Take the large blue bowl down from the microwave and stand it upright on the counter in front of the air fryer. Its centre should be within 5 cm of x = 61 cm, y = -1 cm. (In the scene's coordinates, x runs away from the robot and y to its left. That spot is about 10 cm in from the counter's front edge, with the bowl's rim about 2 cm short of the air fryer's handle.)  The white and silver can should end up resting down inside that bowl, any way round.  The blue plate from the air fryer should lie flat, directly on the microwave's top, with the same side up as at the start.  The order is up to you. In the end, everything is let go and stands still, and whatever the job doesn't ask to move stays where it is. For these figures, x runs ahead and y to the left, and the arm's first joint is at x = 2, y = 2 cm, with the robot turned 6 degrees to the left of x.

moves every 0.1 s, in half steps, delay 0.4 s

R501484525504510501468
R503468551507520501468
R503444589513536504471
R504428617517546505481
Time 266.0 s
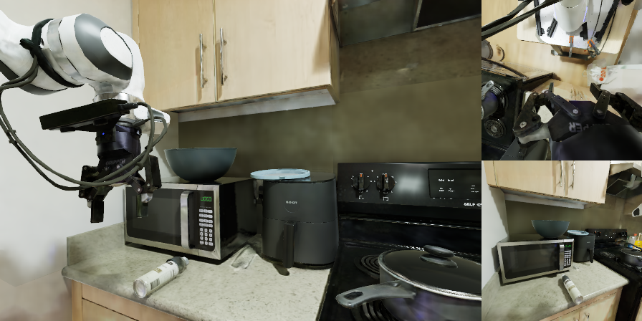C500 R448530351509597478404514523086e420436252

R504420636517552508490
R506418643517554508500
R504418644517554508500
R501418644516554506500
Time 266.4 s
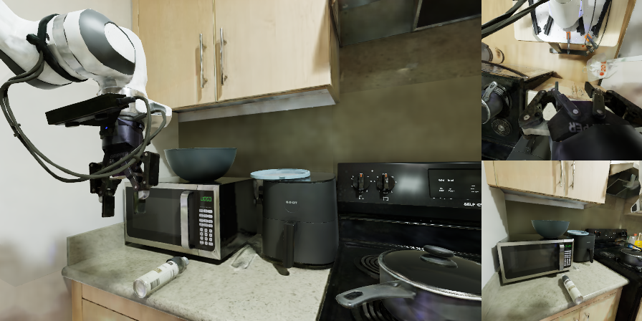C500 R448524358507598482408513536057e421435255

R501416644517554508500
R501416644516554509500
R503414643516554509500
R503414643516554509500
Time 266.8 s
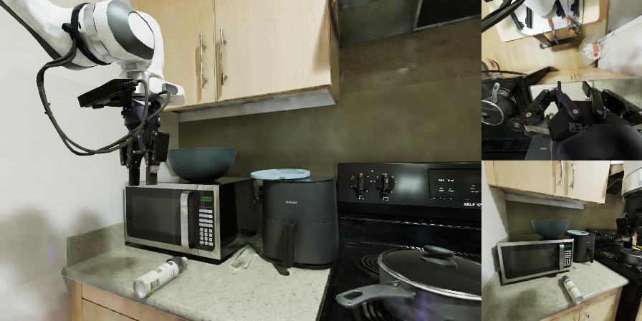C500 R450512377501600492420506560056e424433266

R502424632515548508500
R502434620515542508500
R503440610512538508500
R505446607512538508500
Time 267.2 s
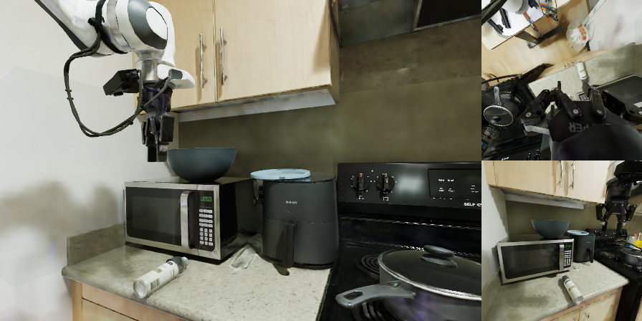C500 R450501396499600502439497580056e427432277

R505448607513538506500
R508450607513536506500
R511454610513536504500
R515456611513536504500
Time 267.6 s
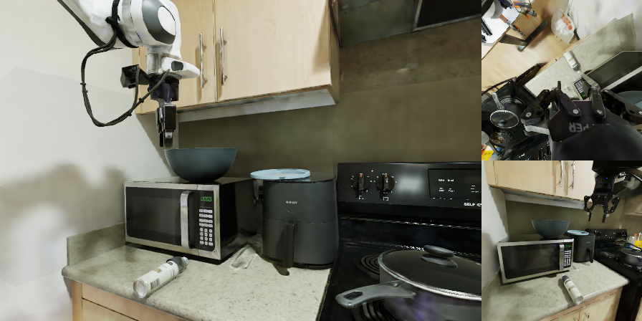C500 R450492412497599510457490590056e431432287

R517458612513536501500
R517462612513536501500
R516464614513536501500
R511468610511534502500
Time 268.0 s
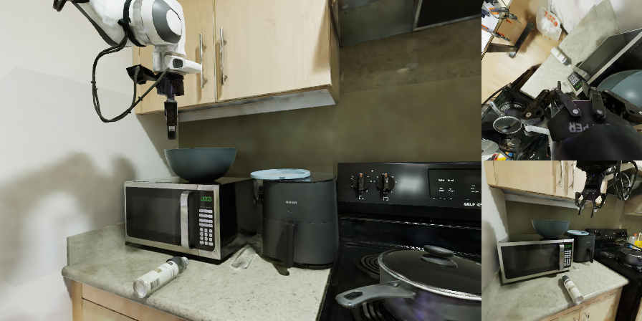C500 R451486425497598517474483595056e435434296

R509474589510526501500
R508478577509522502500
R509480568507520501500
R509480562507518501500
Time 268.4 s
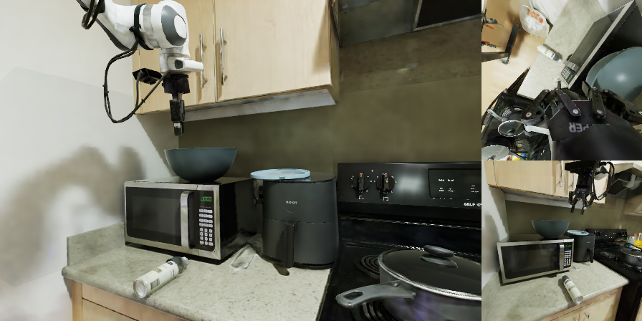C500 R453482439500597523492477597056e438437305

R507482555507516501500
R507484546506514500500
R506484541504512498500
R506484535504510498500
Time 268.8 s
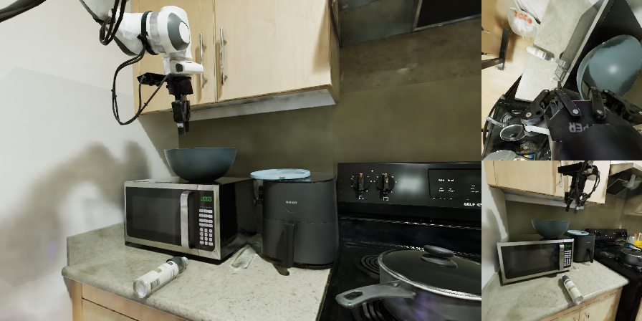C500 R454480448501596527502473596056e441441313

R506486532504510498500
R507488528503510500500
R507488528503510500500
R507490522501508499500
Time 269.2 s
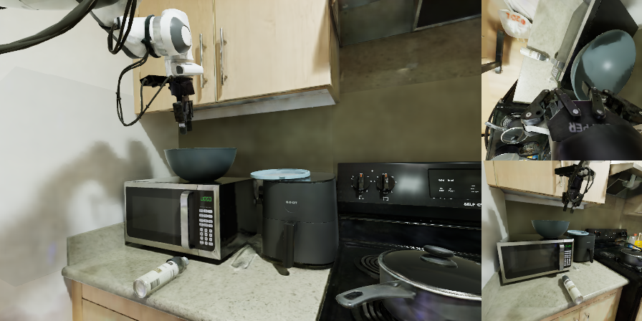C500 R454479453502596529507471595056e442444317

R508490515
R505492510
R504490504
R504492501
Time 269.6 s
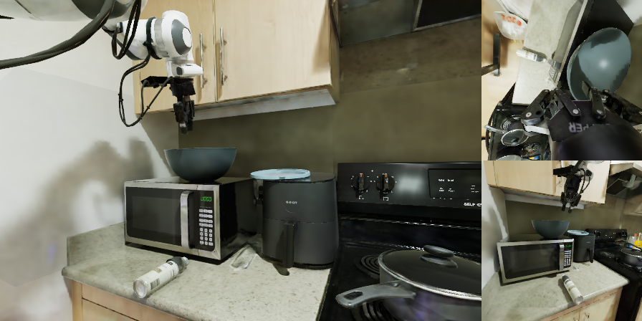C500 R455479457503595531511469594056e442445320

R504492501
R503494503
R503496503
hold
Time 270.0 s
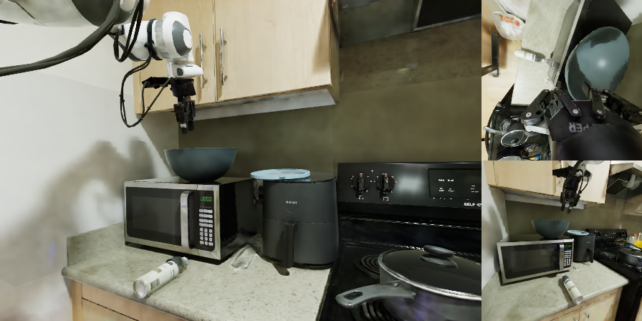C500 R455479457503595531511469594056e442446321

hold
hold
hold
hold
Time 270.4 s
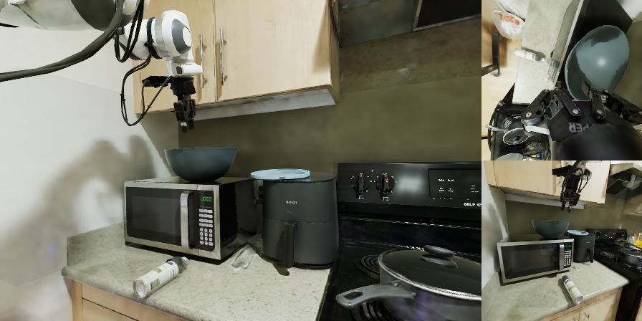C500 R455478458504595530512469594056e442447322

hold
R496528504
R495558512
R494578516500498500500
R495570514
R499562513
R501550511
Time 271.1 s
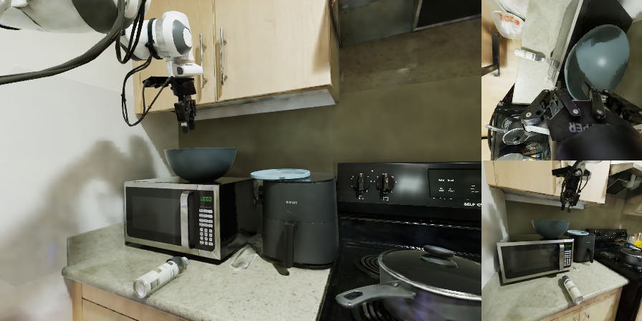C500 R455480458504595530512470595056e442447323

R500544508
R502540507
R502534507
R502530504
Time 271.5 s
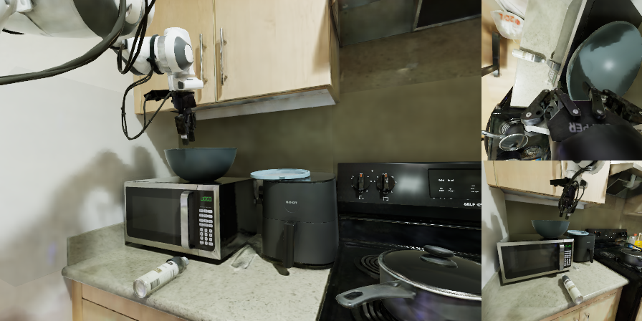C500 R454490461503596529512471595056e442448324

R502526504
R502524504
R502524504
R502524504
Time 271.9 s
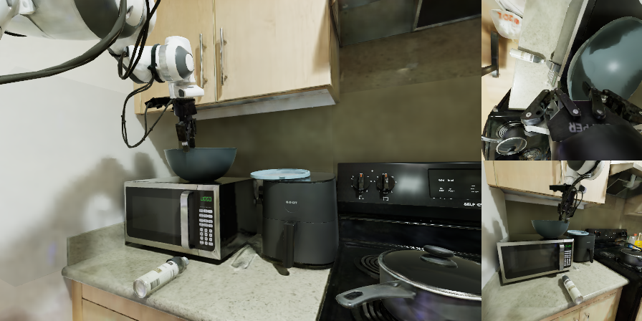C500 R454495462503596529511471595056e443449324

R500518503
R501512501
R503508500
R503506500
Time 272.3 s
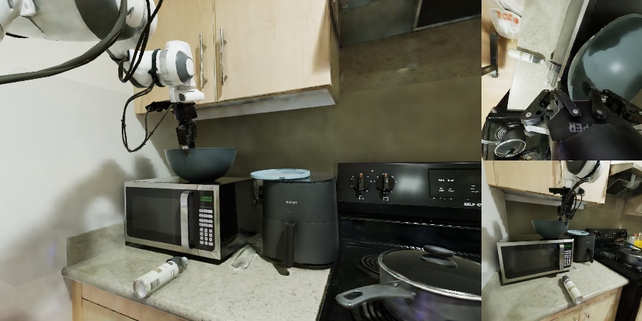C500 R454497463503596529511471595056e443449325

R501506499
R501506499
R501506496
R501502493
R501498490
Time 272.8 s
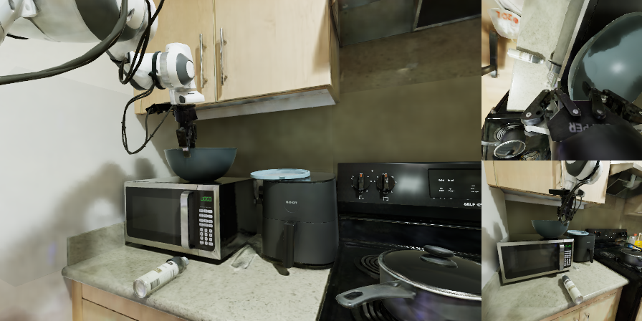C500 R454498464503596529511470595056e443449325

R501494490
R501494493
R501496496
hold
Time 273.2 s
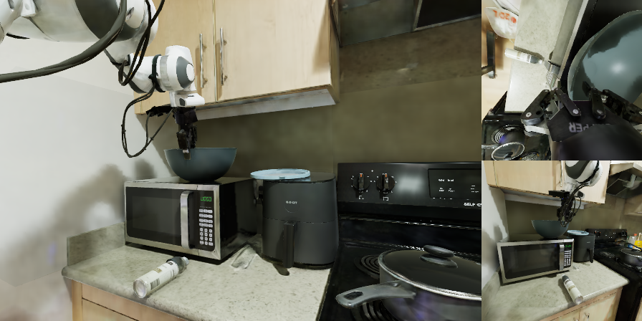C500 R455500464503595530511470595056e443449324

hold
R500502503
hold
hold
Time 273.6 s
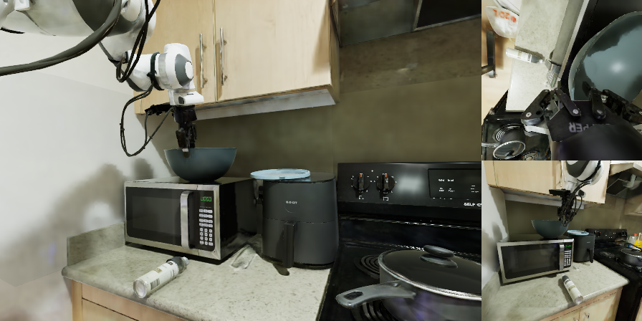C500 R455499463504595530511469595056e442448323

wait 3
R499500504
R499500504500498500460
R499500504500498500460
R499500504500498500460
R499500504500498500460
R499500504500498500465
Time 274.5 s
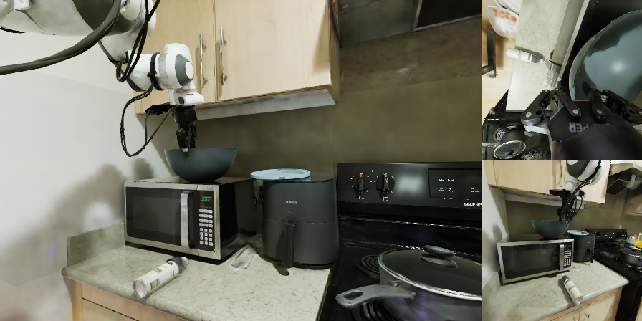C500 R455499463504595530511469595052e442448323

R499500504500500500475
R500500503500500500484
R500500503500500500493
R500500503500500500494
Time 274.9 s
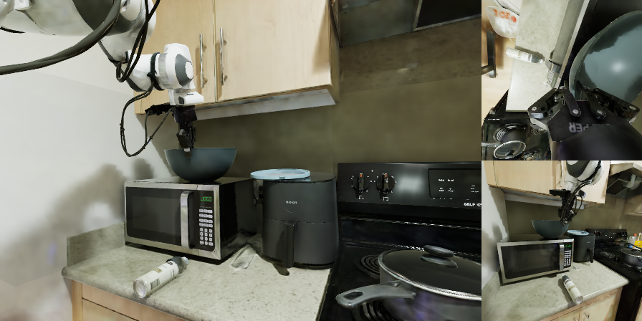C500 R455499463504595530511469595016e442448323

R500500503500500500494
hold
hold
hold
hold
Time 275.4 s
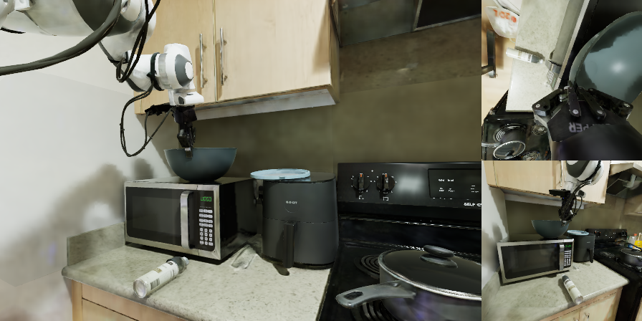C500 R454499463504595530511469595006e442448323

R498456479
R497412459
R497414459
R497430465
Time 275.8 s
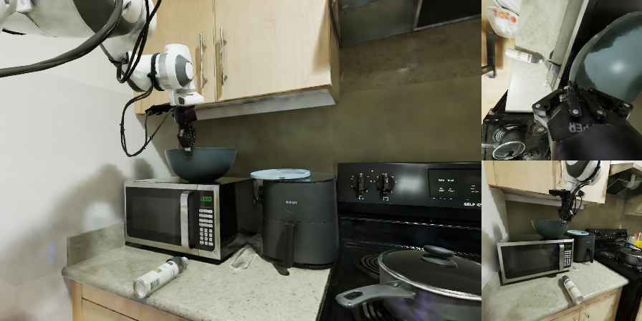C500 R454499463504595531511469594006e442448323

R496458475
R496480483
R495488487
R497488489
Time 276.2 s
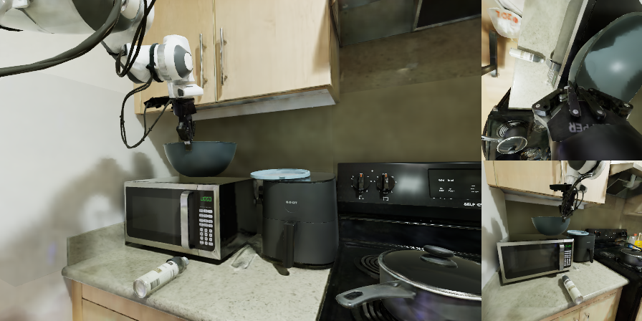C500 R455490460505595530512470595006e442447322

R497488489
R497488489
R495492490
R497496492
R497502494
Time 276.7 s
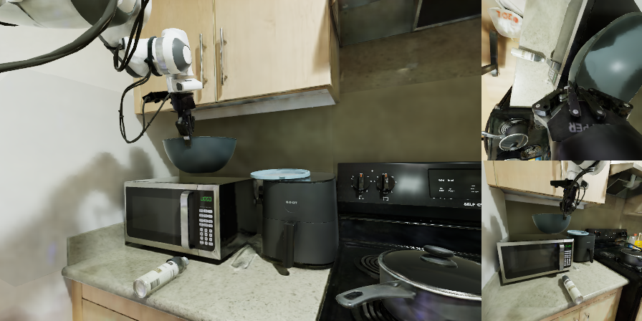C500 R455489459505595530512470595006e442446321

R498504496
R501506499
hold
hold
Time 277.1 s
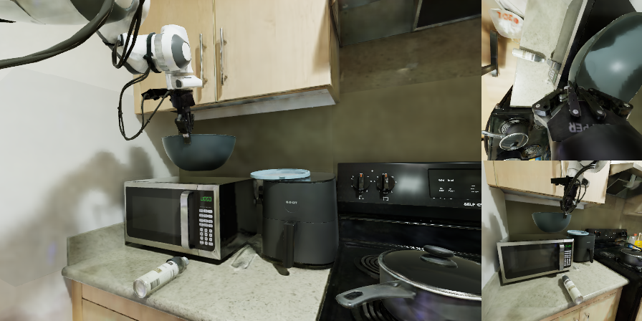C500 R454487458504595530511469595006e442445320

hold
R500498503
R500498503
hold
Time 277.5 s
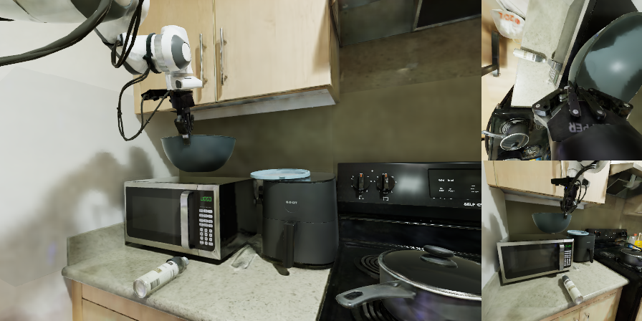C500 R454488458504595530511470595006e441445320

hold
hold
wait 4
R508498483
R515498465
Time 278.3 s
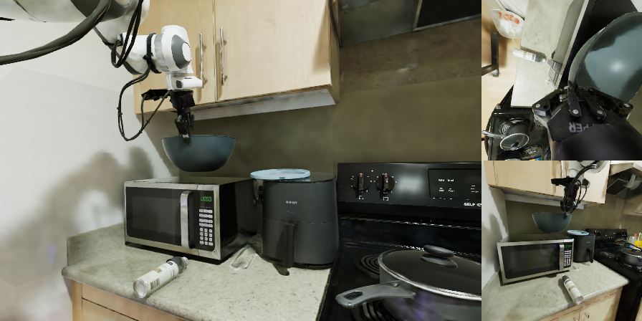C500 R454488458504595530511470595006e441445319

R528498439
R538496419500502500494
R536496422
R535498413
R532500411500504500494
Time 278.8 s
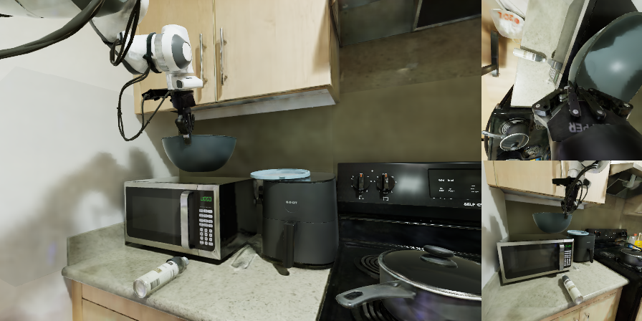C500 R456488454503595530511469594006e441442315

R535502405
R527502422
R527502422
R529502421500502497494
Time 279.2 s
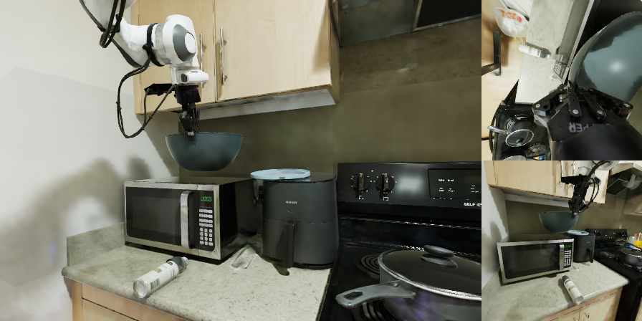C500 R462487445504595531513469594006e440438307

R533502413
R526500429
R526498426
R529498424501502499494
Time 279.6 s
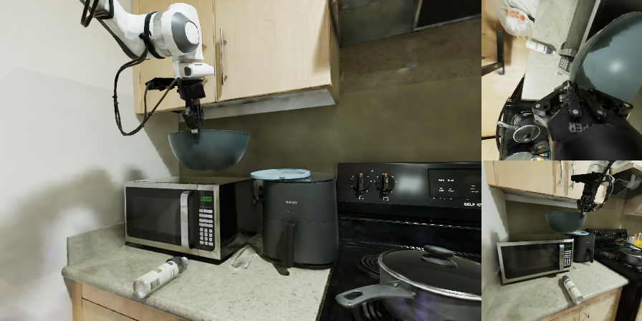C500 R468487432504595530514470594006e437434295

R533498416
R526498432
R525498431
R526498429501502499494
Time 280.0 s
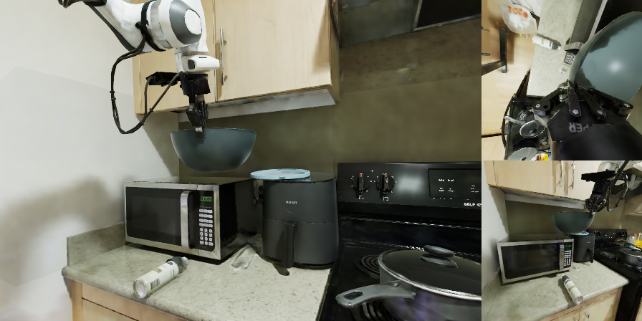C500 R473487420505595530516470594006e434432286

R531500421
R525498436
R528502433
R528504431501500499494
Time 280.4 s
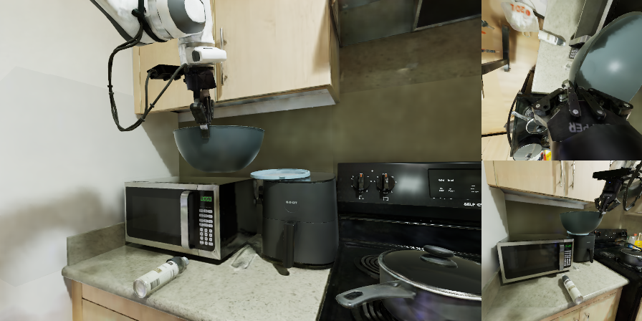C500 R479487409505595530517470594006e430432278

R533508425
R527506441501502499494
R528512439
R529518438
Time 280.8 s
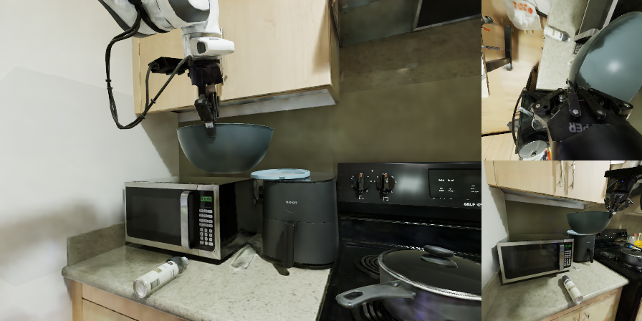C500 R484488398505595530518469594006e427432270

R533526430500502497494
R528520445
R527528449
R529538450
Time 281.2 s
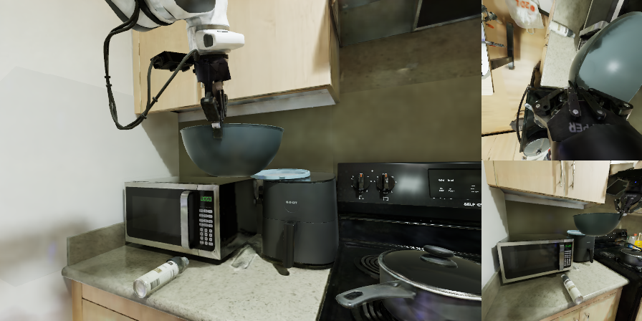C500 R488490389505595530519469593006e425433265

R534550447500502497494
R528540458
R525548466
R524556473
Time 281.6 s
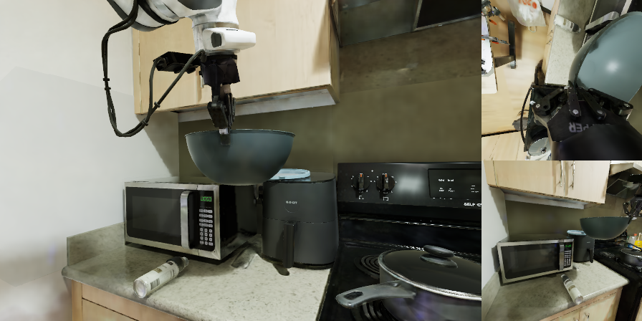C500 R493495380506595530520469593006e423434260

R524568476500500497494
R520554481
R518560486
R517564494500502497494
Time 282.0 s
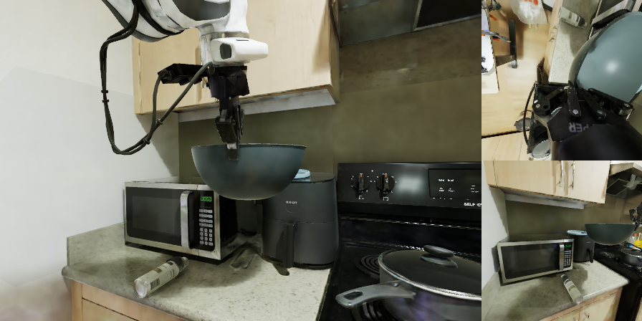C500 R498504373506595531522469593006e422434257

R518576495
R517562499
R517566502
R517572505
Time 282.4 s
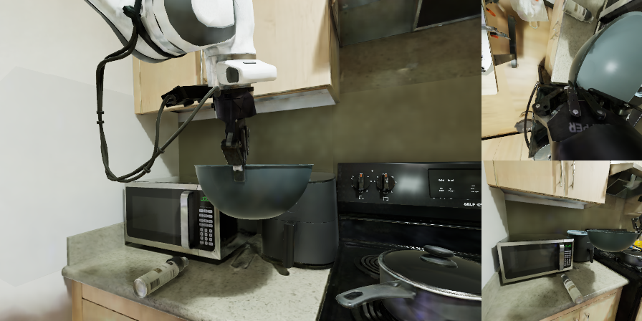C500 R500517369506595531523468592006e422434257

R519582506
R516566506
R513570509
R513574512
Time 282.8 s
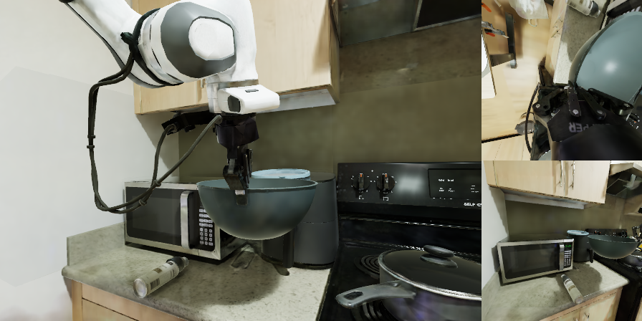C500 R501528368507595531524468592006e424434259

R512584514
R511568515
R506572517
R505574521
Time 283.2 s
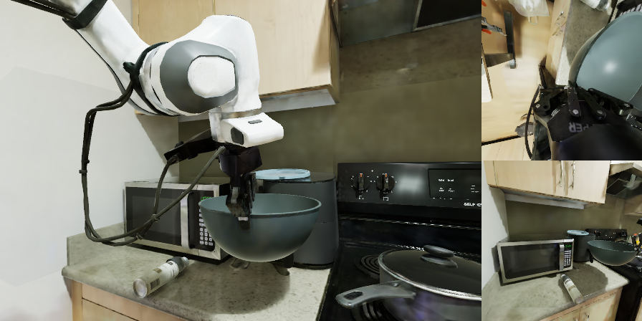C500 R502538366507595531524468592006e427433263

R505576521
R505570521
R505562521
R507550522
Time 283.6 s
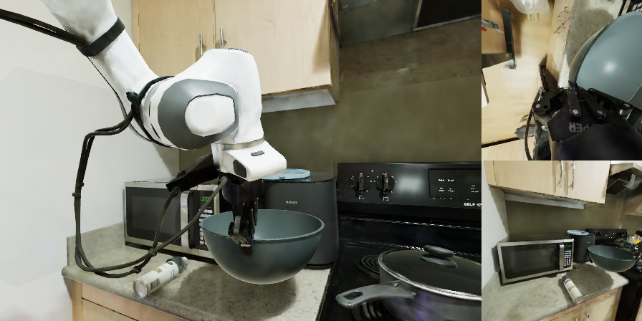C500 R503550366507595531524468592006e431432269

R505542524
R504534522
R504528522
R502518521
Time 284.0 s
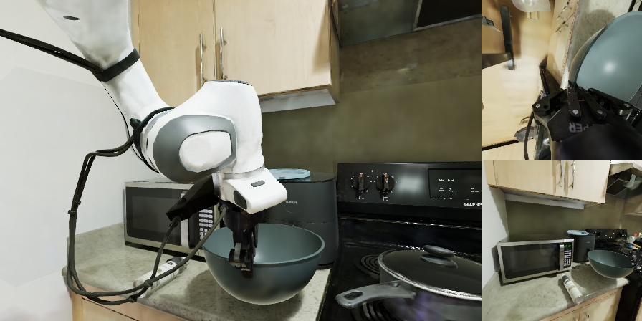C500 R503561366507595531525469592006e436432276

R502514521
R502514521
R502516521
R501520523
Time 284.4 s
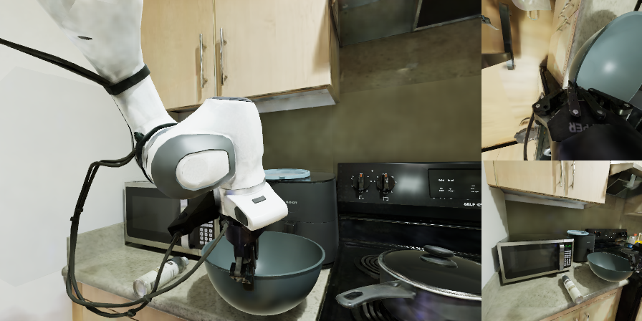C500 R503565366507595530525469592006e439432280

R501516523
R501510523
R501506523
R501506520
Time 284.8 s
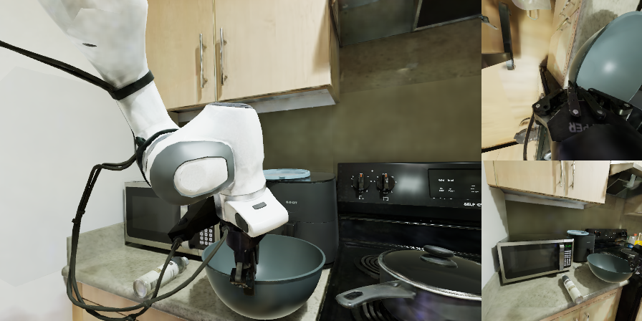C500 R503567366507595531525468592006e440432282

R501506520
R501506520
R501504520
R501504517
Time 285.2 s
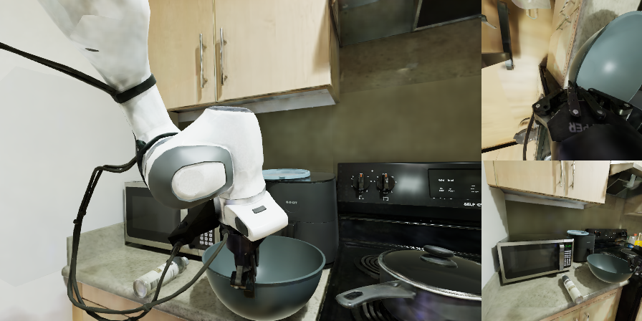C500 R503568366508595531524468592006e440432283

R501504511
R500504506
hold
R497502497
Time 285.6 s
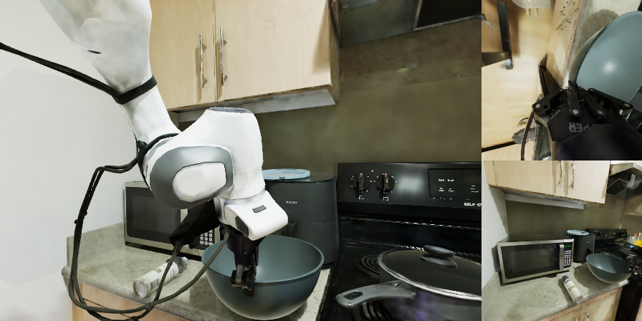C500 R503568368508595531523468592006e441432284

R496500496
R496500496
R496500496
R496500496
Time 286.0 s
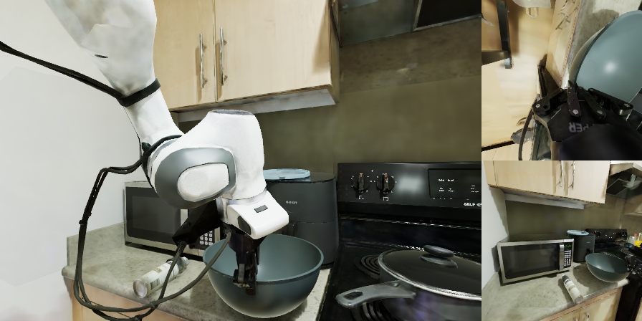C500 R504568369508595530522468592006e441433286

R497498497
R498498496
hold
hold
R500496497500502500540
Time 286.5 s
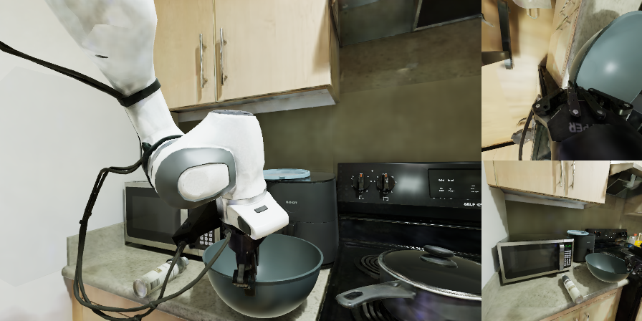C500 R503568369507595530522469592006e441433286

R500496497500502500540
R500492497500502500540
R500486497501502499540
R498474493501502499540
R497464489501502499540
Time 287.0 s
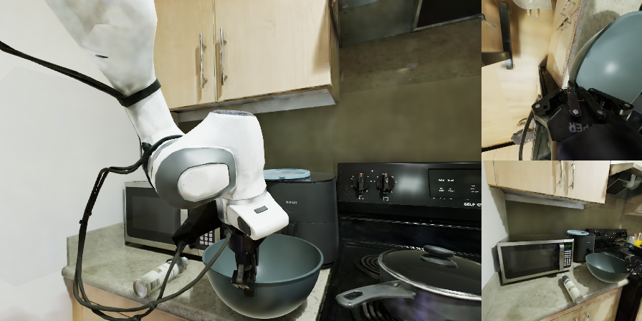C500 R503569368507595530523469592016e441433285

R492444482499496499540
R487426475497492497538
R468412487496480496529
R451404504494470495520
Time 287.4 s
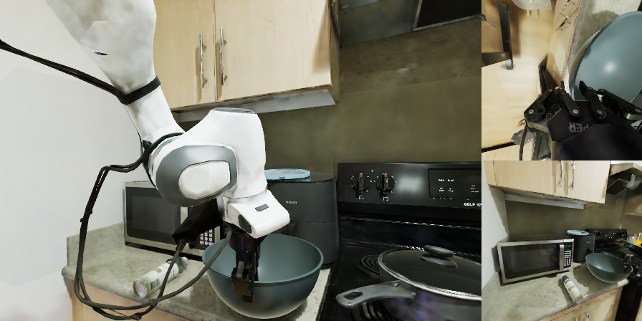C500 R504567368507595530523469592050e440432283

R436426529493464493512
R433452547494464492500
R438476554493468493500
R438496563493466493500
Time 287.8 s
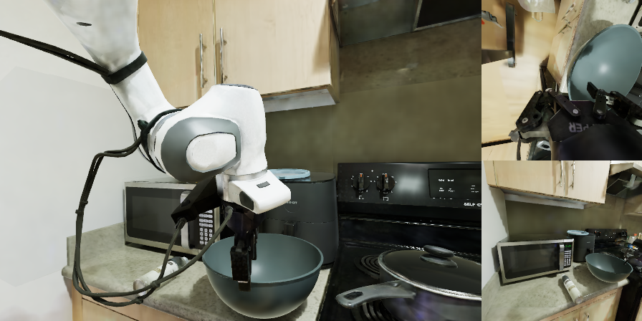C500 R501556367504596529514471595085e435432275

R441504568491464495500
R447508571491464495500
R448510575490464493500
R447512579490464493500
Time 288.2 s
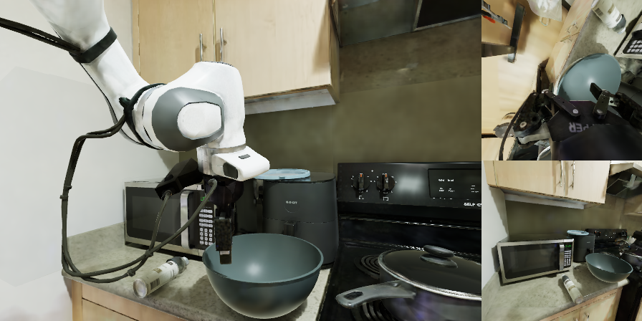C500 R490549374501596527496473596088e431432271

R450514576490464493500
R447514579490464493500
R447514582490462493500
R450512579491464495500
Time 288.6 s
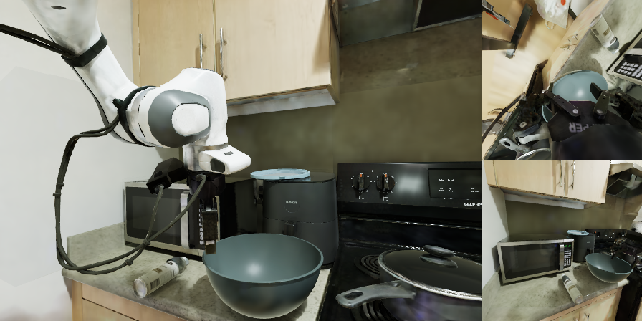C500 R480549383499597524479477595088e432432275

R447514582491464495500
R447514582491462492500
R449514580491464492500
R446514583493464493500
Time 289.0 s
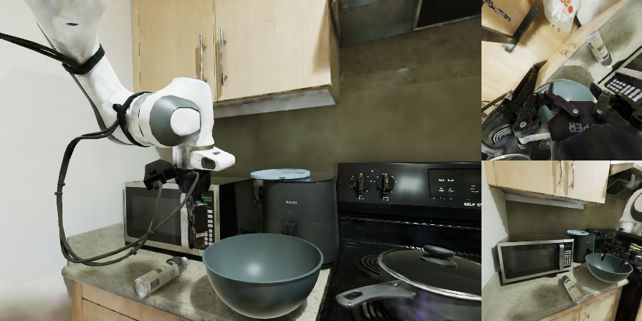C500 R470549393496598519462481590088e434432282

R445514585491464495500
R447514582491464495500
R448516585491464492500
R445520588491462492500
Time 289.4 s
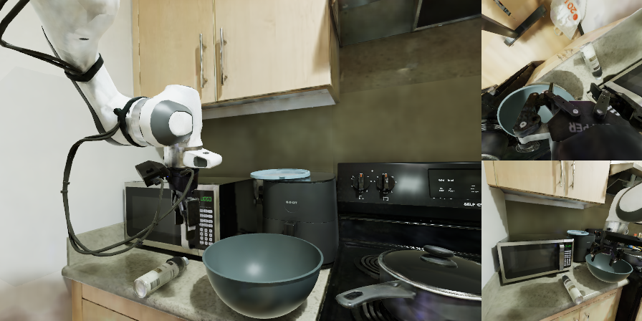C500 R460549403495599515445485582088e435433291

R446520583493464493500
R446534583493464493500
R450546579493464493500
R455552573493466493500
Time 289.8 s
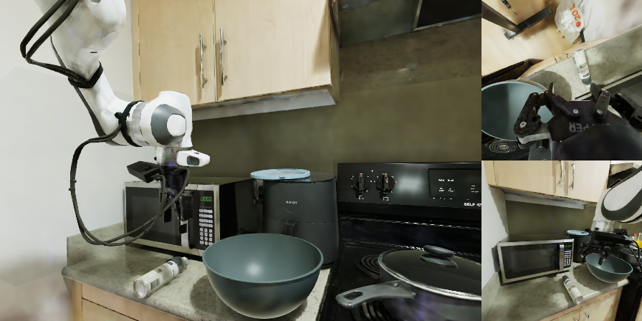C500 R452550412495599511432489573088e436435298

R469544558494474495500
R481548548494478495500
R489548536495480493500
R493548529497480494500
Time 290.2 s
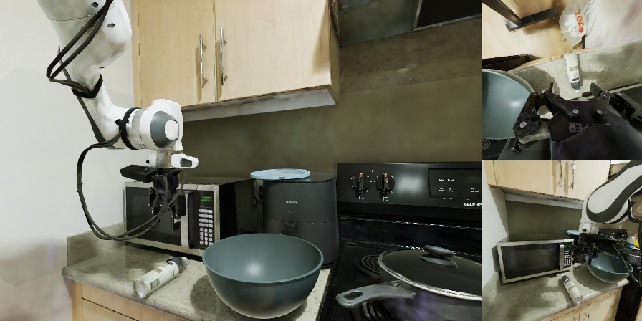C500 R444553421495600507421492560088e437438308

R491544525497482494500
R493538523498484496500
R493534523500486494500
R493532523500488494500
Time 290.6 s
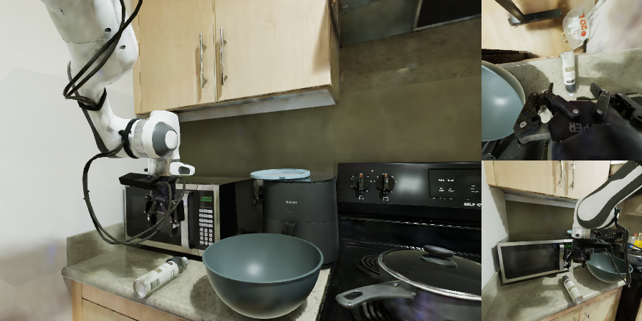C500 R441559425495600503415494553088e438442315

R493532523500488494500
R493532523500488494500
R493528523501490496500
R494522522501492496500
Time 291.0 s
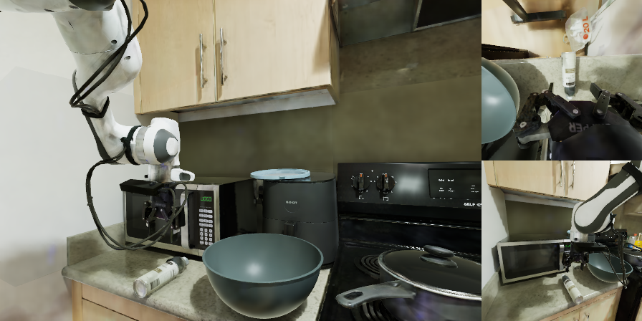C500 R440563425495600501412495548088e439444318

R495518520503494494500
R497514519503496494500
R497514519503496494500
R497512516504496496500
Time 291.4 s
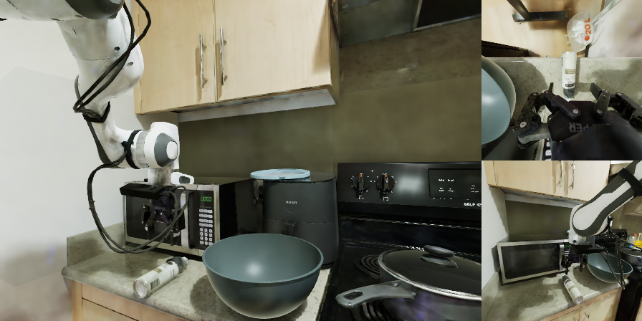C500 R440565426495600500411496545088e439445320

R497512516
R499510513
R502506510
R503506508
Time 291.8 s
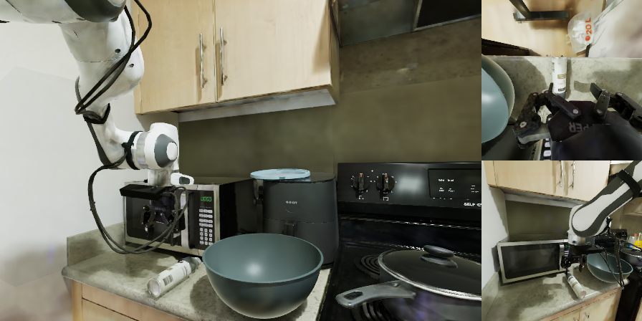C500 R440566427496600500410497543088e439445320

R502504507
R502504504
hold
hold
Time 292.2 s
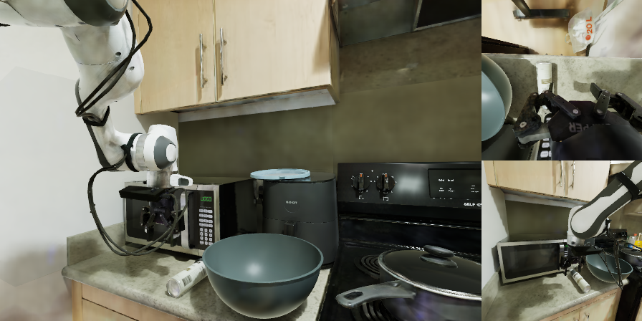C500 R439566428497600501410497543088e439446321

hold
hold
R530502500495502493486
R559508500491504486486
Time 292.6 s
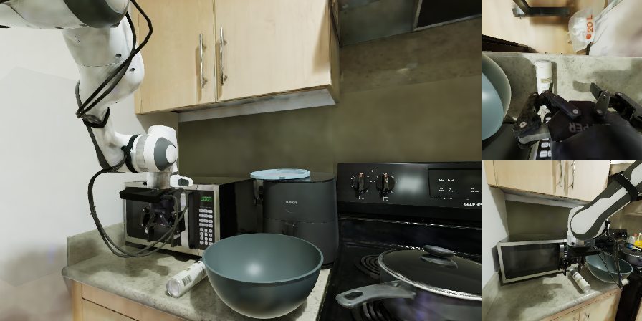C500 R440567428497600502410497543088e439446322

R572510501489504485489
R579518499486504482500
R582526499485504481500
R572526498486504482500
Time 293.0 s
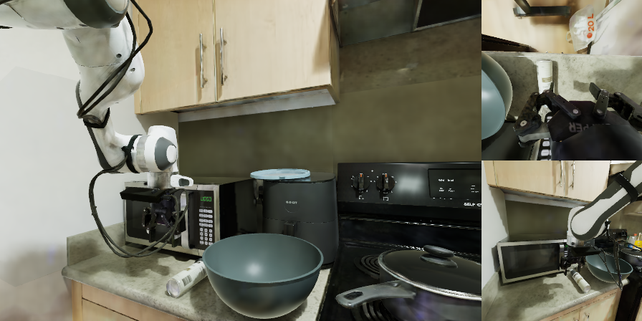C500 R443567429501600502410500543075e439447322

R554548497490502491500
R537562495493502496500
R525568493
R515550498
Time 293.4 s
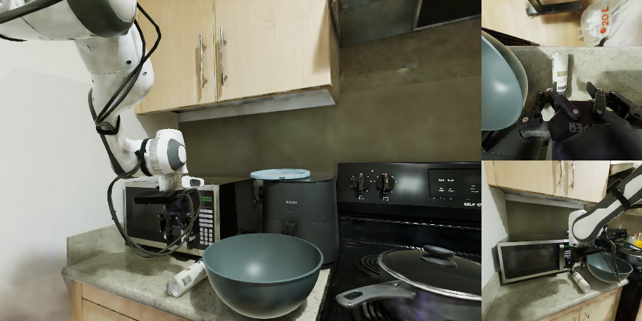C500 R456570429511599497411511545074e440449326

R510544498
R506536500
R506534500
R506530500
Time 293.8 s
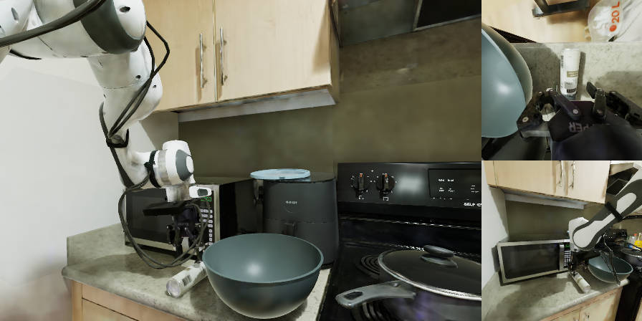C500 R461580428513599493412514545074e442453330

R504528498
R504524498
R504520498
R504518498
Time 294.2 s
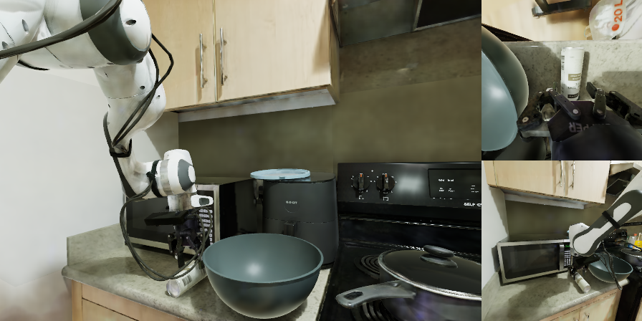C500 R462585428513599493412514545074e442456333

R504518498
R504514498
R504510498
R503504500
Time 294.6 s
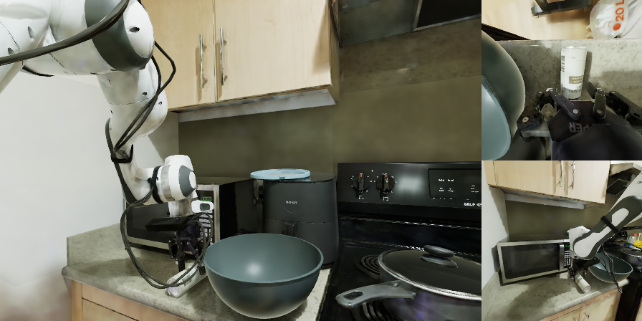C500 R462589428513599493412514545074e443457334

R503502500
hold
hold
R501500499500500500460
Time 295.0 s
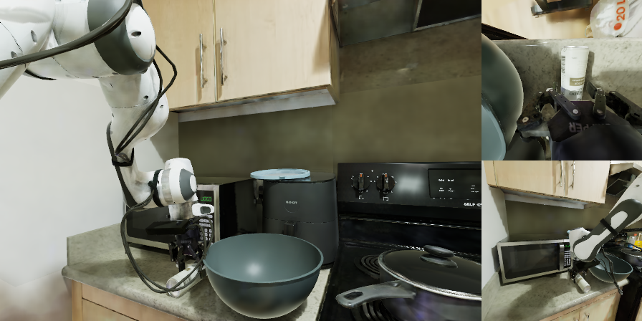C500 R462590428513599493412514545074e443458335

R501500499500500500460
R501500499500500500460
R499500499500500500460
R499500499500500500460
R499500499500500500460
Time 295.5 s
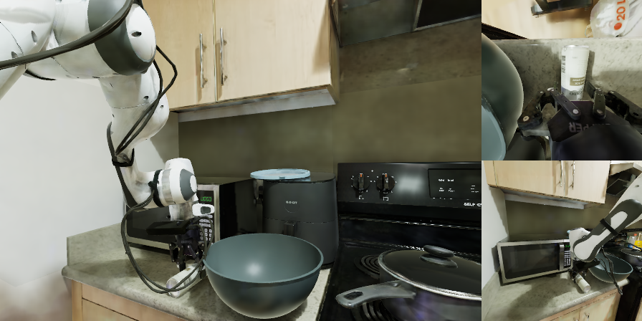C500 R463590428513599493412515545057e443458335

R499500499500500500460
hold
hold
hold
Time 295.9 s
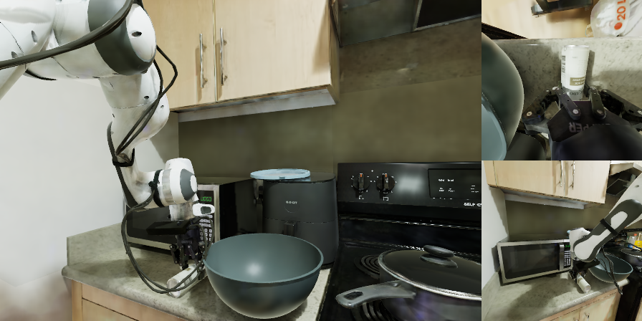C500 R463590428513599493412515545052e443458335

hold
R499478499
R499454499500500503490
R499410499502500504490
R498370496502500507490
R497338492500498508490
R494324486499498510490
R489324482499498510490
R487328485501498511490
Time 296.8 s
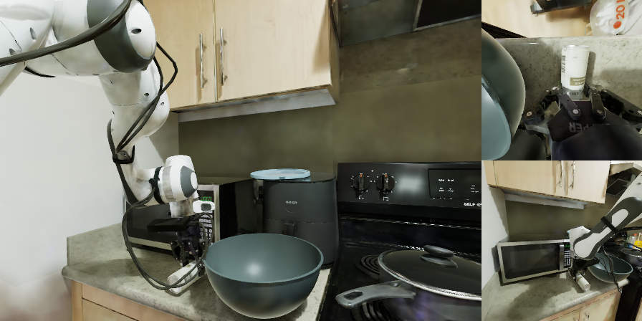C500 R464584429513599495412514546052e443455332

R487380485499496510490
R485428487499496510490
R485470487498496509490
R485492487495496509490
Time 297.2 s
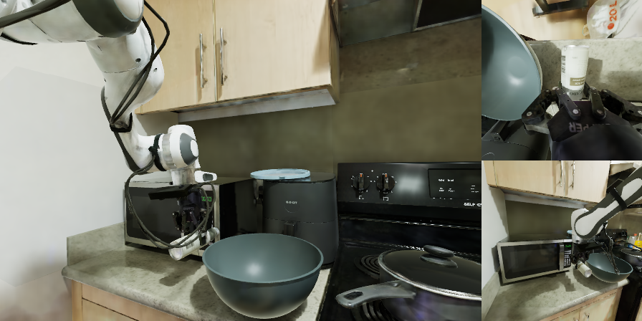C500 R464557429512599497412512547052e442447323

R485496487495496509490
R485494489498496509490
R488492492499498507490
R494492495
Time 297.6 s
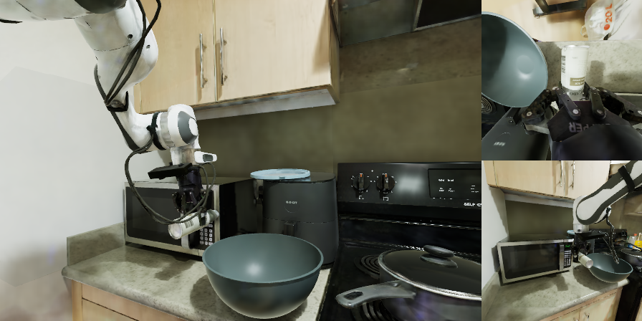C500 R464551429511599497412511547052e441445319

R497492494
R498492496
R500492497
R500494497
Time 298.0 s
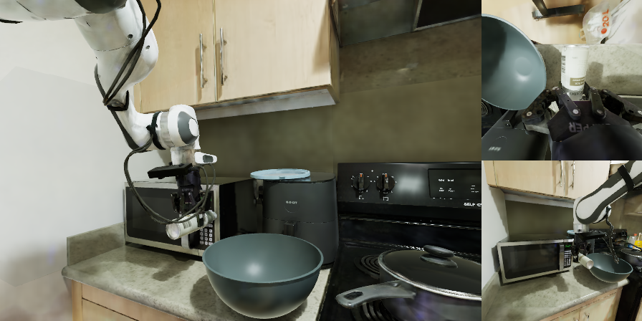C500 R463552428508600496411509545052e441445319

hold
hold
hold
R499504499
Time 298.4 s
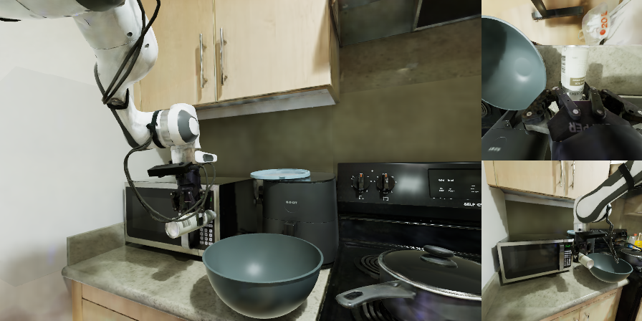C500 R463551428507600496411508545052e441444319

R499504499
hold
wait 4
R526498486501510501490
R552498472503522503490
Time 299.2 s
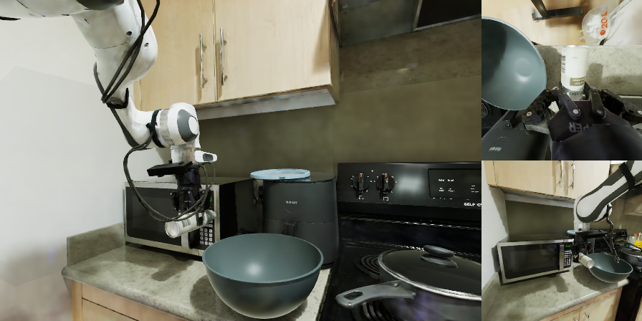C500 R463551427507600496411508545052e442444318

R552498472504522501490
R563496466506526503490
R568494464509530502490
R572494460509534502490
R578494455510536504490
R580494454510538504490
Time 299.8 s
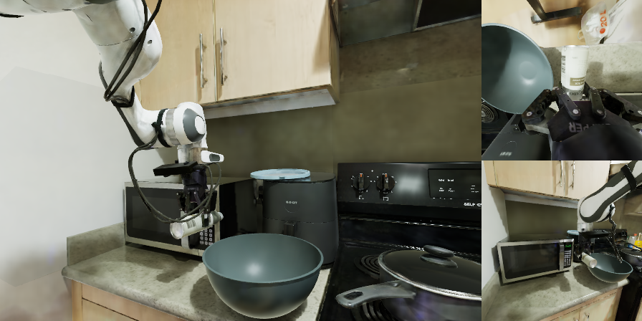C500 R471551423505600496416506554052e443443316

R577494454510538504490
R577494454509538502490
R578494455509538502490
R577496457509536502490
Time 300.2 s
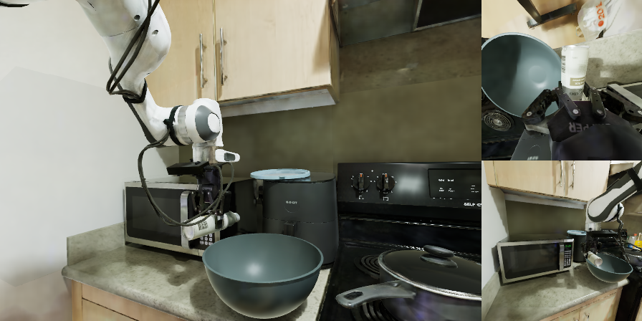C500 R481550417502600498425503566052e445441312

R579504458510538504490
R579512458510538504490
R574518459509538502490
R561542469509538502490
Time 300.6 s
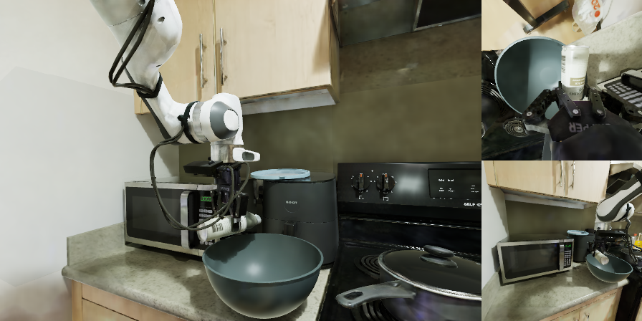C500 R494549410500600501438499579052e447440308

R546564477509538502490
R533576487509536502490
R522590496507534501490
R516594503507530501490
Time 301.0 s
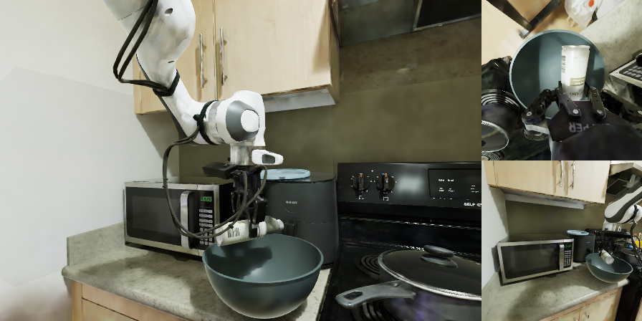C500 R506553402497600506456494590052e449440307

R512590508504526501490
R510572509503520500490
R511560512503514500490
R511548512501508499490
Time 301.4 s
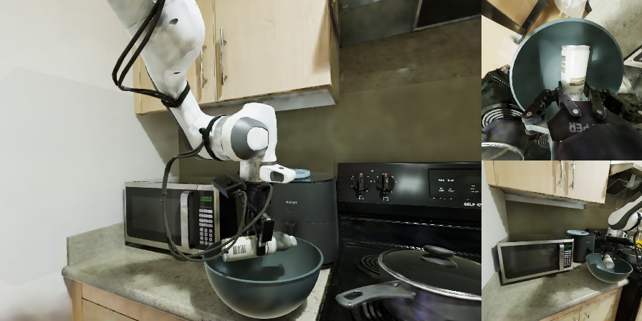C500 R508563400497600509469490595052e451441308

R511542512501506499490
R508538512
R508534512
R508530512
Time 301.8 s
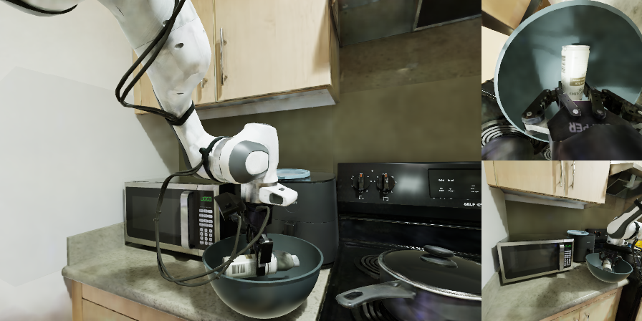C500 R508573400496599510476489597052e454443312

R508530512
R505528513
R505530513
R506524511
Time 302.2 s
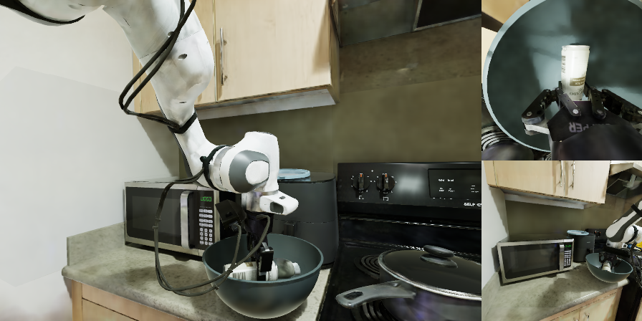C500 R509577399497599510477489597052e455445314

R506520511
R506514511
R506510511
R506508511
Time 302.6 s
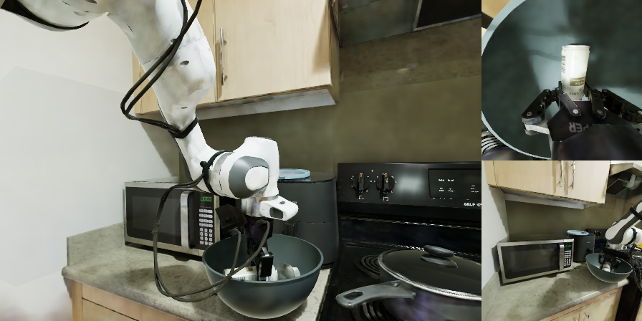C500 R508580400497599510477490597052e455446316

R506508511
R506508511
R506508508
R505504507
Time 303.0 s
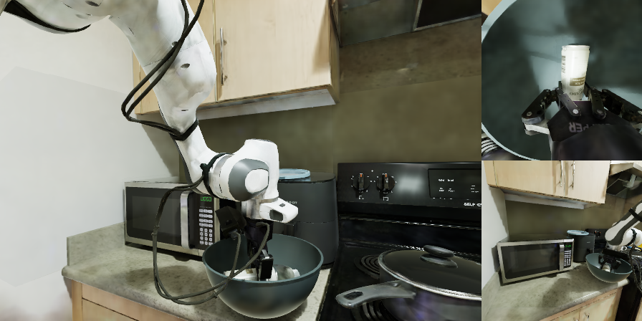C500 R509580400497599510478489597052e455446316

R506500505
R503498506
R502498504
hold
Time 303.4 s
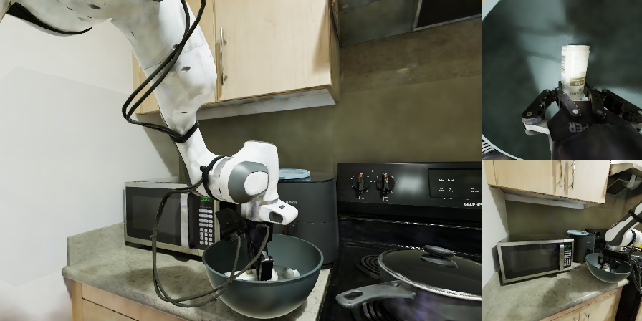C500 R509582400497599511478489597052e456447317

hold
hold
hold
R500498497500500500520
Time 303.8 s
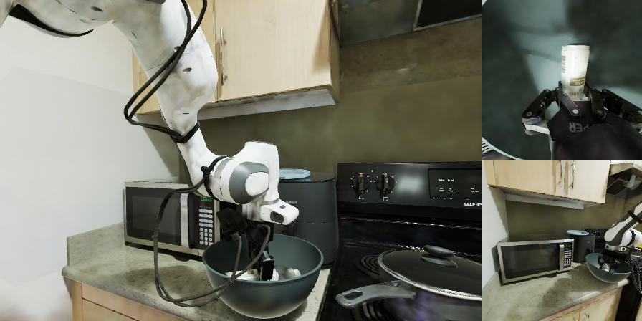C500 R509581401498599511478489597052e456447317

R500498497500500500519
R500492497500500500520
R500488497500500500513
R498470496500500500505
R497454494
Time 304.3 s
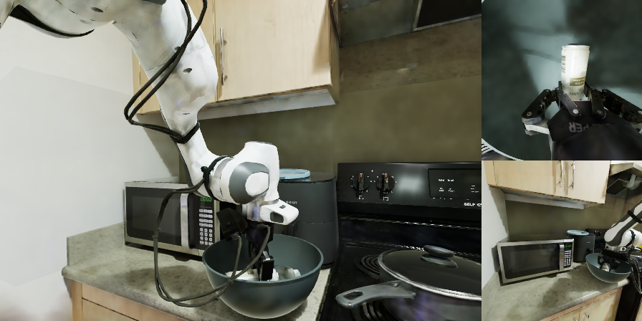C500 R509581401498599511478489597058e456447317

R494424492500502500500
R494400489500506500500
R494370495504514501500
R496350499507524498500
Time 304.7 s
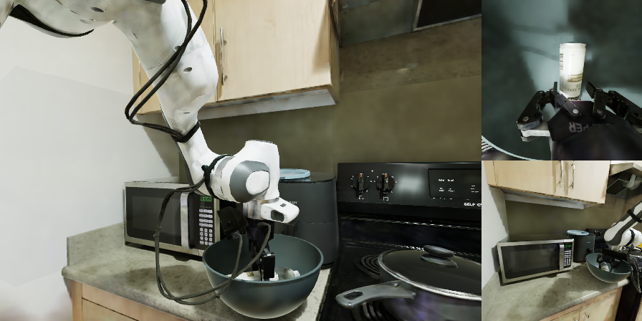C500 R510578403498599512478487597071e455446315

R495344512510530498500
R493346523511532497500
R492356541508532497500
R494364554508532497500
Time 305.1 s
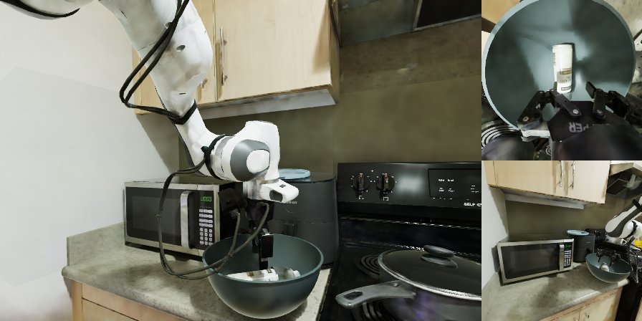C500 R510560406498598518488482598071e452441309

R498372565508534497500
R502378572508534497500
R511386583508534497500
R519394593508536497500
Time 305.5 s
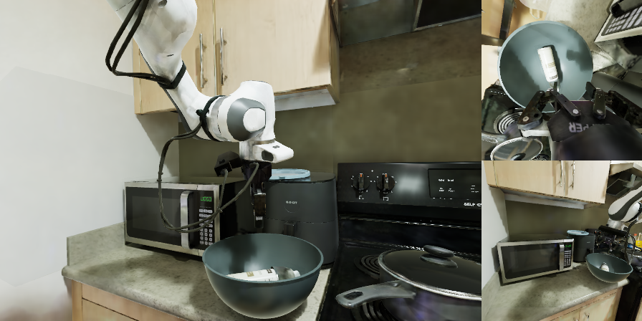C500 R510539413502597525502475597071e448438303

R527420592507532495500
R534446590504528496500
R538466586501524496500
R536482568500518494500
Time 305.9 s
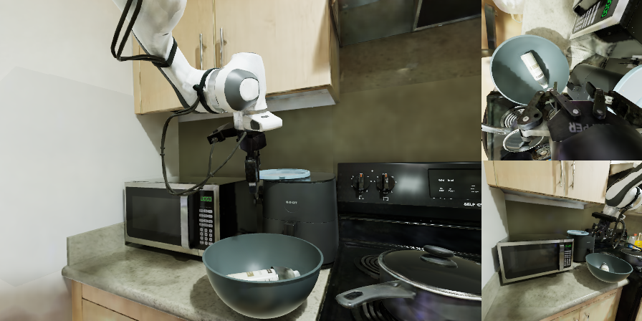C500 R509519426507594532520467592071e447438303

R537490560500516494500
R534494552498514496500
R531496547497512494500
R528496541497510494500
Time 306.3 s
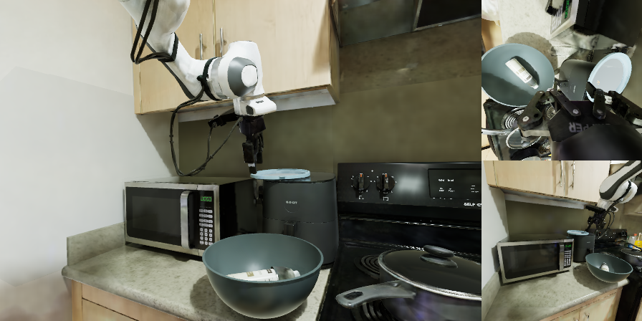C500 R513510438512593536532462587071e448441309

R524498536497508494500
R520500529497508494500
R520500523497506494500
R517500520495506493500
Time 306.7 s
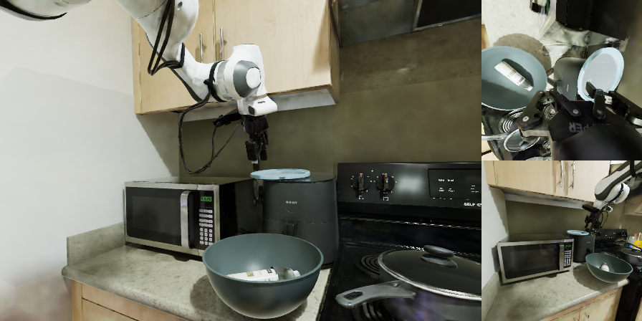C500 R516508445514592537537460584071e451444315

R516500518495506493500
R515500516495506493500
R512502514494504495500
R512504508494504495500
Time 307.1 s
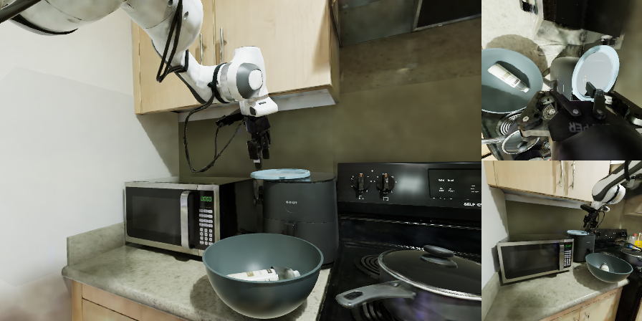C500 R518507450515591538540459582071e452447319

R510504504494502495500
R507506501494502495500
R507506498494502495500
R506506497494500495500
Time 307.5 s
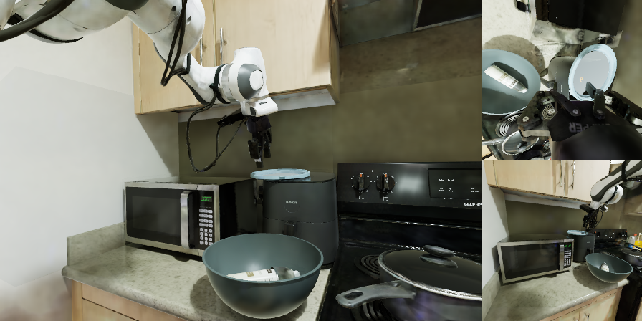C500 R519507452516591538541459581071e453448320

R504504498496500496500
hold
hold
hold
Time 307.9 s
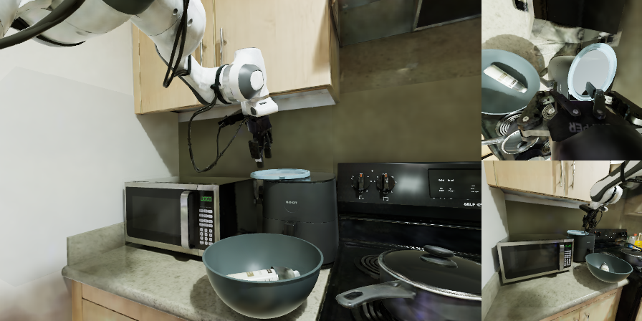C500 R520507452517591537541459581071e453449321

hold
hold
hold
hold
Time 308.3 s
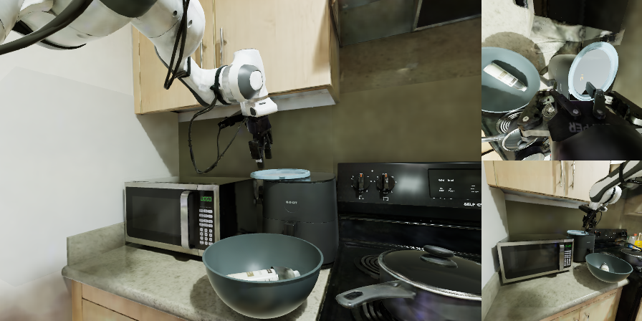C500 R520508452518592536541460582071e453449322

R505518510500500500467
R511534518500500500467
R515542525500500500471
R518542527501500499480
R517532526504500498489
R515524525
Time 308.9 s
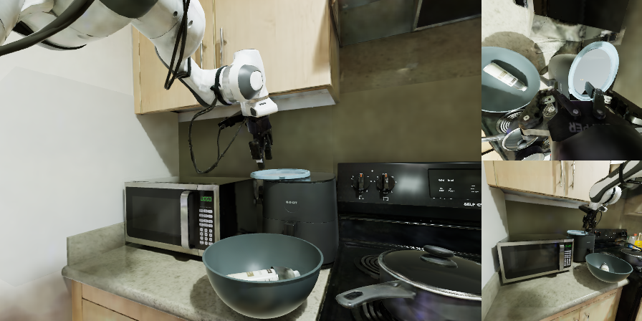C500 R520510452518592535541461582054e453450323

R514516521
R511514518
R511512518
R511514518
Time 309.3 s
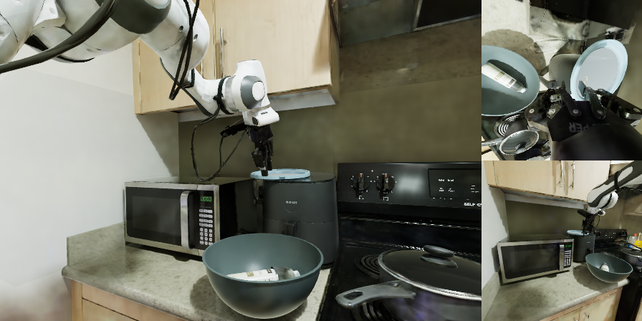C500 R522516455518592534541461583039e454453326

R511514518
R511512515
R509506514
R509502511
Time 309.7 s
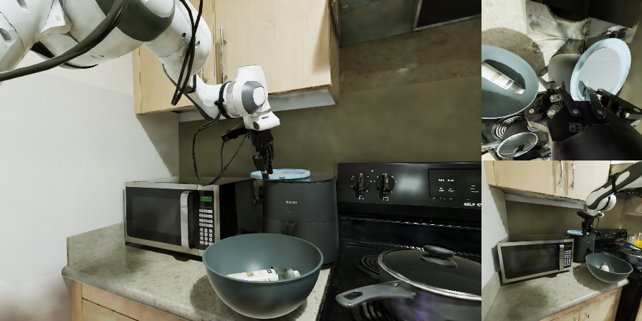C500 R522518456518592534541461583039e455454327

R508498510
R506498508
R506498508
R505500507
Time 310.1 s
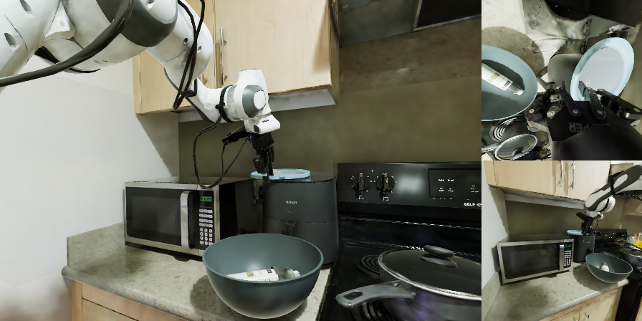C500 R523520457518592534541461583039e455455328

R502502504
R497502503
R494500503
R493500502
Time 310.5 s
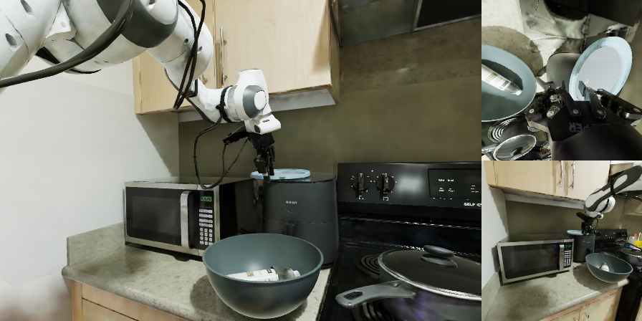C500 R524519457519592535541460582039e455455328

R494500500
hold
hold
hold
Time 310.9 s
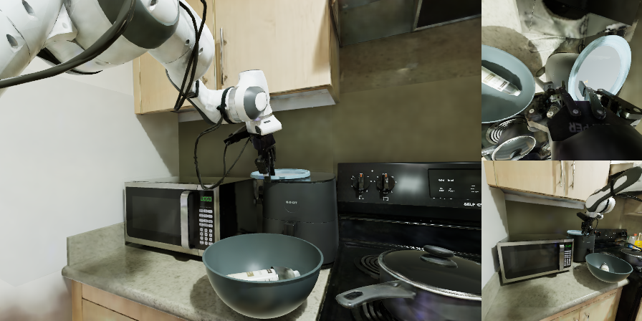C500 R524520458519591536541459581039e456456328

hold
R500500497499500499461
R500500497499500499461
R500500497499500499464
R500500497499500499474
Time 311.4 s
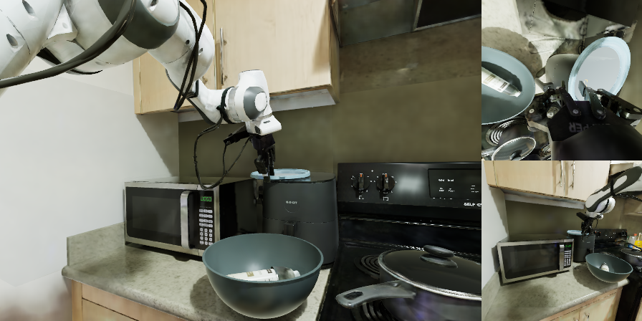C500 R524520458518591536541459582037e456456328

R500500497499500499482
R500500497499500499484
R500500497497500500485
R500500497497500500485
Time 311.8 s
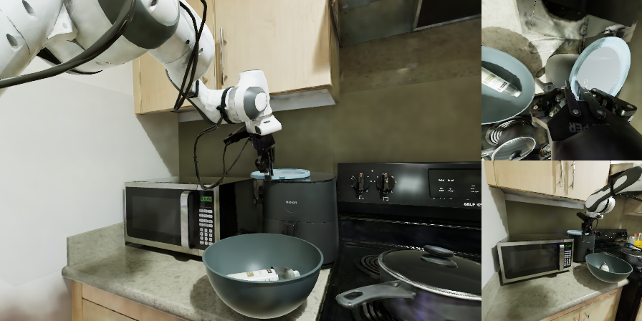C500 R524520458518591537541459582015e456456328

hold
hold
hold
hold
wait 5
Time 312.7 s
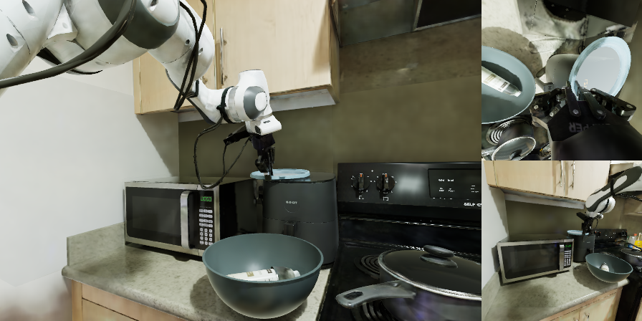C500 R524520458518592536541460582015e456456328

hold
R494468483
R483436465
R484438467
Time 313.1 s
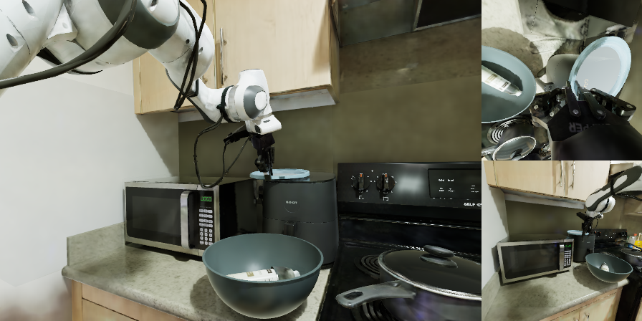C500 R523519458518592536541460582015e455455328

R484448472
R489472479
R492492485
R492500488
R492500490
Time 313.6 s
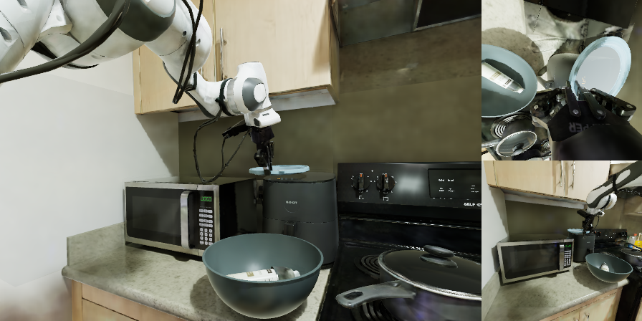C500 R522512455518592535540461582015e455453326

R495494493
R499492499
R500494500
hold
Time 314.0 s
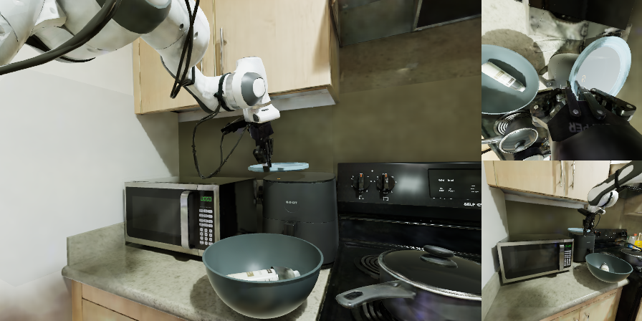C500 R522513454518592534541462583015e454452325

hold
R502502504
R502502504
R502500504
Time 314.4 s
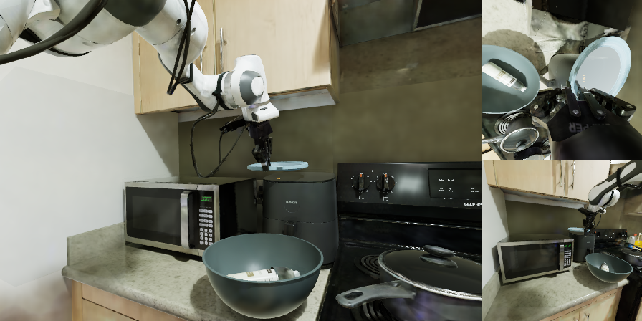C500 R521511453518592535541460582015e453451324

R502500504
R502500504
R502500504
R502500504
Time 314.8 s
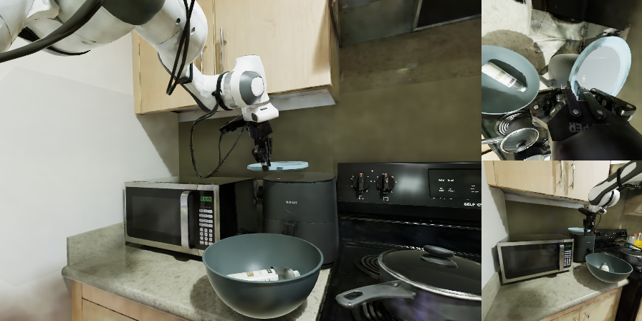C500 R521511453518592535541460582015e453450324

R472500507500498500490
R442498510500496500490
R444498508
R428498505499494501490
R421496498499494501490
R411494497497492503490
R427494494497494503490
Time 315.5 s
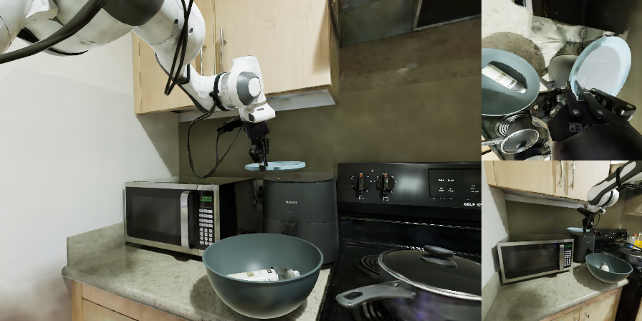C500 R516512455518592536540460583015e452450324

R422496497497494503490
R421498498497494503490
R409498502497492503490
R428498499497494503490
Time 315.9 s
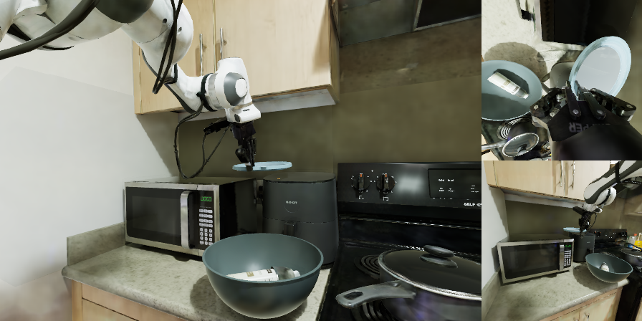C500 R503511458517592536537461584015e448449323

R425498505497494503490
R424498509496494504490
R414500514494492503490
R432500509494494503490
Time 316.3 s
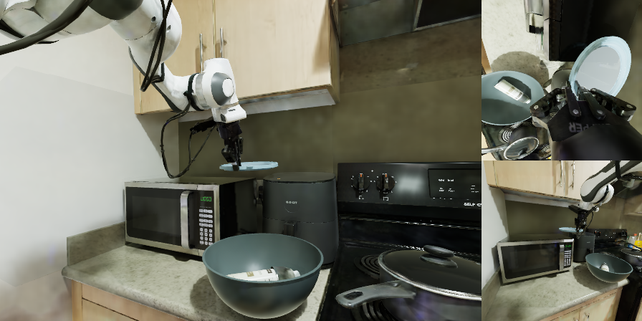C500 R493511460515592536535461585015e445448323

R433498517494494503490
R433496526494494503490
R425496538494494503490
R441498535494494503490
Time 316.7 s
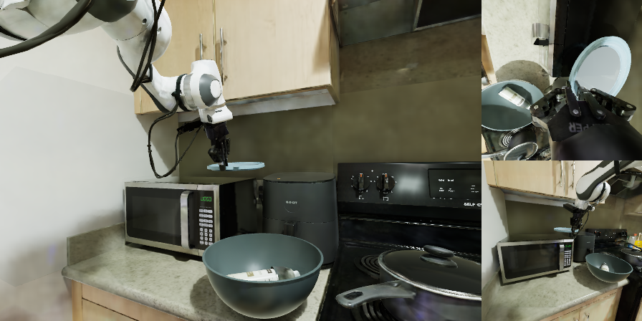C500 R480511463513592536532462587015e442448323

R441502547494494503490
R445506555493494502490
R438506565493494502490
R450504558496494502490
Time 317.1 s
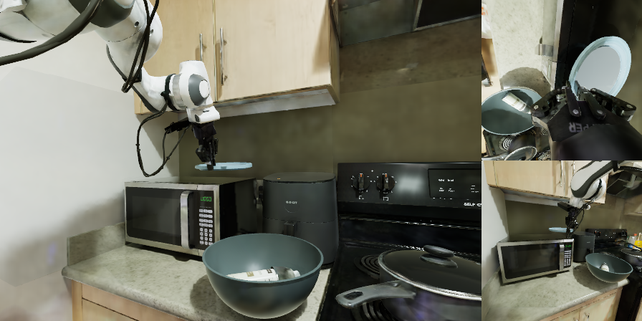C500 R470510466511593536529463588015e440449325

R451512561496494502490
R456518557496494502490
R459520554496496502490
R461518551496496502490
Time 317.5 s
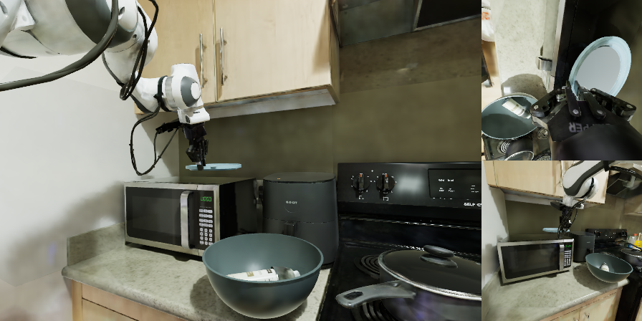C500 R461511472509593535527464590015e439453330

R471514541
R482518532
R490520523
R495522517
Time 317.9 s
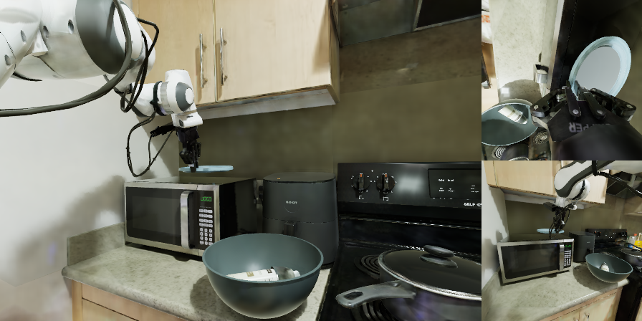C500 R453513480508594534524465591015e437460337

R495520512
R495516512
R495516509
R496516510
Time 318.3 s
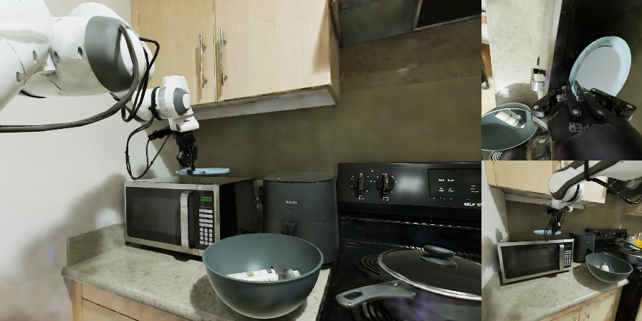C500 R451516482508594534524465591015e437463340

R496518510
R498514509
R498510509
R498506509
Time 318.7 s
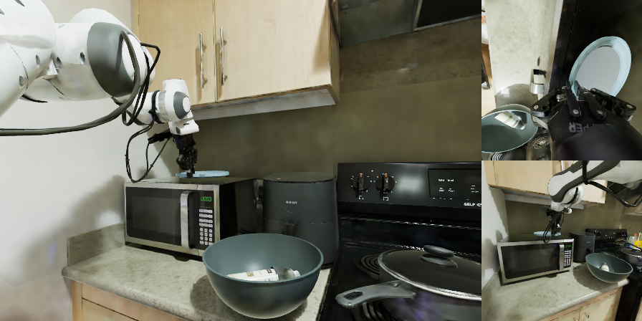C500 R451518483508594533524466591015e436465341

R498504509
R498502509
R498502509
R499502507
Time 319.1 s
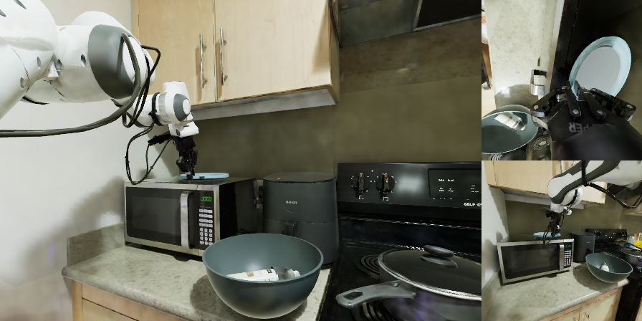C500 R451520483508594532524467591015e436465342

R502502507
R503500506
R504500504
hold
hold
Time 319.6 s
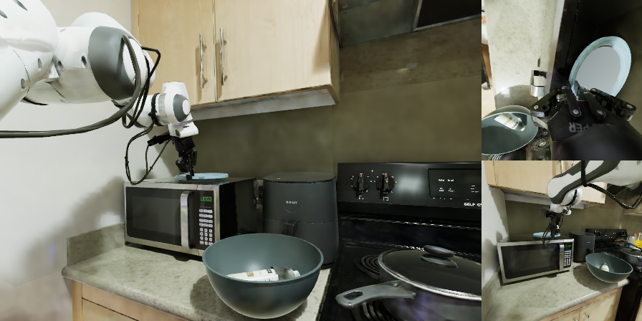C500 R450520483508594533524467591015e437466342

hold
hold
hold
hold
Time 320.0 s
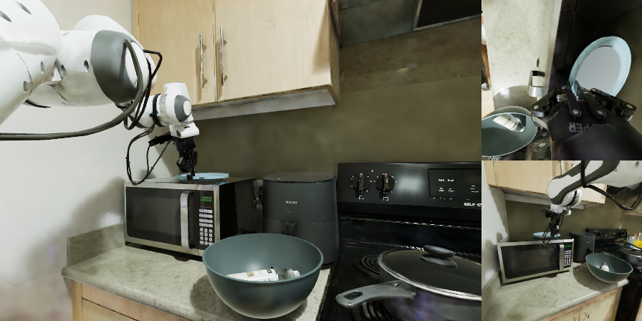C500 R451520484508594533524466591015e437466342

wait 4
R498498496499500501540
R500494494499500501540
R498486493499500501540
R497480489499500501540
R496464480499500501540
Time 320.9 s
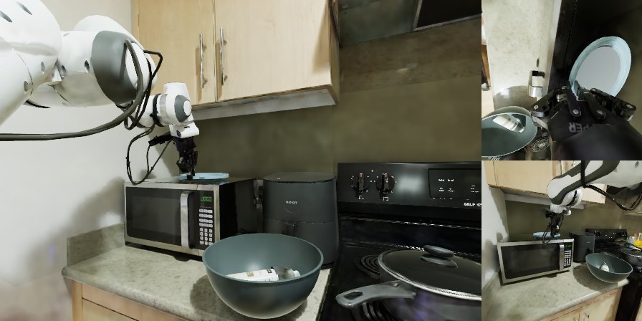C500 R451520484508594533524466591016e437467342

R494448473499498501540
R489430452499498501538
R483418436497498500529
R475418405497498500521
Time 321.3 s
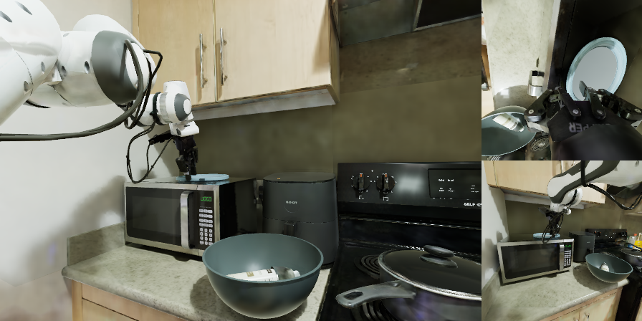C500 R451518484508594534524466591050e437466342

R469422380496500502512
R475452394
R482480416
R490504442
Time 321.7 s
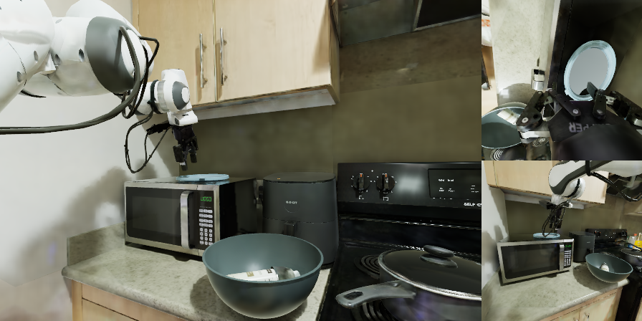C500 R449505479507593535524464590086e436459336

R495518461
R497520473
R498514479
R496510483
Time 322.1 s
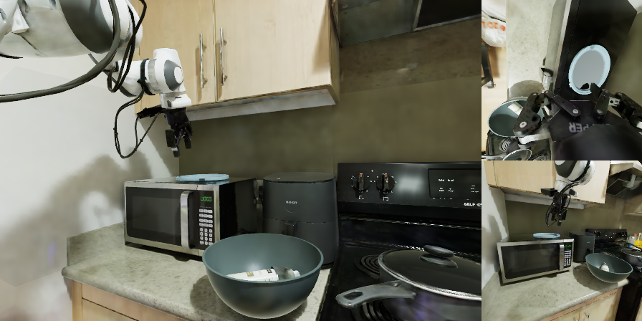C500 R447498470507594534523465591088e435451329

R498508487
R500508492
R501506496
R503504500
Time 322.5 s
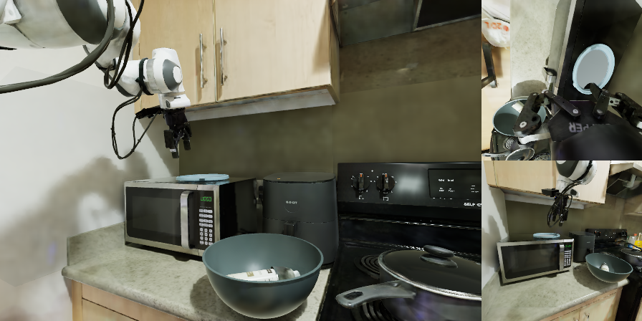C500 R446499468506594533524466591088e435449327

R503502503
R502500504
R502500504
R500500506
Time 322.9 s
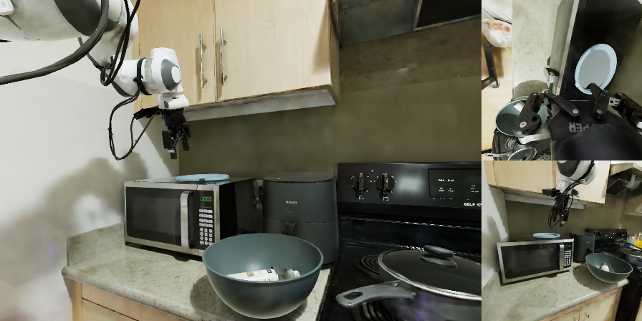C500 R446500466507594533524467591088e435448325

R500500506
R499500504
R500500506
R500500506
R502500504
R502500504
R500500506
R500500506
R499500504
R499500504
R499500504
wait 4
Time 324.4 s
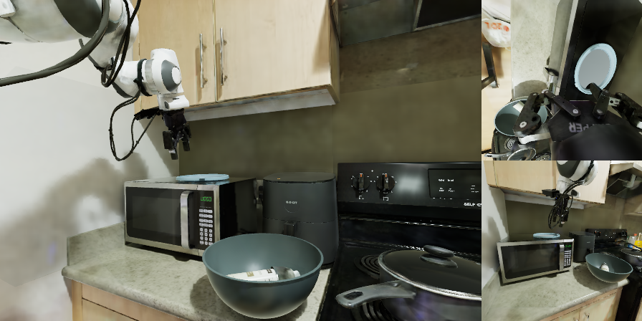C500 R446500467507594533524466591088e435449325

done
